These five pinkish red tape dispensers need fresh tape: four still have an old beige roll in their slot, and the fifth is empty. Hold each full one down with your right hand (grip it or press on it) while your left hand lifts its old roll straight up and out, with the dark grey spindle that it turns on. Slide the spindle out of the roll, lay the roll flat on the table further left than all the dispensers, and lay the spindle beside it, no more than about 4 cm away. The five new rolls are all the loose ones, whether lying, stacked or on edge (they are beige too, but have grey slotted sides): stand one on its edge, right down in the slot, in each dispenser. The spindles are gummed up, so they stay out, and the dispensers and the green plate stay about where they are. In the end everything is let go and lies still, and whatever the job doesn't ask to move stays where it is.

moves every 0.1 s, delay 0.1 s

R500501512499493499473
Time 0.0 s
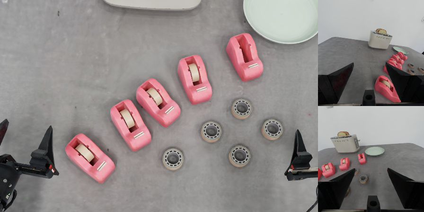C567 R575680314491524597599510507088 L441677315525520595596480479088

R499503523498486497473
R492505525502479496486
R487507523505477495500
R486510516506478494500
R488510511506479494500
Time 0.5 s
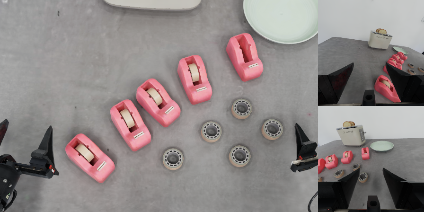C567 R574688322470533590595511528062 L441677315525520595596480479088

R489509507505479494500
R490507506504479494500
R491505506503479494500
R491507503501479495500
R494505501500486497500
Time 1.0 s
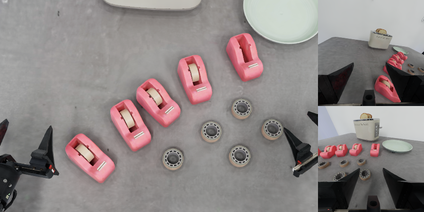C567 R570695324446534577583504556062 L441677315525520595596480479088

R494505499500486498500
R494505500500485497500
R495504500500487498500
R495504498499486498500
R494504498499483498500
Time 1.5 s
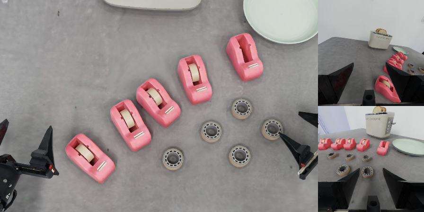C567 R567698324433538564570502572062 L441677315525520595596480479088

R495503498499486498500
R494503496499485498500
R494502496499483498500
R495500496500487499500
R496498496500493501500
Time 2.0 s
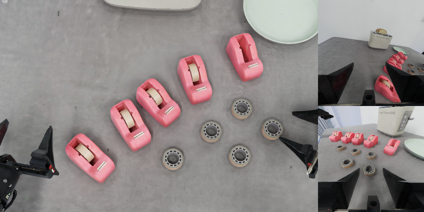C567 R566700323423544546552501585062 L441677315525520595596480479088

R498497500501498502500
R499497502
R499497502
R499497502
R499497502
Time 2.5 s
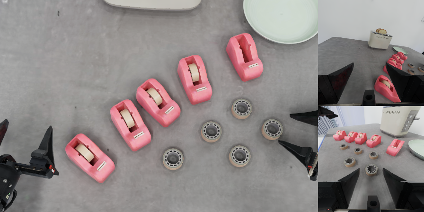C567 R566700322421543544549501587062 L441677315525520595596480479088

R499498501
hold
hold
hold
R498504501500500499493
R496509502500500499493
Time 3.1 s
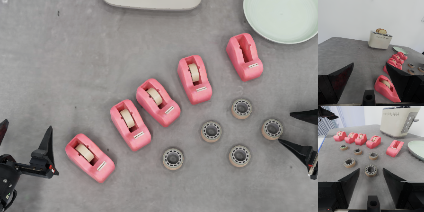C567 R565700323421542544549501587061 L441677315525520595596480479088

R493516504
R492521505
R494519506
R496516505
R498511504
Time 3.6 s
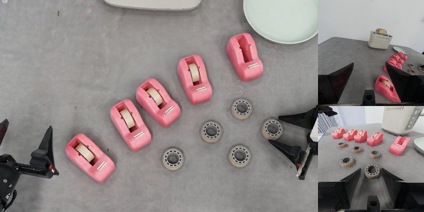C567 R562707324420542543548501588056 L441677315525520595596480479088

R500508503
R501505502500501499479
R501504500499501499479
R501503500499500499489
R501503499499500499493
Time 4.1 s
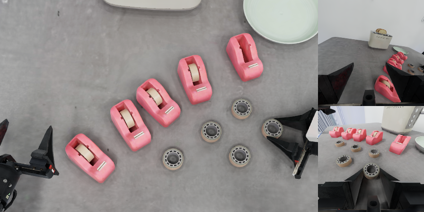C567 R561709325420542543548501588042 L441677315525520595596480479088

R501503499499501499493
R501503499499501499493
R501503499
R501503499
R501495499499500498490
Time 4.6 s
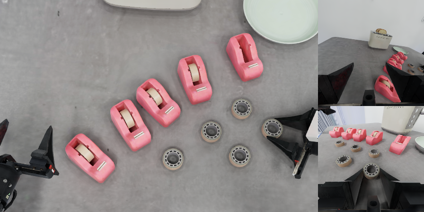C567 R561709325420541544548500588042 L441677315525520595596480479088

R501488499
R500470500501497490504
R499455501502495484500
R498449504502494480490
R497451504499494480490
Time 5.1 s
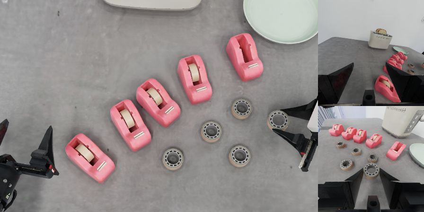C567 R562696326427554542545492589042 L441677315525520595596480479088

R493466516499494482504
R489482525499495484500
R489492529500496486490
R489493533501497487490
R489495536502497487504
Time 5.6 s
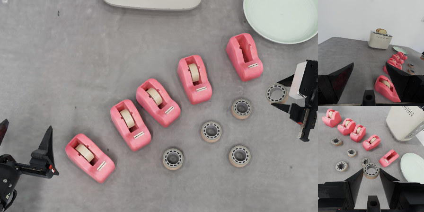C567 R558685336442574535532481593042 L441677315525520595596480479088

R489497535502497487500
R489497535502497486490
R488498537501496484490
R490498528501497488504
R492501525501496486500
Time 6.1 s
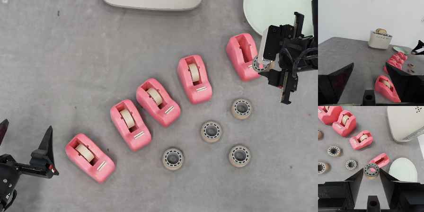C567 R553685353460586533521474594042 L441677315525520595596480479088

R491501527502495483490
R493500519502495488490
R495502515501495487504
R496502518501495484500
R494502514502496488490
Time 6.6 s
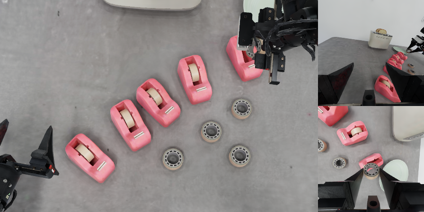C567 R551687363480593531508470595042 L441677315525520595596480479088

R495503511501495488490
R497503513502495486504
R496503510502496488500
R496503507501496488490
R497502508501496487490
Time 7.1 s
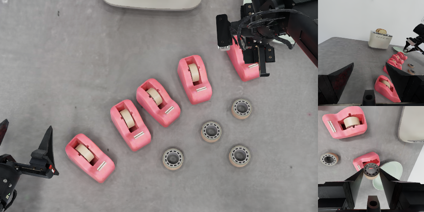C567 R549689367499595532493468595042 L441677315525520595596480479088

R498503508501496488504
R497503507501495486500
R498503507502494483490
R498502505501495488490
R499502505501495487504
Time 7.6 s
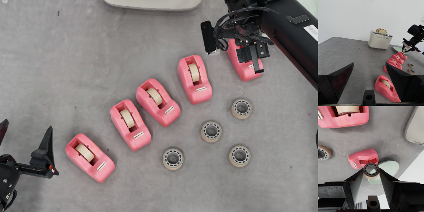C567 R549691370520592533479471593042 L441677315525520595596480479088

R500501506502495484500
R499501504501496488490
R497500502500498496490
R498498503501500500504
R499499503
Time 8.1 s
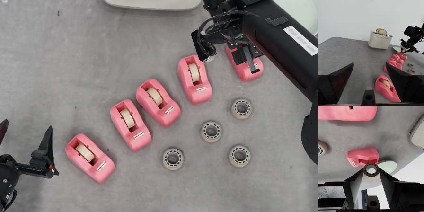C567 R549691371533587535470474592042 L441677315525520595596480479088

R498500502500500501490
R498501502
R498501501500499501504
R498501501
R499500501500500501490
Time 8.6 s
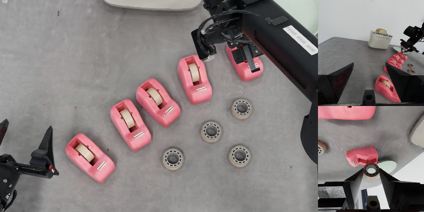C567 R549691371533587536470474592042 L441677315525520595596480479088

hold
R500500500500500500504
hold
R500500500500500500490
R500502499499500501490
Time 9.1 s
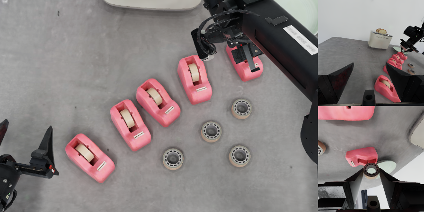C567 R549691372533587536470474592042 L441677315525520595596480479088

R501504498499500502504
R501507499
R500507500500500501490
R499505501
R499506500501500501504
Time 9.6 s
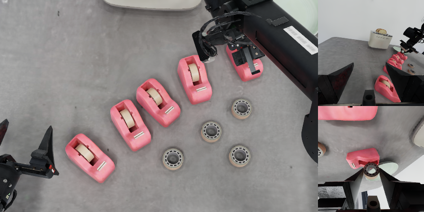C567 R549694371532588535470475592042 L441677315525520595596480479088

R501506501
R502505502501500500490
R501506502
R500510501500500500504
R500512501
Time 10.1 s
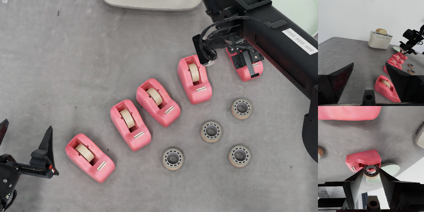C567 R549697371531588535470474592042 L441677315525520595596480479088

R500513501500500500490
R500508501501500500514
R500503501501500500506
hold
hold
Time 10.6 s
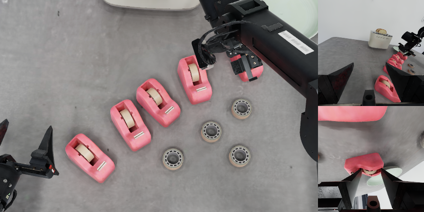C567 R549701371531588535470474592049 L441677315525520595596480479088

hold
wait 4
R499493499
R498486498500500501500
R492477490500502507520 L503502500496502503460
R485471483501503513520 L505504499492503506460
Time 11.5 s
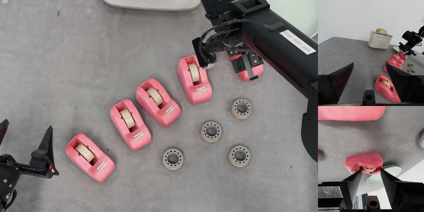C567 R549698371531589535471474592052 L441677315525521594596480479081

R485478484500503513511 L504502499493503506473
R481492479499503512500 L503503499494502506492
R477501472499504511500 L504504499494502507500
R471500470500504513500 L504503499494502507500
R478498481501503510500 L502501500496501505500
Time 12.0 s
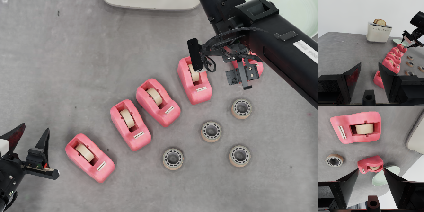C567 R541692360516593534479469593067 L444679314528534590596486475047

R479499482501504510500 L502502500495502505500
R477500477501504512500 L504503500494502506500
R471498471501504514500 L505503499493503507500
R478497481501504511500 L502502499496502505500
R479498482501504510500 L502502500496501505500
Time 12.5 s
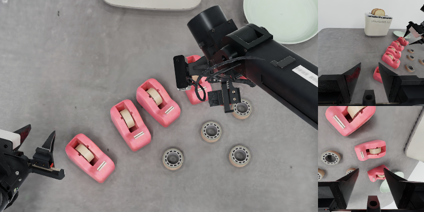C567 R530692349503594535488465593067 L446681314529545584596491472047

R477499477501504511500 L504503499494502506500
R471498471500504514500 L504502500493502506500
R478498481500504511500 L502502500495502505500
R479498482501504511500 L502502500495502505500
R476498477501504512500 L504503499494502506500
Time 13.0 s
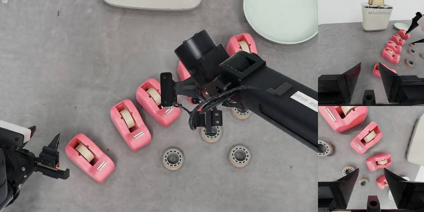C567 R521692338491593536498464593067 L448682313528555578595496469047

R470497472501504514500 L504503499494502506500
R478497481501504511500 L502502500496501504500
R479497482500504511500 L502502500495502505500
R476497478500505512500 L504502500494503506500
R470496472500504514500 L504503499493503506500
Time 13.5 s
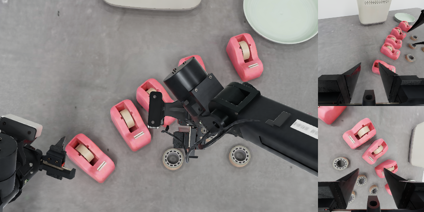C567 R511692327479590538507463593067 L450684312526565571594500465047

R478496481501504511500 L502502499496502505500
R479497482501504511500 L503502499495502505500
R476497478501505513500 L504502500494502506500
R471497474501505514500 L505503500493502507500
R471499475501506517500 L505505499491503508500
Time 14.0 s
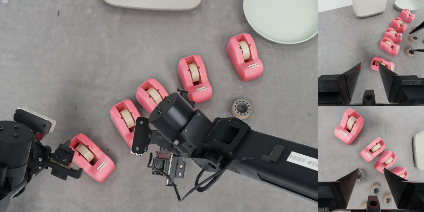C567 R500692315466585539517465592067 L453686312523574563592505460047

R472501475501507519500 L506505498490504508500
R480499485501506515500 L503504499493503506500
R480499489502506516500 L504504498493503507500
R480502487502507519500 L506505498490504509500
R479504484501507521500 L507506498488504510500
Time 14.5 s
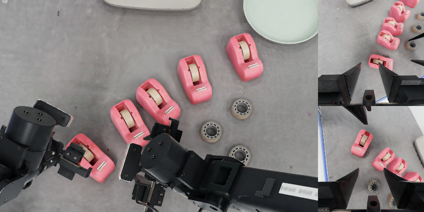C567 R491696304451576543530469590067 L456688311518585550588509454047

R481502489501507522500 L506507498488504510500
R487497497501506516500 L503505498493503507500
R489496497501505516500 L503504497493503507500
R489498496502506518500 L504504498491503508500
R491500496501505514500 L503504498493503506500
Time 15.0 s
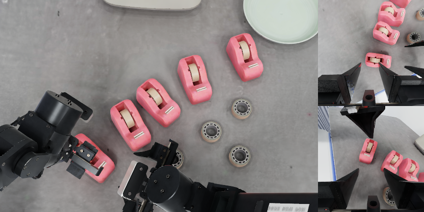C567 R485699299437561548543477587067 L459690310509593536584512447047

R491495499501505515500 L502505498493503507500
R492495499501505517500 L503505498492503508500
R494497498501504515500 L503504498492503507500
R493495499501505517500 L502504497491504508500
R493495499501506520500 L503504497489505509500
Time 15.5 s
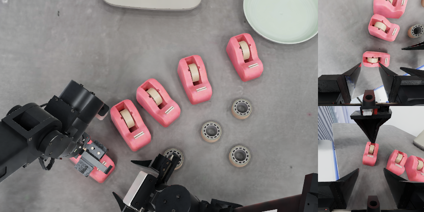C567 R483701297429547552552485584067 L461692310501597524580513441047

R495494500501505515500 L501503497492503507500
R496491501501505516500 L500503496491503507500
R496493500501506519500 L500503497489504509500
R498495499501504514500 L499503497492503507500
R499490501500502509500 L498501496496502504500
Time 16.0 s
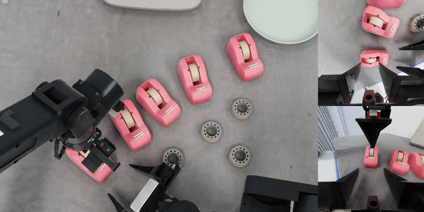C567 R481702296424530557559496581067 L463693309492599510575513435047

R500492502500501505500 L498500498
R500497501 L498501499
R500497501 L498501499
R501498501 L498501499
L498501499
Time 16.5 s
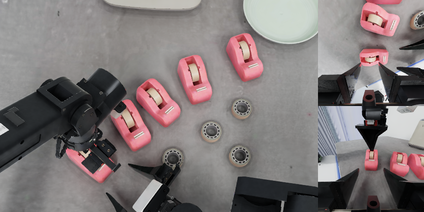C567 R480701296423526558560499580067 L463693309490599508574513434047

hold
hold
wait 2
R496502502 L500503500
R493504504500501499500 L501505500
R487508508 L501508500
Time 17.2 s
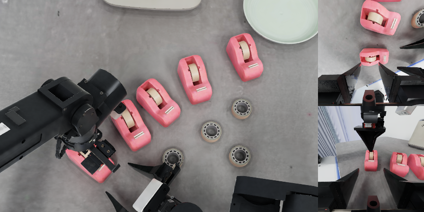C567 R480700297423525558560500580067 L462693309489599508574514434047

R484511510500501499500 L502508500
R485511511 L502509501
R487508509 L501509501501499500500
R489506508 L501509501
R491506506 L501508501
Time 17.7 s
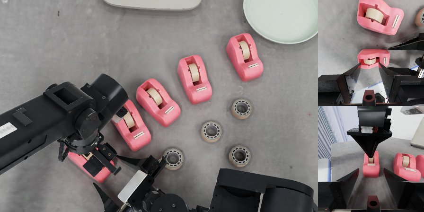C567 R473703301424525560562500579067 L463697309488599508573514433047

R494505503 L501509502
R496504502 L500509502
R498503500500500499478 L500509502500499499495
R500503499500500499478 L499508502500499499495
R501504500500500499487 L500507502500499499495
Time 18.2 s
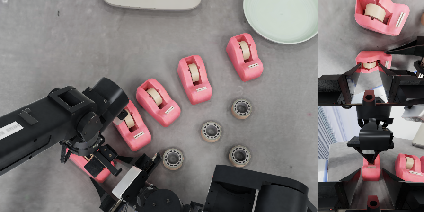C567 R471704303424525560562500579053 L463701309488599508574514434044

R501504500 L501505501
R500504499 L501503500500500499488
R500503499 L501501500500500499489
R501504500500500498506 L501501500500500499491
R501504500 L501501500500500499492
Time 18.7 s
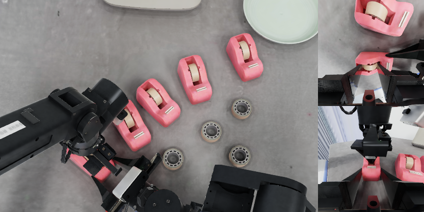C567 R471704303424524560562500579049 L462703309488599508574514434038

R500504500 L501501500500500499492
R501504500 L500497500
R501504500 L501493500
R501504499 L501485500
R500503499 L500479499
R501503500 L499475498
R501503499 L499473498
R501503499 L499472498
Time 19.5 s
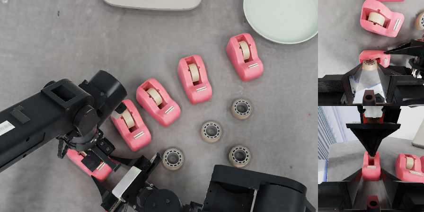C567 R471704303424524560562500579049 L463695310489599509574514434038

R501503500 L499471498
R501502499500500499519 L496474497
R501502500500500499519 L492477498498501500490
R501491499500500501512 L483487499497501499490
R501480498501500504500 L478494501
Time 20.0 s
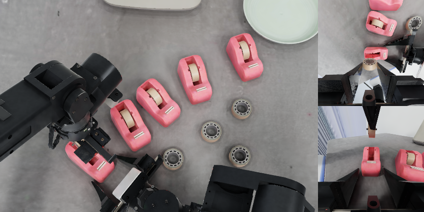C567 R472707303425529559562499579067 L461683310490599508574513434038

R506469498501502504494 L477498501498502499490
R511463498501504502494 L478499501
R509468500501504502500 L485499501
R514473500499509502500 L487499501499502499490
R520472500498514501500 L485500502
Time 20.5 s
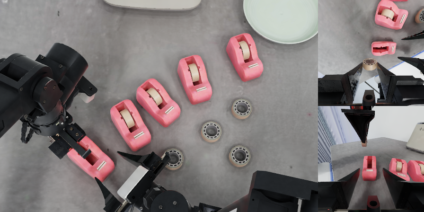C567 R476695301427528563565498576062 L451683312491599505574510433038

R519470501498514502500 L485500502499501498490
R526483506498514501500 L487503502
R534495510497515501500 L488506501
R534496512498515502500 L488506501500502498490
R533496513498517503500 L489510502
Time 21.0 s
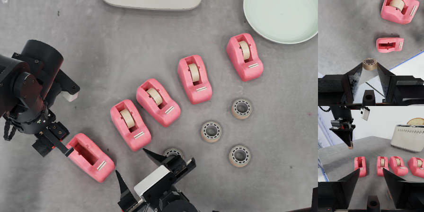C567 R488689302442531575579499561062 L444685312493600504574508433038

R535497515498519502500 L490515503499502498490
R524497511499514502500 L495511502
R519501510499515503500 L497514502
R519506511498518503500 L497519501500501498490
R517509512498521502500 L496521501499501498490
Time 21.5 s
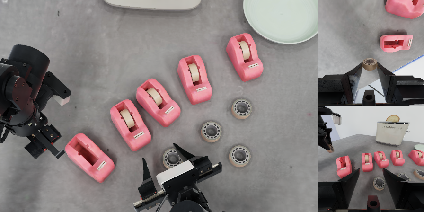C567 R501691307463534586592499540062 L440692313494600503573506432038

R512510512498522503500 L498518502499502497490
R505510506498522503500 L500515502499502497490
R502509502498523503500 L500514501
R500507499498523502500 L500512501
R502507499498523501500 L500510501499501498490
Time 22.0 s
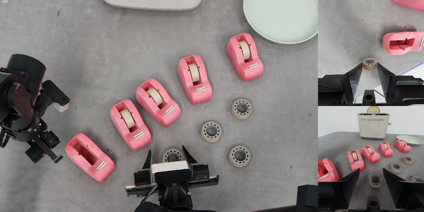C567 R504697310493538592600499508062 L438700313497600501572503430038

R504506496498522501500 L501508501
R506505495499522501500 L501508500499501498490
R508501493500518501500 L501505499
R510498493501513501500 L501503500499501498490
R508498493500510502500 L502502500
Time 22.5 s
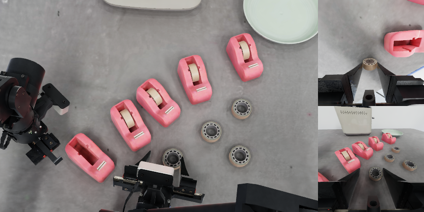C567 R505701308522542588597497477062 L438704313498600500571501429038

R505499494500509502500 L502501499
R505499493500508501500 L502501499
R504499494500506501500 L502501499499501498490
R502498497500504501500 L502501499
R500498500 L502501499
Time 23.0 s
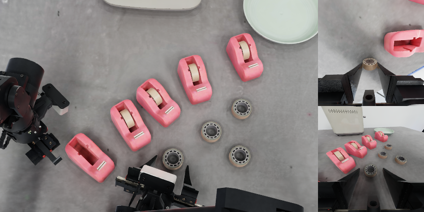C567 R507701305532543585594498466062 L438704313499600500570500429038

R499498501 L502501499
R499498501 L502501499
R499498501 L502501499
R500498501 L502501499
L502501499
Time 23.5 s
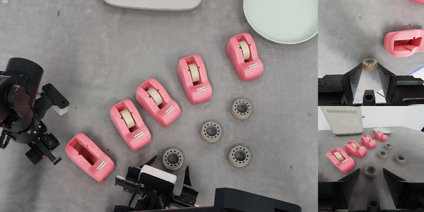C567 R507701305533543584594498465062 L438704313499600499570500429038

L502501499
L502501500
R500503502500500501494 L502499500502500496490
R500507504500500502494 L501498500505500493490
R501513507 L501498499510500489490
R501517508500499502500 L502499500513500486490
R501516508 L502499501515501485490
R500513507 L503499501515501485490
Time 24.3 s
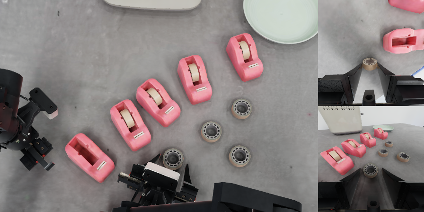C567 R508706307532544584593501464057 L437704313513598512571499430038

R499509505 L504499502516502485490
R500506503 L503500502516502484490
R500503501501499499478 L503500502516502485490
R500502501501499499478 L502501501515502486490
R500501501501499499488 L502501501515501486490
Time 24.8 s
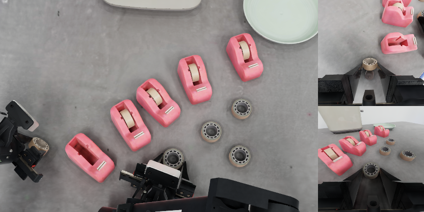C567 R508709309531544584593502464044 L438704313537586535571498430038

R500501501500499499493 L501502501515501487490
R500495500500500499493 L501502501515501487490
R500489500500500500493 L500502501515501487490
R500475500494500504490 L500502501514500489490
R499466500489500508490 L500502501513500490490
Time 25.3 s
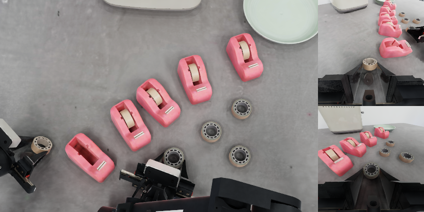C567 R508706309531545584593501465042 L439705314557563554570497429038

R500470499489500507504 L499502501510500493490
R499473498489500506500 L498501501506500498514
R496470498488499506490 L498500501502500501514
R494466499488499508490 L498500501501500501510
R483476500487499507504
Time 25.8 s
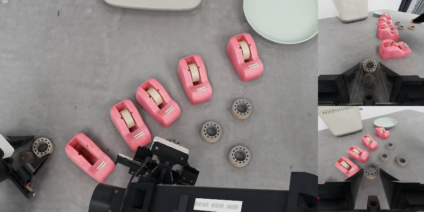C567 R507690309524562575592510463042 L439706314562551560570498429051

R471486500486499507500
R468492500488500507490
R467497499488500507490 L500495501
R464500500487500508504 L500491501
R466502500488499508500 L500491500
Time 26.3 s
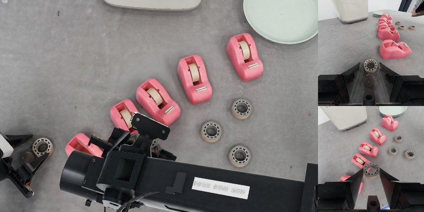C567 R492683310515577562590515459042 L439705314561551560570500429051

R466503501486499509490 L501487498
R463504500484499511490 L501482498
R475503499489499508504 L501488498
R479504499488499508500 L501493497494499502495
R475505499486500510490 L501493498490499507495
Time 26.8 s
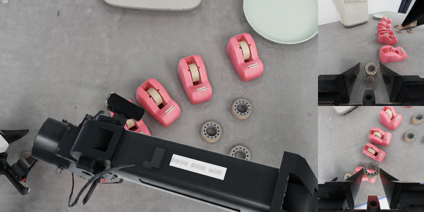C567 R478684311503589545587520455042 L439698314561552560570501429050

R473507500483500513490 L500493498486499511500
R476508499483500513504 L499496497484499512500
R484505499489499509500 L498500496488498508500
R485504499489499509490 L497499496488498509500
R484505498487499511490 L498497496487499511500
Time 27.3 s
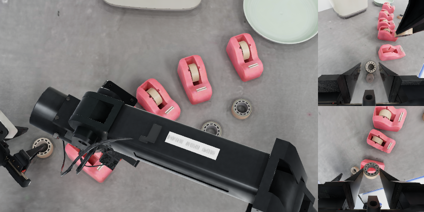C567 R470687311488596524583523449042 L439695314551570550569500428047

R487504499490499509504 L497497497490499508500
R488505501490499510500 L496499494489498509500
R488506499488499511490 L496498494488498510500
R489505499490499510490 L496498496490498509500
R490503500490500511504 L495500494489498509500
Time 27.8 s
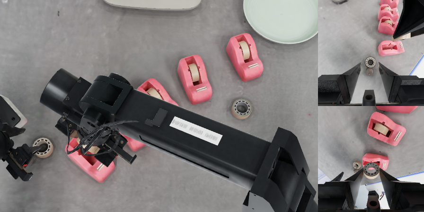C567 R466689311475597506579524443042 L438693313539584537569500428047

R490503498488499512500 L494499493487499511500
R490500499490499511490 L494499494490499509500
R491498501489500512490 L494500493489499510500
R491499500487500514504 L494500493487499513500
R492498499490499510500 L495500495491498509500
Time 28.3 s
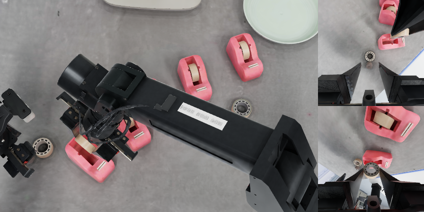C567 R464691310461591489575524438042 L436692310525594522569499428047

R493496501497499506490 L496501497495498504500
R494497499500499503490 L498501498
R495499499500499502504 L499500500
R496499500
R496499500500499502490
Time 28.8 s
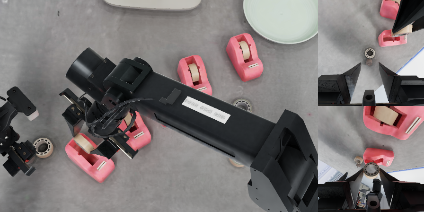C567 R463691310456588483573524436042 L435692309519597517570499428047

R496499500
R497499500500500501504
hold
R499500500500500501490
hold
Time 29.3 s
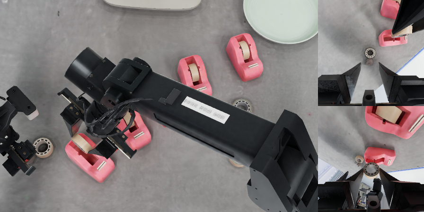C567 R462691310455588483573526437042 L434692310519597517570499429047

R500501500500500500504
hold
R501500500500500500490
R500502499
R499503498499500500504
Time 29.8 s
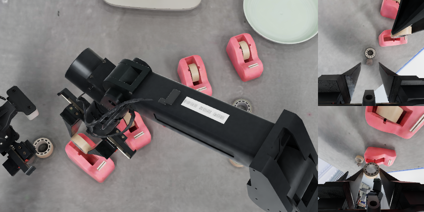C567 R462691310454587483573526437042 L434692310519597517570499429047

R498503498
R499504499500500501490
R499506499
R500505500500500500504
R499503500
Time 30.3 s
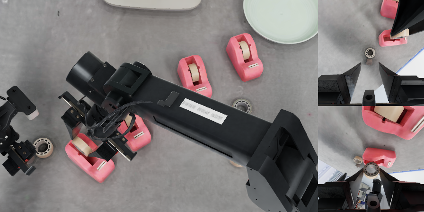C567 R462693310454587483573526437042 L434692310519597516570499429047

R499505500500500500490
R499507499
R498508498500500500504
R498512498
R499514499500500500490
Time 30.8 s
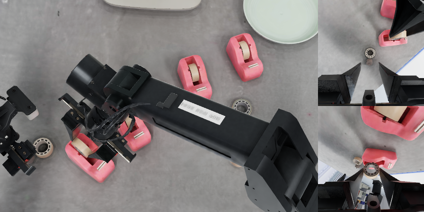C567 R462695309454587483573526437042 L434692310519597516570499429047

R500516500
R499516501500500500504
R499510501500500500514
R500505501500500500505
hold
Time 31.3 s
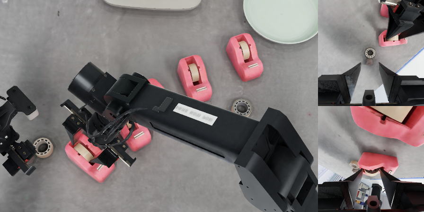C567 R462701309454587483573526437048 L434692310519597516570499429047

hold
hold
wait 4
R501494500
R502488500
R503482501506498499521
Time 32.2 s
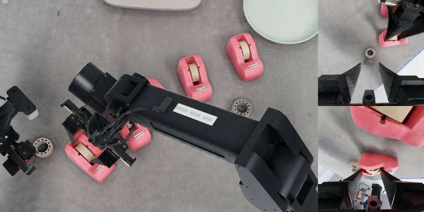C567 R462700309455587482573525437047 L434692310519597516570499429047

R504478502513496498521
R505478504518494497512
R507480502520492496500
R514488502520492495500
R518493502521492495500
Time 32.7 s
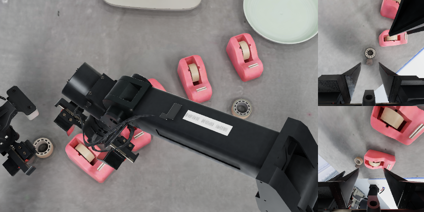C567 R464692310458591498579535449067 L434692310519597516570499429047

R518496504522492496500
R517495504522492497500
R517495504522492497500
R516495505522492497500
R516495505522492497500 L506500502500501502500
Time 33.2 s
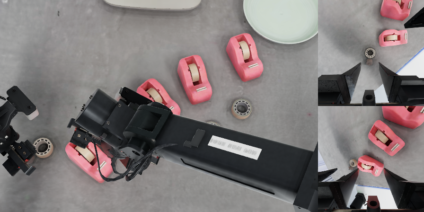C567 R474692309464591521587541471067 L434692310519597516570499429047

R516494505522493497500 L512500504500502503500
R516493505523493498500 L519501508500502503500
R516493505523492498500 L523501511500501503500
R515494505522492497500 L526501512500501503500
R515495505522492497500 L526500512500501504500
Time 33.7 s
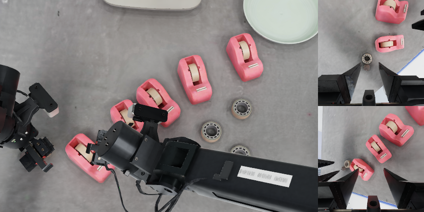C567 R483692309466583545591540496067 L443693312515598514566501425047

R514497504523492497500 L526500512500501504500
R514498505523493498500 L526501512500501504500
R511500505523493498500 L526501512500501503500
R510501505522493498500 L526501511501501503500
R507501504522492498500 L526501511501501503500
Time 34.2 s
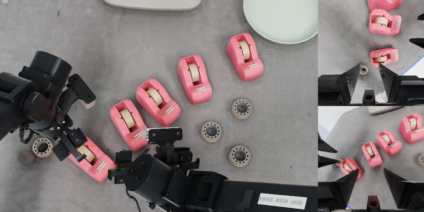C567 R492696309464568564593531519067 L456693317510599513563504422047

R505500504522492499500 L526501512500501504500
R502500504523492499500 L526502512500501504500
R500499503523493498500 L526502510500501504500
R499496503522493499500 L524502509499501504500
R499495503522493499500 L523502509499502504500
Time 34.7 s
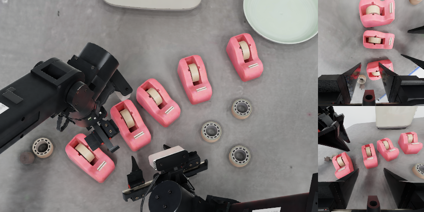C567 R495701310458547578591515539067 L469693322505599513559508420047

R498494503522492499500 L520502508499502504500
R498493502522492499500 L517502506499502504500
R498490501515495500500 L508502504500501503500
R498489501508498502500 L506502503500501503500
R498491501503500502500 L508501504499501504500
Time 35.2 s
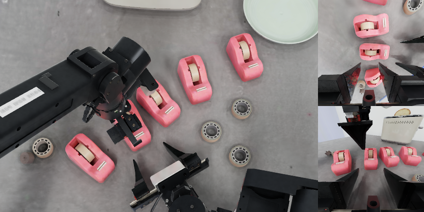C567 R495701310451528583586499551067 L478694325501599512556509418047

R499496500 L507502503499501503500
R500497500 L505502501499501503500
R500496500 L505502502500502503500
R500497500 L505502502500502503500
L504502502499502504500
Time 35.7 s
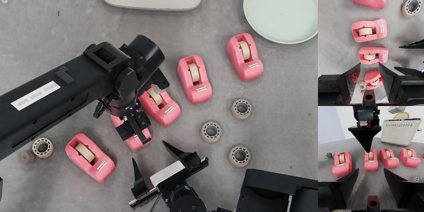C567 R495700311451526583586499551067 L482694326498599512553511416047

L504502503499502504500
L504503502499502504500
L503502501499503505500
L501502500499502504500
L499502500
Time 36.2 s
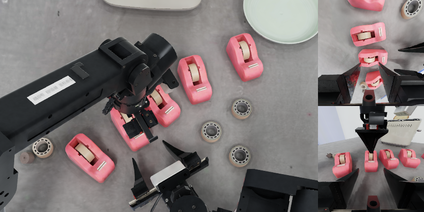C567 R495700311451525583586499551067 L484694327494599511550512414047

L498502500
L499502500
L499502500
L499502500
L499502501
hold
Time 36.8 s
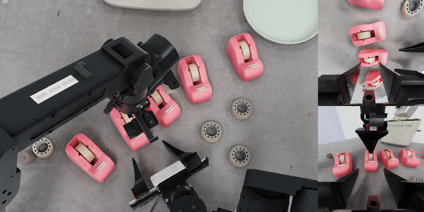C567 R495700311451525583586499551067 L484694327492599510550513414047

hold
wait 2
R497504504 L500503500
R494508508 L499506501
R490510514500501500500 L499508501
R488509517 L499509502
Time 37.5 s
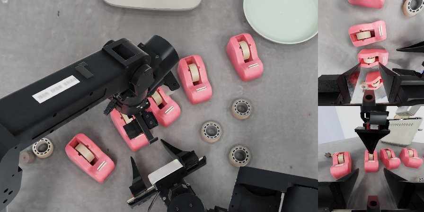C567 R494702312452525584586499550067 L484695327492599510550513414047

R489507516 L500510502
R491505513 L499510502
R494504508 L499510501
R496504505 L499509502
R498504502499499499477 L500509502501499499495
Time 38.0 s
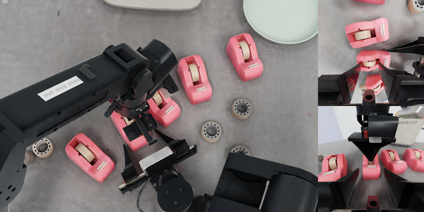C567 R490704319452525584587500549067 L484700328492599510550513414047

R499503500499499499477 L500509502501499499495
R499503499499500499487 L500507501500499500495
R500504499 L500505501
R500504500 L500502501500500500488
R500504500 L501501501500500499489
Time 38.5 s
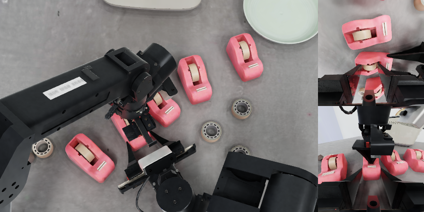C567 R490704319452525584587500549048 L483703328491599511550514414040

R500504500500499499506 L501501500500500499491
R500504500 L501501500500500499492
R500503499 L501500500500500499492
R500503498 L501496500
R500503499 L501493499
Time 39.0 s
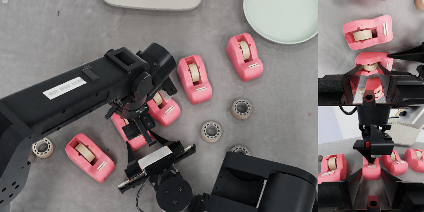C567 R490704319452524585587500549049 L483703329491599511550514414038

R500503499 L501485499
R500503499 L501478499
R500503499 L500473499
R500503499 L499472498
R500502499 L499468498
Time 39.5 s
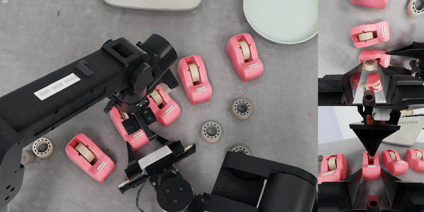C567 R490704319452524584587500549049 L484695329492599511550514414038

R500502499 L498464498
R500502499499500499519 L484478500498500500490
R500502499499500499519 L469494503
R502490499501502502512 L462507506497500500490
R502479499502502504500 L465509508
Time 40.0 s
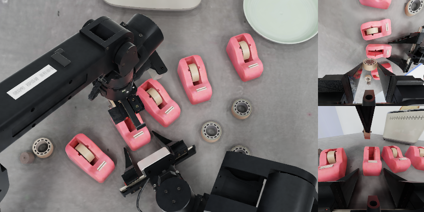C567 R490707318451529583586497551066 L476686330492599509551512415038

R502482499502502504500 L481505505
R505476496501504503495 L483505505500502498490
R508467491501506502495 L479507505
R508466492501506503500 L478507505499501498490
R522484499499509502500 L480506506
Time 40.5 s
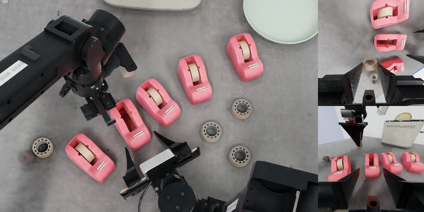C567 R491697315453527584587498550063 L464691333493600507551509414038

R535495505498513501500 L479507506
R534496507499514502500 L479506505499501499490
R534496509499516503500 L477507506
R535499510498518503500 L474510506499501498490
R535500510498520503500 L473511506
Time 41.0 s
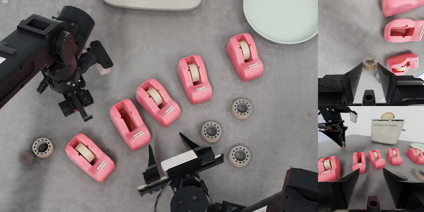C567 R505697315468531589594498534063 L453695336495600505551507414038

R532501509498520503500 L476510506498501498490
R528500507498521503500 L482509505498502498490
R524498507498521502500 L484509503498502498490
R515496505500514502500 L492505501
R514497504500514502500 L493505501
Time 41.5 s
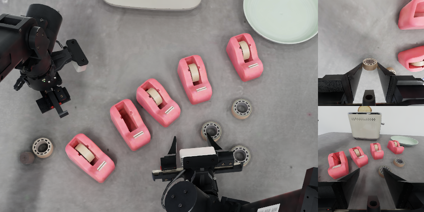C567 R518700318494536593600499508063 L442699339496600503550505414038

R513496504500516503500 L494505501498501498490
R511495504501513502500 L494505501
R511495503501513502500 L496504500
R510495504501515502500 L497504500
R509495503501514502500 L497504500499500498490
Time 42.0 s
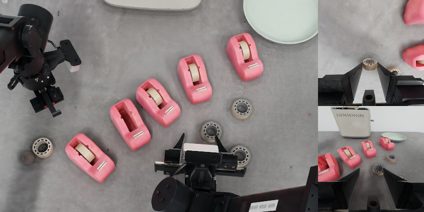C567 R522701319510540591599499490063 L439701340497600502550503413038

R511495502500515501500 L497505499498500498490
R511495503500517501500 L498506499497501498490
R511495503500519501500 L500505500498501498490
R511495502501520500500 L501504499498501498490
R508493501502513501500 L502502499
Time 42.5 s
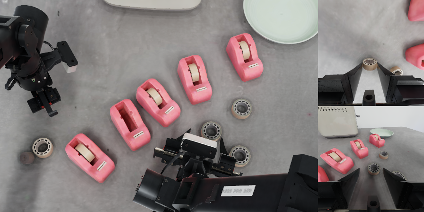C567 R525702320532544584594497466063 L438704340499600499550500413038

R506493500503506501500
R501493501503501501500
R498493503503500501500
R498494503
R498494503503500501500
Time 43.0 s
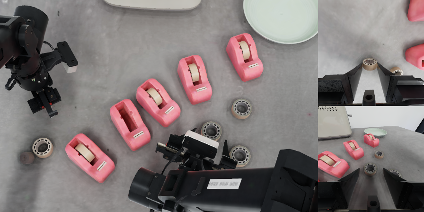C567 R527702319539544581591497458063 L438704340500600499549499413038

R498494503
R498495502
R499497501
hold
hold
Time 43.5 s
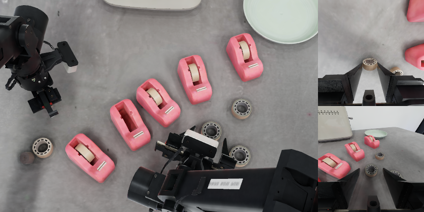C567 R527700320539543582591498458063 L438704340500600499549499413038

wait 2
R501504502500500501493 L499500500502500497490
R502508504500500501493 L499500501504500493490
R504515507 L499499501507500488490
R505520508 L500499501510500484490
R504519507 L500500501512500482490
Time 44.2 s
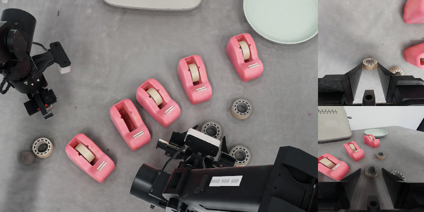C567 R528703322538543582591500458056 L438704339511599504550498413038

R502516506 L501500502512501482490
R501511504 L502500503512501482490
R500508502 L503500503512501482490
R500505501499500500478 L503501502512501482490
R501504500499500500478 L503501502512501482490
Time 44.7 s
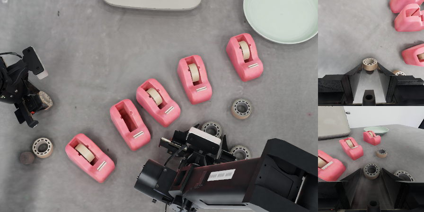C567 R529708324538543582591500458051 L437704339540589521551497414038

R501503499499500500489 L503502502512501483490
R500503499498500500493 L502502502512501483490
R501497499498500500493 L502502502512501483490
R500490499498500500493 L502502502512501483490
R500477499494501505490 L502503502511501485490
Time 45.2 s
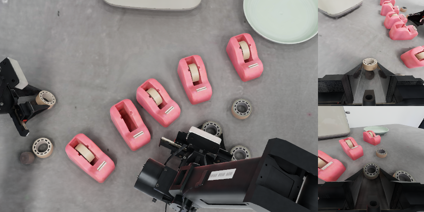C567 R529707324538543582591500458042 L438705340564568535550497413038

R500468499490502510490 L501503501510500486490
R500472498490502510490 L501502501507500490490
R499474497490501509504 L500501501504500496514
R498472497488501509500 L500501500502500499514
R496470498490502510490 L500501500501500500510
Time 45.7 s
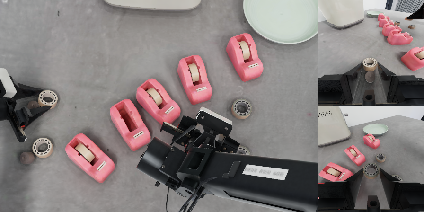C567 R528693324533558575589508455042 L439706340575552542550498413046

R484479499489502510490
R473487500488502511490
R472492501489502510504
R471498500489502510500 L501495500
R467501501488503510490 L500491500
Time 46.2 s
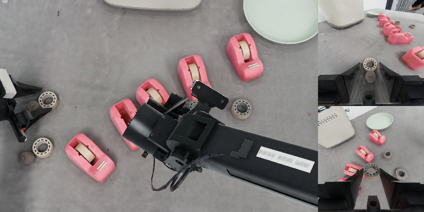C567 R518683326523573564585517450042 L439706340575552542550498413051

R467502501489502510490 L500489499
R467503501488503512490 L500484499
R465504502487503513490 L500480499
R474504501490502510504 L500484500
R478505499489502511500 L500490499496500504495
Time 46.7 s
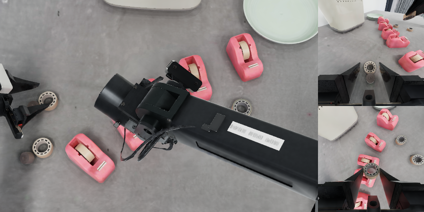C567 R501683328510586550579523443042 L439700341575551542550499413051

R475505500487503513490 L500492499493500509495
R473507501485504516490 L499492499491500515500
R476508500485504516490 L498494498489499518500
R485506499490502510490 L498498497492498512500
R486505499490502511504 L496498496491498512500
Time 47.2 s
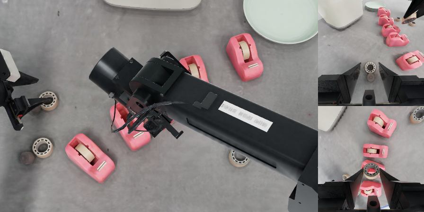C567 R492686329494594532570527434042 L439695341565567536548500412047

R485506499489502513500 L496497497490499514500
R487505500491502511490 L497496498493499511500
R489505500491502512490 L495497495492499512500
R489505499489502513490 L493497495491499514500
R490504499491502511490 L494496496493499512500
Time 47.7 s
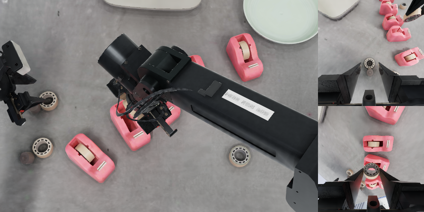C567 R487688329478596519563529428042 L438694340551581527548499412047

R491504500491502511490 L493498495492498512500
R491506498488502513504 L492498495491498514500
R492505499490502511490 L493499496493499512500
R493504500490503512493 L492501494492499513500
R491504498487503515494 L492500494490499516500
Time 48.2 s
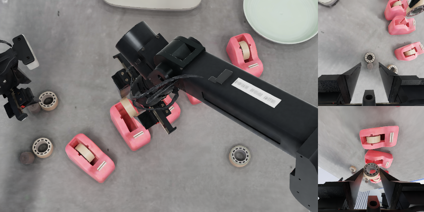C567 R485689329462592506555528421042 L435693338535592518548499412047

R493502498490502512493 L494500496493499512500
R495499500496501506490 L495501496496498506500
R495499498 L496501498498498502500
R496499498 L498500499
R497500499
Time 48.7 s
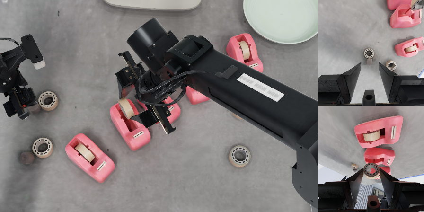C567 R484690329453588499550526417042 L434693337524596511548498412047

R497500499500500502504 L498499500
R498500499500500501490
R499499499500500500493
R499499500500499500494
R500499500500500500493
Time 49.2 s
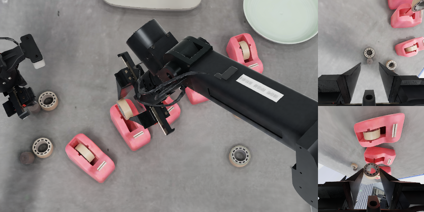C567 R483690329452588499550526417042 L434693337523597511549498413047

hold
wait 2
R501504501
R501508502500501499490
R501509502
R500510502
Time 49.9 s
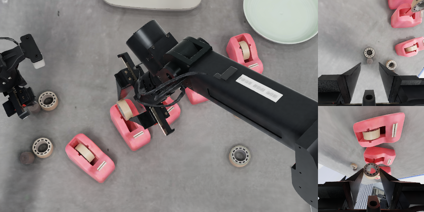C567 R483691329452588499550526417042 L434692337523597511549498413047

R500509502501501500504
R500508502
R499508501500501500490
R497507501
R498510501
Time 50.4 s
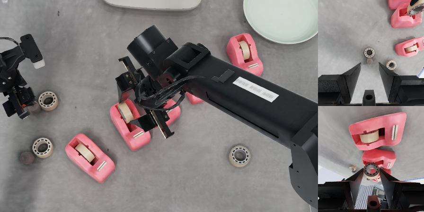C567 R483694329452588499549526417042 L434692337523597511549498413047

R499513500500500500504
R499514500501500500490
R499514501501500500493
R499509502501500500505
R499504502501500500505
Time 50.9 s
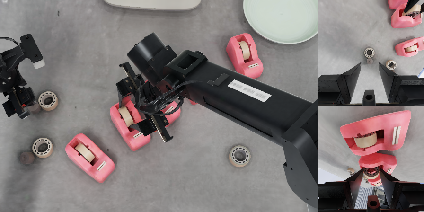C567 R483700328452588499549526417042 L434692337523597511549498413047

R499502501
R500502501
hold
hold
hold
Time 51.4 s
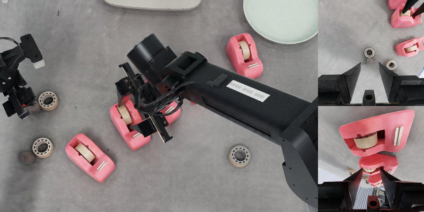C567 R483700329452588500549526417046 L434692337523597511549498413047

hold
R501495500
R502490500
R503485500506497498522
R503481501512493497522
R503480501517491495512
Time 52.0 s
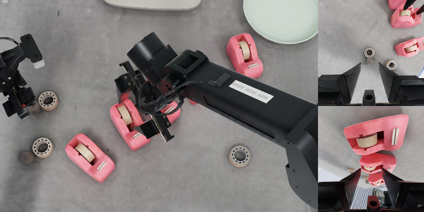C567 R484697329453588502551529419061 L434692337523597511549498413047

R505483501518490494500
R509487501518489494500 L506500500500499501500
R512490501519489494500 L513500501500498502500
R514493501520489495500 L522500502500498503500
R513494501520489495500 L528500502500498503500
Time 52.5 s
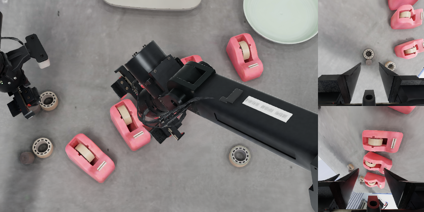C567 R488692328461590520566542438067 L437693337521597510550498413047

R513494502520489495500 L529500502501497503500
R513494502520489495500 L529499503501497503500
R512494502521489496500 L529499504500497503500
R512494503521489496500 L529500504500496503500
R512493503521489496500 L529501502500496503500
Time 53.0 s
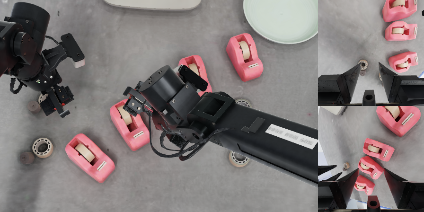C567 R495692326464585539579550464067 L451693338516598511552501415047

R512492503521489495500 L529500502500496503500
R511493502521489495500 L529500503500497503500
R511493502520489496500 L529500502500497503500
R511494502520489496500 L529501502500497504500
R511494503521489496500 L529500502500496504500
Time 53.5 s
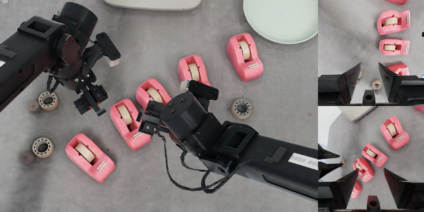C567 R503693325464575555587548492067 L465693338510599511555504416047

R510496503521489496500 L529501502500496503500
R509497502521489496500 L528501501499497503500
R507498503521489496500 L529501501499497503500
R506499503522489496500 L528501501500497504500
R504499503522488496500 L527501501500497504500
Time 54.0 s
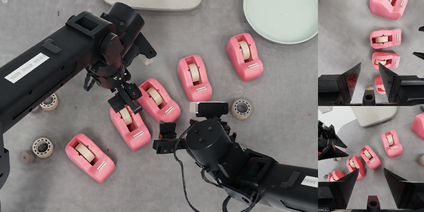C567 R509696324459561568590538521067 L480693339505599511558506418047

R503500503522488496500 L526501501500497504500
R501499504522489497500 L523502501499496503500
R499498503521489497500 L520502500499497503500
R497493503515492500500 L510502500500498503500
R496492502515491500500 L509502500500498503500
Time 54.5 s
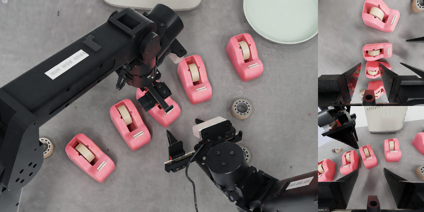C567 R512701324452544576588520543067 L491693340500600510560508421047

R497495501516491498500 L510502501500498503500
R497495500513492498500 L508502500
R497491501514492499500 L506502499500498503500
R497493501515491499500 L506501501500498503500
R497494500513492499500 L506502500500499503500
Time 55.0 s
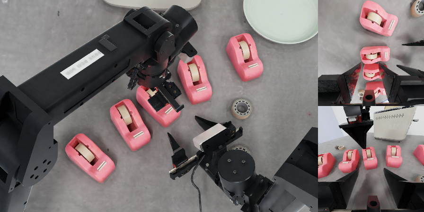C567 R512702324446533577583506555067 L495693340496599510562510422047

R497490500509495501500 L506502500500498503500
R497491500505497501500 L506502501500498503500
R498494500502498501500 L506503500500498504500
R498496499 L504503499500498504500
R498496499 L502502499500498503500
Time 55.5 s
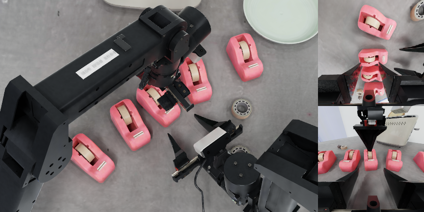C567 R512701325443527577580500559067 L498694340492599509564512424047

R498496499
R499497499
R499498500
R499498500
hold
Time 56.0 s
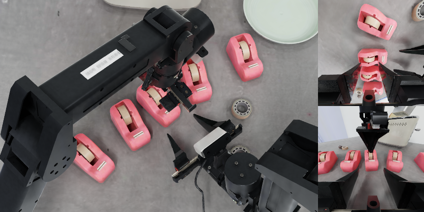C567 R512700324442526577580500560067 L498694340490599509564513425047

hold
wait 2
R497503505 L500503501
R493507509 L499506502
R489511514500501500500 L499509502
R487511516 L498509502
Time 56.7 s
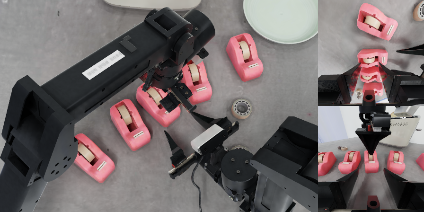C567 R510701327442525577580500560067 L499695340490599509564513425047

R489508515 L498509502
R492508513 L498510502500499500500
R495507508 L498510502
R497507504 L499510502
R499506501499500498477 L499509503500500500495
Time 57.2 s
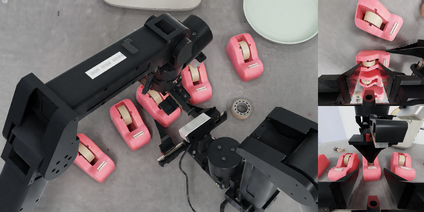C567 R505703333442524578580501560067 L498700340490599509565513425047

R501505499499500498477 L499509503500500500495
R501505499499500499487 L498507502500500500495
R501505499 L498505501
R501505499 L499503501500500500488
R501505499 L500501500500500500489
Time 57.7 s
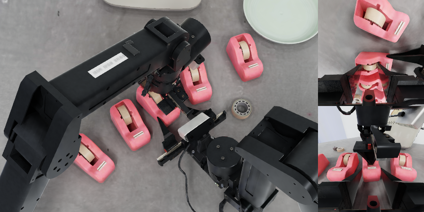C567 R505704333442524578580500560049 L498703341489599509565514426040

R501505499499500499506 L501501500500501499491
R501505499 L501501500500501499492
R501505499 L501500500500500499492
R501505499 L501496500
R501505499 L501493500
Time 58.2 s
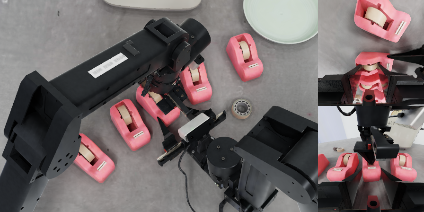C567 R505704333442524578580500560049 L497703341489599509565514426038

R501504499 L501485500
R501504499 L500478500
R500504499 L499473499
R500504499 L499471498
R500504499 L496465499499502500490
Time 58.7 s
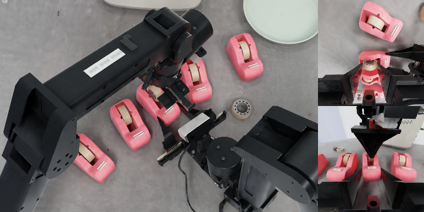C567 R505704334442523578580500559049 L498696342490599509565514426038

R501503499 L494461500
R501503499 L494474499
R500504499499500499519 L480494502498503501490
R500504499499500499519 L468505506498504501490
R499493501502500502511 L462503514499504499490
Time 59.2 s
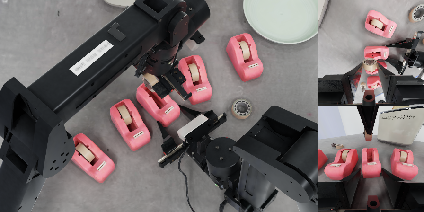C567 R506708333443529577580499560061 L494686342490599507563512424038

R498487503504500503500 L478498511501504498490
R500485500503500503500 L480502509501505499490
R502487497502501503500 L474506509500505499490
R504490494 L466507512500505499490
R503493496 L476502510500503499490
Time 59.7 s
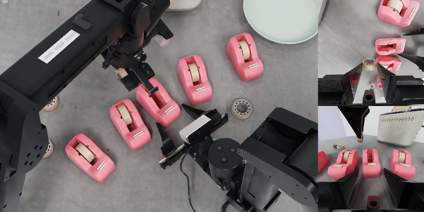C567 R506705332443527577580500560067 L480689347491599507560511421038

R508488493501502501494 L480502509500504498490
R514485487500503501494 L475505509500505498490
R518483484499504501500 L467507512500505498490
R512490490499503500500 L477503509500504499490
R520495500498506500500 L480503508500505499490
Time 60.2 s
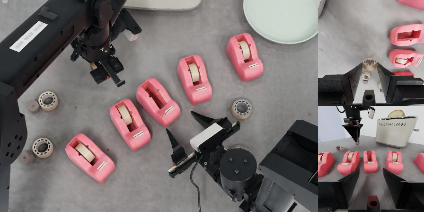C567 R511700326444527578581499558062 L466693353493600506557509418038

R531498505496508499500 L475505509500506498490
R534497507496509500500 L471506510499505498490
R533500507495510500500 L469505511500506499490
R533501508495511499500 L471506510499508498490
R532501509494512499500 L472508509498508498490
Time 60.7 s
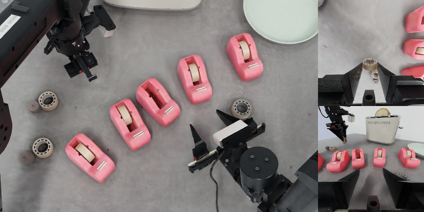C567 R525698328455533583588501547062 L453696357495600505551507414038

R529501508494513499500 L474508509498508499490
R526502507493513499500 L481507507498508499490
R523503506494513498500 L485506506498508498490
R514502504496509499500 L492504503499505498490
R512501504496509499500 L493503502498505498490
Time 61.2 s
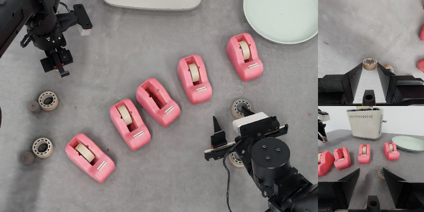C567 R537699330472541586595502530062 L442700361497600503542504410038

R512498505496511500500 L493504502498506498490
R510498504497509500500 L493504500498505499490
R510500503497509499500 L494503500498505499490
R509499504496510499500 L496503500498505499490
R508498504497509500500 L496503499498504499490
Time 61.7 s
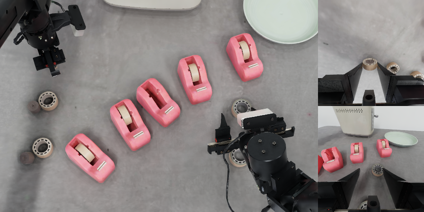C567 R542700332484547587598501518062 L439702363498600502536503407038

R508499503496510500500 L497504499498505499490
R508499503496512499500 L498505499497506498490
R508498503495514499500 L499506498497507498490
R509499502495515499500 L500505497497507498490
R507499501497510499500 L502502497498505499490
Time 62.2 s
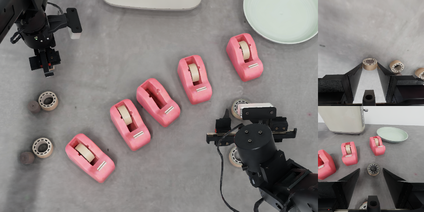C567 R545700333499554584600499502062 L438704363499600500529500404038

R504499500499505500500 L501501497498503499490
R501498501 L501500498
R500496502 L501500498
R500495503 L501500497
R500495503 L501500497
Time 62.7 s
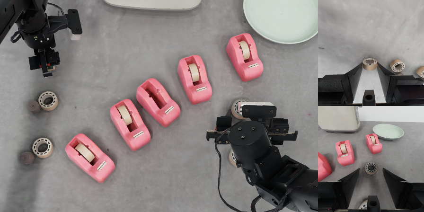C567 R546701332504557582600498496062 L438704364499600499525500403038

R500497502 L501500498
L501500498
hold
hold
hold
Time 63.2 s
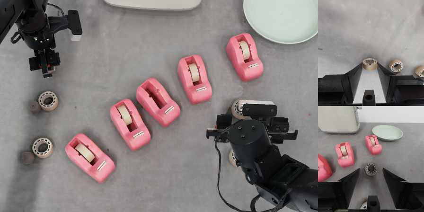C567 R546700333504556583600499495062 L438704363500600498525498403038

R500504503500500500494 L500500500501500496490
R500509505500500500494 L499500501502500492490
R500514508 L499500501504499486490
R499518509 L500500500506500482490
R499516508 L501500501506500480490
R499513506 L502500501506501479490
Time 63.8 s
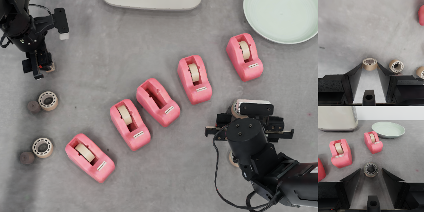C567 R546706336505556582600499494056 L437704363519598503526498404038

R498508505 L503501501507501479490
R499506503 L504501501507501479490
R499503501500499500478 L504501502507501480490
R499501500500499500478 L503502501507501481490
R499501500500499499488 L503502501507501481490
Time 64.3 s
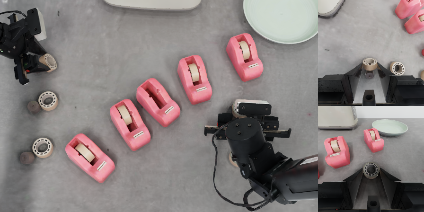C567 R546709337505556583600500494044 L437704363550586512527497404038

R499501500500499499493 L503502501506501480490
R500494500499499500493 L504503501506501480490
R500487500499500500493 L504503501506501480490
R500476499493501504490 L503503501506501482490
R501470497488503506490 L502503500506501484490
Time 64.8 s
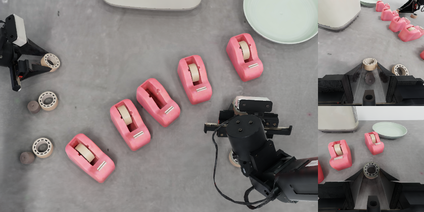C567 R546704338504556583600501494042 L438705363576563519526497403038

R501474496486503507504 L501503499505501488490
R499479493484503506500 L501502499502500494514
R497475493484503507500 L501501499501500498514
R495473495486503507490 L502501500500500500510
R484483496485504507490
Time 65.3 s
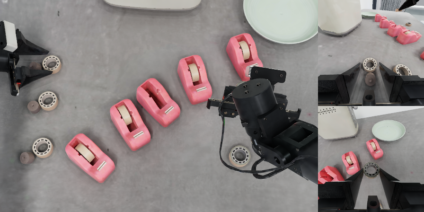C567 R544688338500570571599512488042 L438706363583551521526499403051

R472492497484504507504
R469496497485503508500
R469499498486504508500 L501496499
R466502499485505508500 L500491500
R466503499486504507490 L500488500
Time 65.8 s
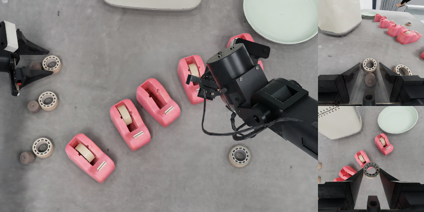C567 R530683340494583555596520479042 L439706363583551521526498403051

R466503499485504508490 L500483500
R465503499484505509504 L500480500
R473504498487504507500 L500483500
R475506497485505508500 L500487500499500505495
R473507499482505510490 L500489499497500511495
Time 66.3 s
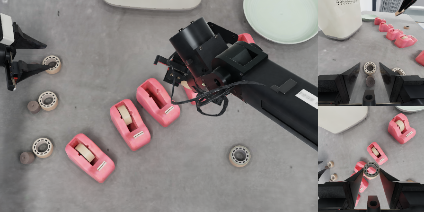C567 R514683341485591538591528468042 L439700363583551521525499403050

R473508498480506511490 L499490500495500517500
R478509497480506511504 L498491500494500519500
R488507496486504507500 L497496499495499513500
R491507496486504507500 L496496498495499514500
R490507497485504508490 L495495498495499516500
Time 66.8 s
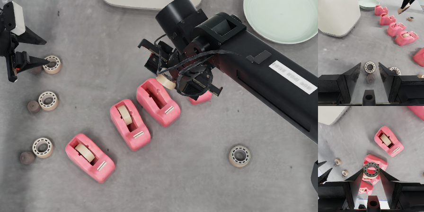C567 R503685342472595517583533454042 L439696363570569517525499403047

R492507497487503506504 L496493499497500513500
R494507496486504506500 L495495498496499513500
R494506497486504508490 L492496497495499515500
R494507496487503507490 L494495498496499513500
R496507497486504507504 L493495497497499514500
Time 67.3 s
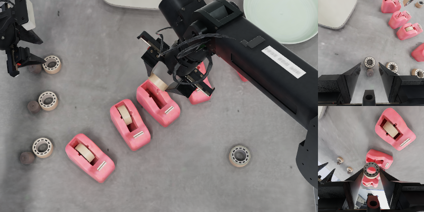C567 R499688342461592501575533443042 L437694363554584512524498403047

R495506497484504509500 L490497497496499517500
R496505496486503507500 L492496498497500514500
R497504496485504508500 L492497497496499515500
R496503496483505510490 L491498497495499517500
R497504495486503507490 L493499498496499513500
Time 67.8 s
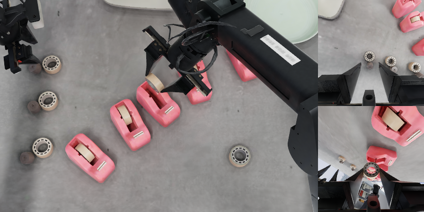C567 R497689342448584486567530432042 L434693362533594507524499403047

R500503496493501502504 L496501498498499506500
R500501497 L496501499
R499500497 L497500500
R500501497498500500490 L497500500
R500502496497500500504 L497500500
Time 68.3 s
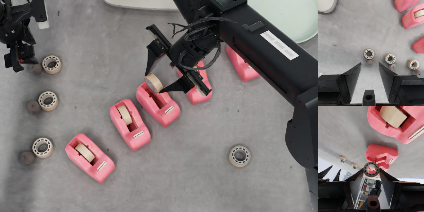C567 R497689342445581481564528429042 L433693362526596505525498403047

R500502497 L498499500
R500502498
R500500500500500500490
hold
R500500500500500500504
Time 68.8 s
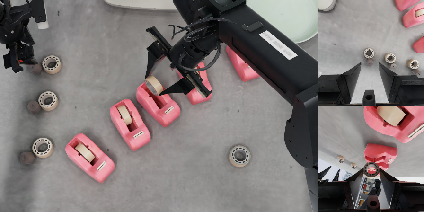C567 R497690341445581479564526428042 L433693361525597505525498403047

R500503500500502500500
R500506500500503501500
R500507500
R500506501
R500505502501501500490
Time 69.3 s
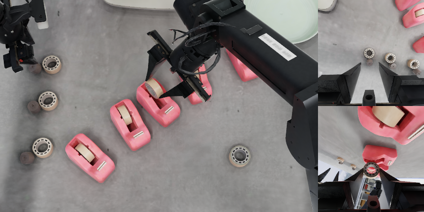C567 R497693341444581480563525426042 L433693361525597505525498403047

R500505501501501500504
R500505500
R499506499501500500490
R498507500501500500504
R499510501
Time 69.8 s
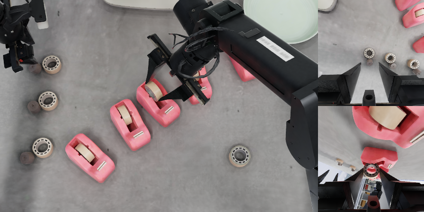C567 R497696341444580481562526426042 L433693361525597505525498403047

R500513501
R501516501500500500490
R501510501500500500514
R501504501501500500506
R500501500
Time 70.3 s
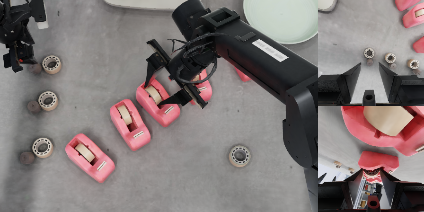C567 R497700341444580481562526426047 L433693361525597505525498403047

hold
hold
hold
hold
hold
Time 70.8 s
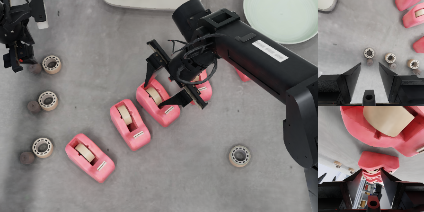C567 R497701341443580481562526426048 L433693361525597505525498403047

hold
R502495501
R503489501
R503485501506497498520
R504483502512495496520
R505484502517494495511 L506500500
R505486501519493495500 L513501500501500500500
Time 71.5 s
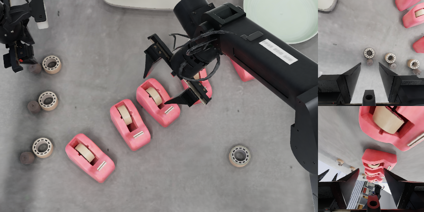C567 R498695341447584488565531431066 L433693361525597505525498403047

R508490502520492495500 L526501498502500500500
R511493502520492494500 L535501497502500501500
R507497502513495496500 L524500499
R508499502514495497500 L525501500502499500500
R511500501516493496500 L528501498
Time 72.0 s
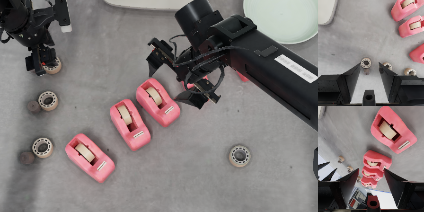C567 R502691341454589505574541447067 L444693360525597507525501403047

R508498502513495497500 L524500499
R507498503514495497500 L527500499502500500500
R511500501517494496500 L529501498
R508498502514495497500 L524501499
R507497503515494497500 L527501499502499500500
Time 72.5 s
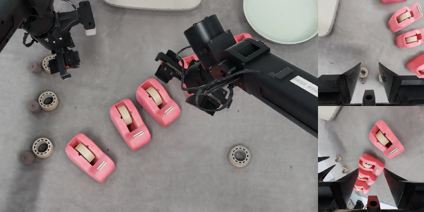C567 R508691339459589520580546462067 L457693359524597509525503403047

R510498501517493496500 L529501499502498501500
R507498502513495497500 L523501499
R507496504514495497500 L526501498
R510497502517493496500 L529501500502498501500
R508497502514495497500 L524502500
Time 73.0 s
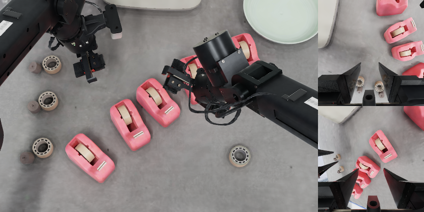C567 R513692339462586535585547478067 L468692358523597512526506404047

R507496504515495497500 L527504499501500500500
R510497502518493496500 L529504500502499500500
R507496502514495497500 L524503500
R506496504515495497500 L527503499
R509498502517493496500 L530503500501498501500
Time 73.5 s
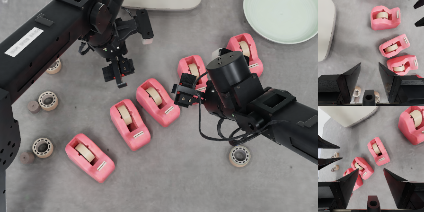C567 R518692338463579549589545495067 L482692357523596515525509404047

R506498502513495497500 L523504499
R505497504515495497500 L526504497501500501500
R508499503518494497500 L529504499
R506499503514495497500 L523504499
R505498504516494497500 L525505497501499501500
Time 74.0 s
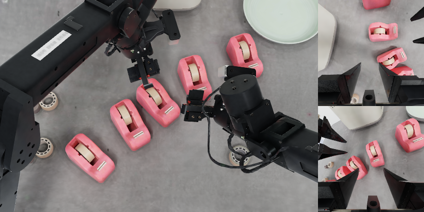C567 R523694336464570561592538511067 L495692356522596517526511404047

R507501503519493497500 L528505498
R507505503521493496500 L532505498502499501500
R504502505523492496500 L531505496502499501500
R502500505523492496500 L524505498
R501498505523492496500 L518506500502498502500
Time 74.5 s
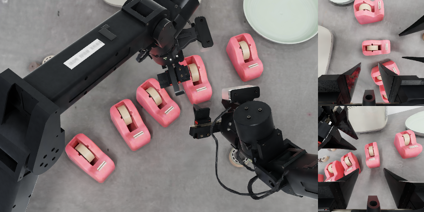C567 R527699336461555573592526529067 L509692354522596520526514405047

R499494505517495498500 L511506500
R499494504517495498500 L511505499
R500496503518494497500 L510505500501500501500
R500496502514495497500 L508505500
R498492503515495498500 L508505500501500501500
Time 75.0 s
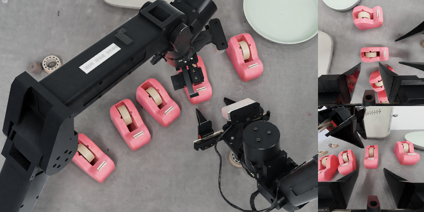C567 R528701336458539582590511541067 L514693354520595522527517405047

R498495501516494498500 L508505500
R498496500514494498500 L508506499501499501500
R497491501510496500500 L507506499502499501500
R498492500505498500500 L507505501
R499496499 L508505501503500501500
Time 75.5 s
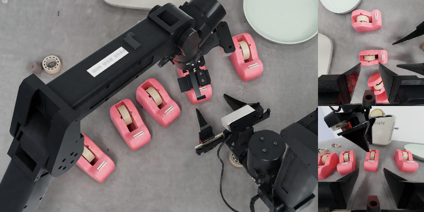C567 R528701337454527585588501547067 L517693354520595524527519406047

R499498499 L507505501
R499498499 L504505501
R499498499 L502505502
R499499499 L502504502
L501504502
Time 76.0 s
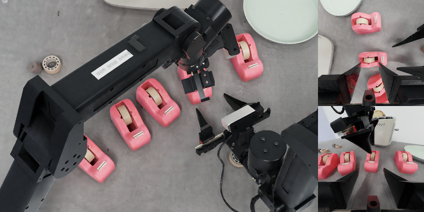C567 R528700337454526585588500548067 L519693354519595526527521406047

L501505501
L501504501
L501502500
hold
hold
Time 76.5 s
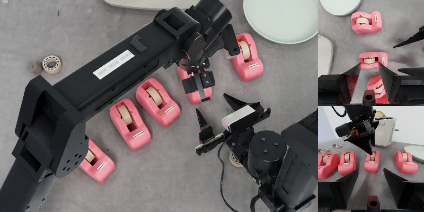C567 R528700337453526585588500548067 L519694354519595527527521406047

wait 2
R497504505 L500503501500499502500
R494507510 L500506502499498505500
R491509515 L499508501498497507500
R490509518 L498509500497497507500
R491507517 L497509500498498505500
R493506514 L497509500498498504500
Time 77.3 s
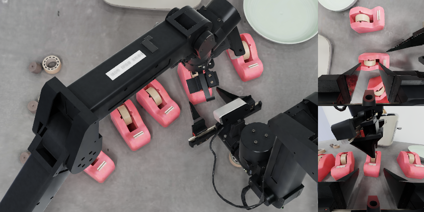C567 R524703343453525585588500548067 L520697355511596526528522407047

R495505509 L499508501
R497505505 L499508501
R499503502500500500478 L499508501500500500495
R500502500500501500478 L500508502500500500495
R500501500500500500488 L500504502500500500495
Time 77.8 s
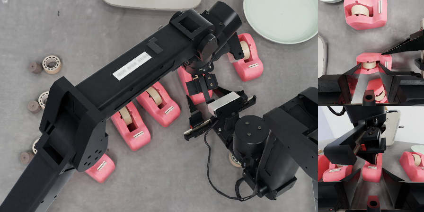C567 R522705346453526585588500548054 L519702356508596525529522407044

R501502500500500500493 L501502502
R500502500500500500493 L500501501500500500488
R500502500499500500493 L500500501500500500489
L500500500500500499491
L500500500500500499492
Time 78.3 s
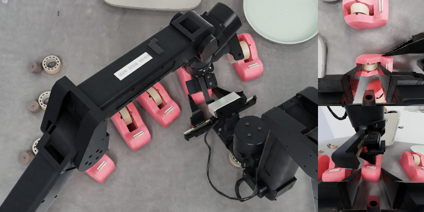C567 R523705346453525585588500548052 L519703356508596525529522407038

L500499500499501499492
L500495500
L500492500500501498490
L500486499501501497490
L500479500502502495490
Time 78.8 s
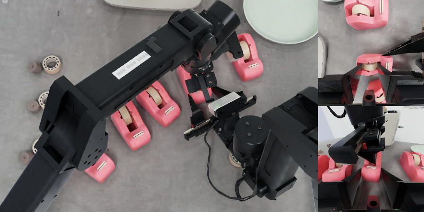C567 R522705347453525585588500548052 L519702356509596525530521407038

L501471500503502493490
L501470500503502492490
L497467496502501494490
L493464492502500495490
L493473492
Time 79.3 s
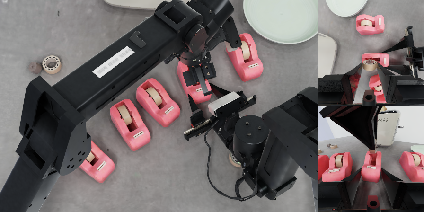C567 R522705347453525585588500548052 L519689355519594527530521407038

R500501499500500499517 L482484497499498501490
R500501499500500499517 L469491500497496504490
R500499500501500500511 L460491502496495505490
R501493499 L460491505497496505490
R503490496 L461495506497496506490
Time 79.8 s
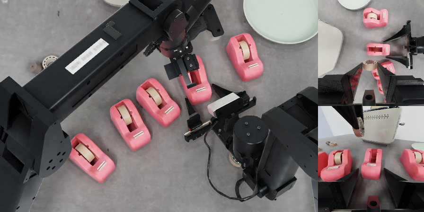C567 R523707346454528584588500548067 L507682355515596525535519408038

R504489494 L460498507497496506490
R502490496 L472498504498498504490
R503489494502501501494 L473497504499498502490
R506486490501502501494 L469497505499497501490
R508485487 L462496509499496500490
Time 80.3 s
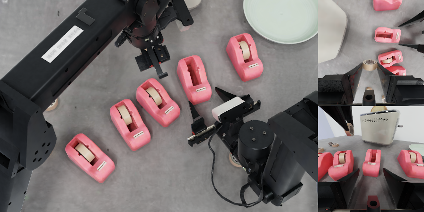C567 R525704342454527584588500548064 L492682358508597521539517410038

R506490492 L474496508
R505492493500504500500 L476496506500498499490
R507490491500506501500 L472497505500498498490
R508489489499507501500 L464496508500496498490
R506492494500506501500 L474496508
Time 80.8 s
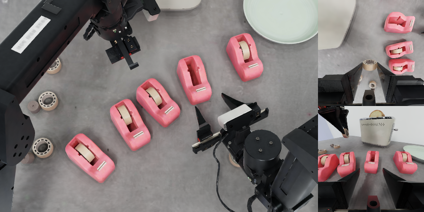C567 R527699337457528586590500545062 L477682362507598520546514412038

R506493494499506501500 L477496505500498499490
R508492491499507500500 L472497505499498499490
R509489489499507501500 L464496507499497499490
R507493493499506501500 L473497505
R507493493499506501500 L476497503499498499490
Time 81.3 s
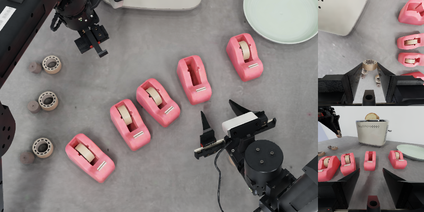C567 R530696333464529589593500537062 L462682366506598519552513416038

R507491491499507500500 L472497504499498499490
R509489489499507500500 L463497507499496499490
R507494493499506500500 L474497505
R507494493499506500500 L477500504499498499490
R506491491499507501500 L472502505498498499490
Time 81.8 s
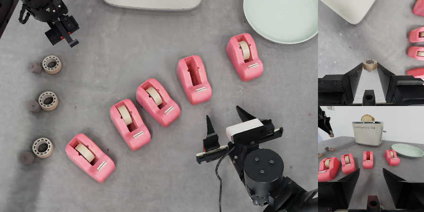C567 R532692328472531591595500530062 L449681369506598519557512419038

R507489490499508501500 L464503507498497499490
R507494493499506500500 L473502504
R508496491499506500500 L478506503498498499490
R507496486499507501500 L475510505498497498490
R508496486499508501500 L472513505498497498490
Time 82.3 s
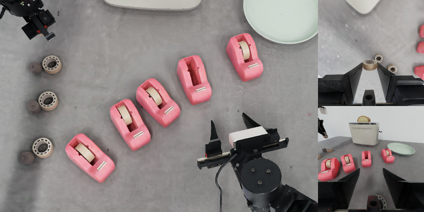C567 R534689323479533592597500523062 L436683373507598517562510422038

R511498483498510500500 L470517505499495499490
R512498479498511500500 L475521506499495498490
R513503478498512500500 L479524505499494498490
R513506479499513501500 L482523504498494498490
R511508483499513501500 L488519504499493498490
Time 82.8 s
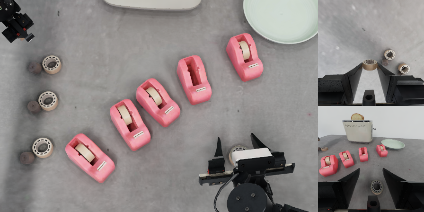C567 R538690313491536593599499510062 L422692375507599515569506428038

R509509488499513502500 L490516503499493497490
R506505494500509502500 L495509502500495498490
R506504496500509502500 L495509501499495498490
R504504497500509502500 L496509501499494498490
R503503498501508502500 L496508500499495499490
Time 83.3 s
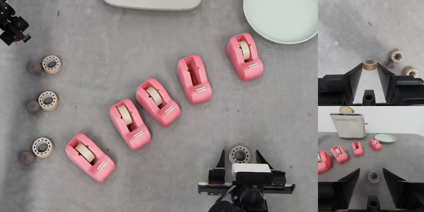C567 R541695308504540592600499496062 L418698377508599515576504435038

R503503498501508502500 L497507500499495499490
R502502499501508502500 L498507500499495498490
R503501499501508501500 L497507500499495498490
R503501499501509501500 L498507500499494498490
R503502499501510501500 L499507499499493498490
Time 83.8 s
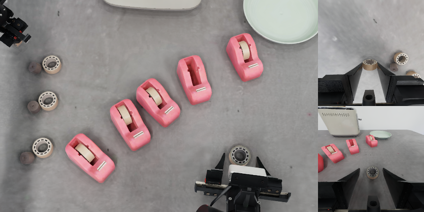C567 R541699307514542590599498485062 L417702377508599514581502441038

R503502499500511501500 L501507499499493498490
R503500499500511500500 L500506499499492498490
R503498500501507500500 L500504499499495498490
R503498500501503500500 L500502499
R501497500
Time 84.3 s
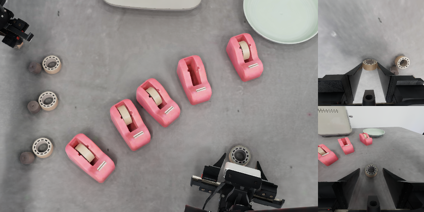C567 R542701306526544586596498472062 L417704377509599514586499449038

R500497500
R500497501
R499497501
R499497501
R500497501
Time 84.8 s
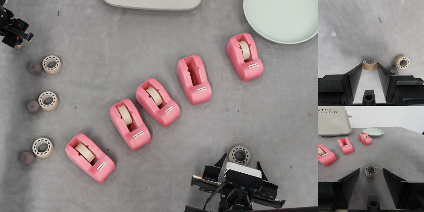C567 R542700306526544586596498472062 L417704377509599514586499449038

R500498501
hold
hold
hold
hold
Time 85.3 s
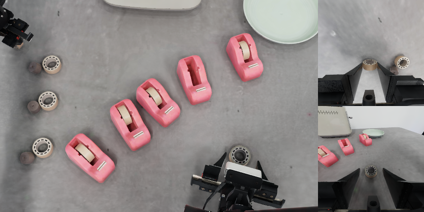C567 R542700307526543586596498472062 L417704377510599513586499449038

R501504501500500500494 L500500500502500499490
R501509503500500501494 L500500501505500498490
R501515506 L500498502512500494490
R501519508 L500498502517500492490
R500517507 L500498503519501490490
R499514506 L501498504520501490490
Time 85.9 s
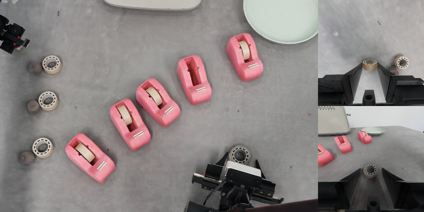C567 R543705309527543586596499471057 L416704376518595527587498451038

R499510505 L501498505520501490490
R499507503 L501498505520502491490
R499504501499499501478 L501499504520501491490
R499503500498499500478 L501500504520501491490
R499503499498499500488 L501500504520501491490
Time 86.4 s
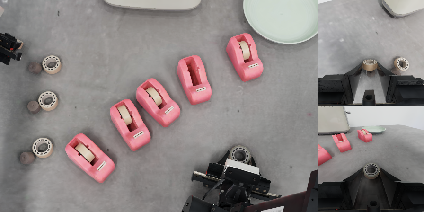C567 R543708310526542587596500471044 L416704376533578553586497450038

R499503499498499500493 L501500503519500491490
R499496499498500501493 L501501503519499491490
R499490499498500501493 L500501503519499491490
R500477499495502505490 L500501503518500491490
R501469499492504509490 L500501503516499492490
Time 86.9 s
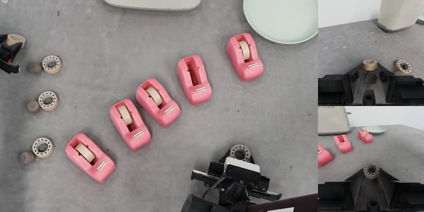C567 R543705310525545586596501472042 L417705377545552573586498449038

R502474498492504509504 L500501502512499494490
R503475499491504508500 L499500501506499498514
R501471501489504509500 L499500500502499500514
R498468503491504509500 L499500500501499500510
R494479512490504509500
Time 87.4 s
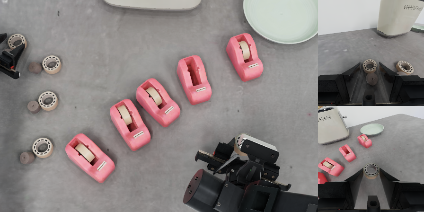C567 R542690312522558578592513464042 L417706377548539579586498449051

R490486522489505510490
R487489524491504510504
R484494526491502509500 L499495501
R483499529490502510500 L499490501
R483500530491503510500 L500488501
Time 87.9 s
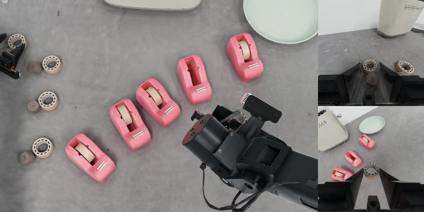C567 R537684323518572567586522453042 L417705377547538579586498449051

R481500531491503511490 L500485501
R480500532491503512504 L500483500
R483501527492503511500 L500483500
R484502527490504512490 L500487500495500503495
R483502529488505514504 L500491500490500506495
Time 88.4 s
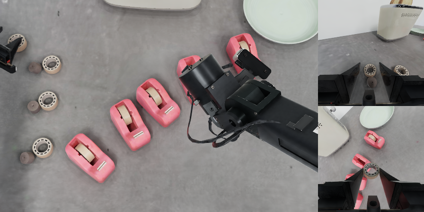C567 R530684338509583555578529444042 L417699378547539579586498450050

R483504527487506516500 L501493499485500509500
R485505522487506516490 L501496497482501510500
R487507518487506516490 L501497495481501511500
R488507515487507516504 L501498494480501511500
R492505508491504511500 L501499494487501507500
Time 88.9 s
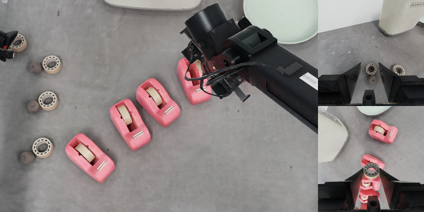C567 R524686350492592538564534431041 L416695378540563567587499450047

R492504506491504511500 L500499493487500507500
R492504507490505513500 L499498493485500508500
R494504506492504510500 L501497496489501506500
R495505505492505510500 L500502492487501506500
R493504505491505512490 L499502492486501507500
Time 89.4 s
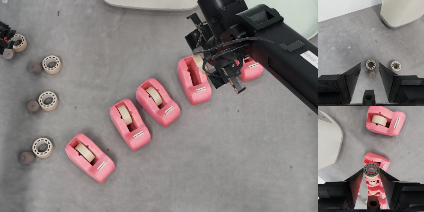C567 R522688354479594526552534421042 L416693377531578554587499450047

R494504504492504511490 L500500493488501507500
R496504504491505512504 L499501491486501507500
R494504504489506514500 L498501490482501509500
R494504503487507516490 L498501489480501510500
R495503502487507517490 L499502487479501510500
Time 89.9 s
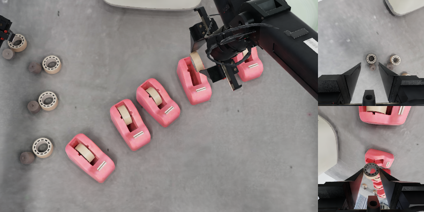C567 R520690356463591515538530413042 L414692375520592535587500450047

R495501501491504511504 L499503488486501506500
R495499501496502505500 L501503491493501502500
R496499500499500502490 L501501496
R497500499
R498500500500500501504
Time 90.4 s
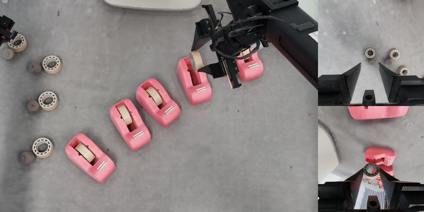C567 R520690356453588510530526408042 L414692372514597521587499450047

R498500500
R498500500500500501490
hold
R499500500500500500504
hold
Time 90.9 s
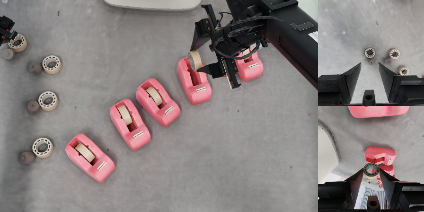C567 R519690356452587510530526408042 L414692372514597520586499450047

R500501500500500500490
hold
R501500501500500500504
hold
R500500500500500500490
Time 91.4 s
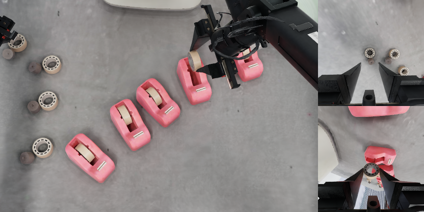C567 R519690356452587510530526408042 L414692372514597520586499449047

R500504500500501499490
R501507501500502499504
R501509501
R501509501500501499490
R500509501
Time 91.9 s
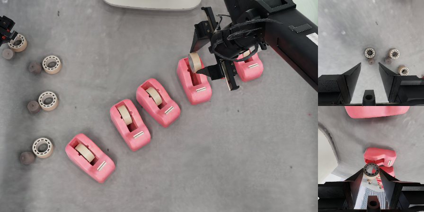C567 R519692356453588510529526408042 L414692372514597520586499449047

R500508500500500500504
R499507499
R498507499501500500490
R498510500
R499512501500500500504
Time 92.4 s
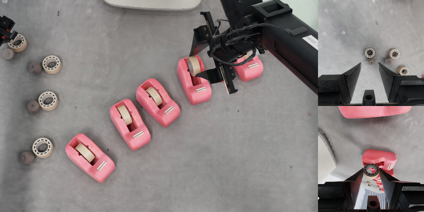C567 R519696356453588510529526408042 L414692372514597520586499449047

R500513501
R500514500500500500490
R500508501501500500514
R500503501501500500506
hold
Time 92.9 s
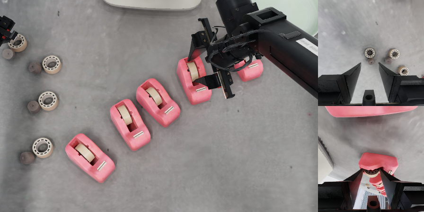C567 R518701356453588510529526408048 L414692372514597520586499449047

hold
hold
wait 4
R501493500
R502487500
R505474497502502500512
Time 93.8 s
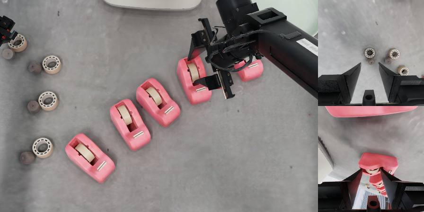C567 R518700356453588510529526408048 L414692372514597520586498449047

R507464494504503500512
R508466489505504499507
R507475485504505499500
R504486487504505499500
R501490493505504500500
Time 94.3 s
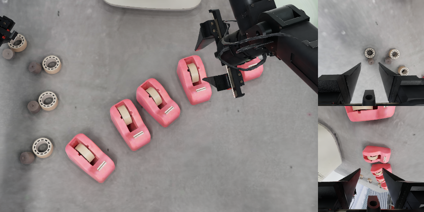C567 R521686352454587519525533409059 L414692372514597520586498449047

R500495499504503500500
R500498501
hold
hold
hold
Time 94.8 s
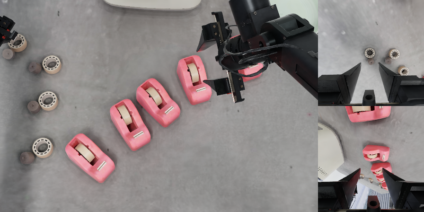C567 R522685350455586523522536409059 L414692372514597520586498449047

hold
hold
hold
hold
hold
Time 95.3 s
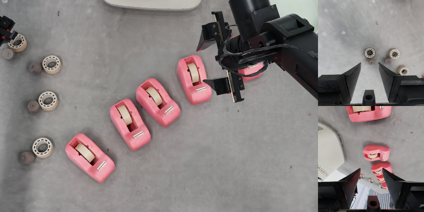C567 R522684351455586524522536409059 L414692372514597520586498449047

hold
hold
hold
hold
hold
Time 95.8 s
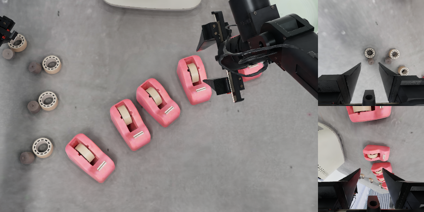C567 R522684351455586524522536409059 L414692372514597520586498449047

done
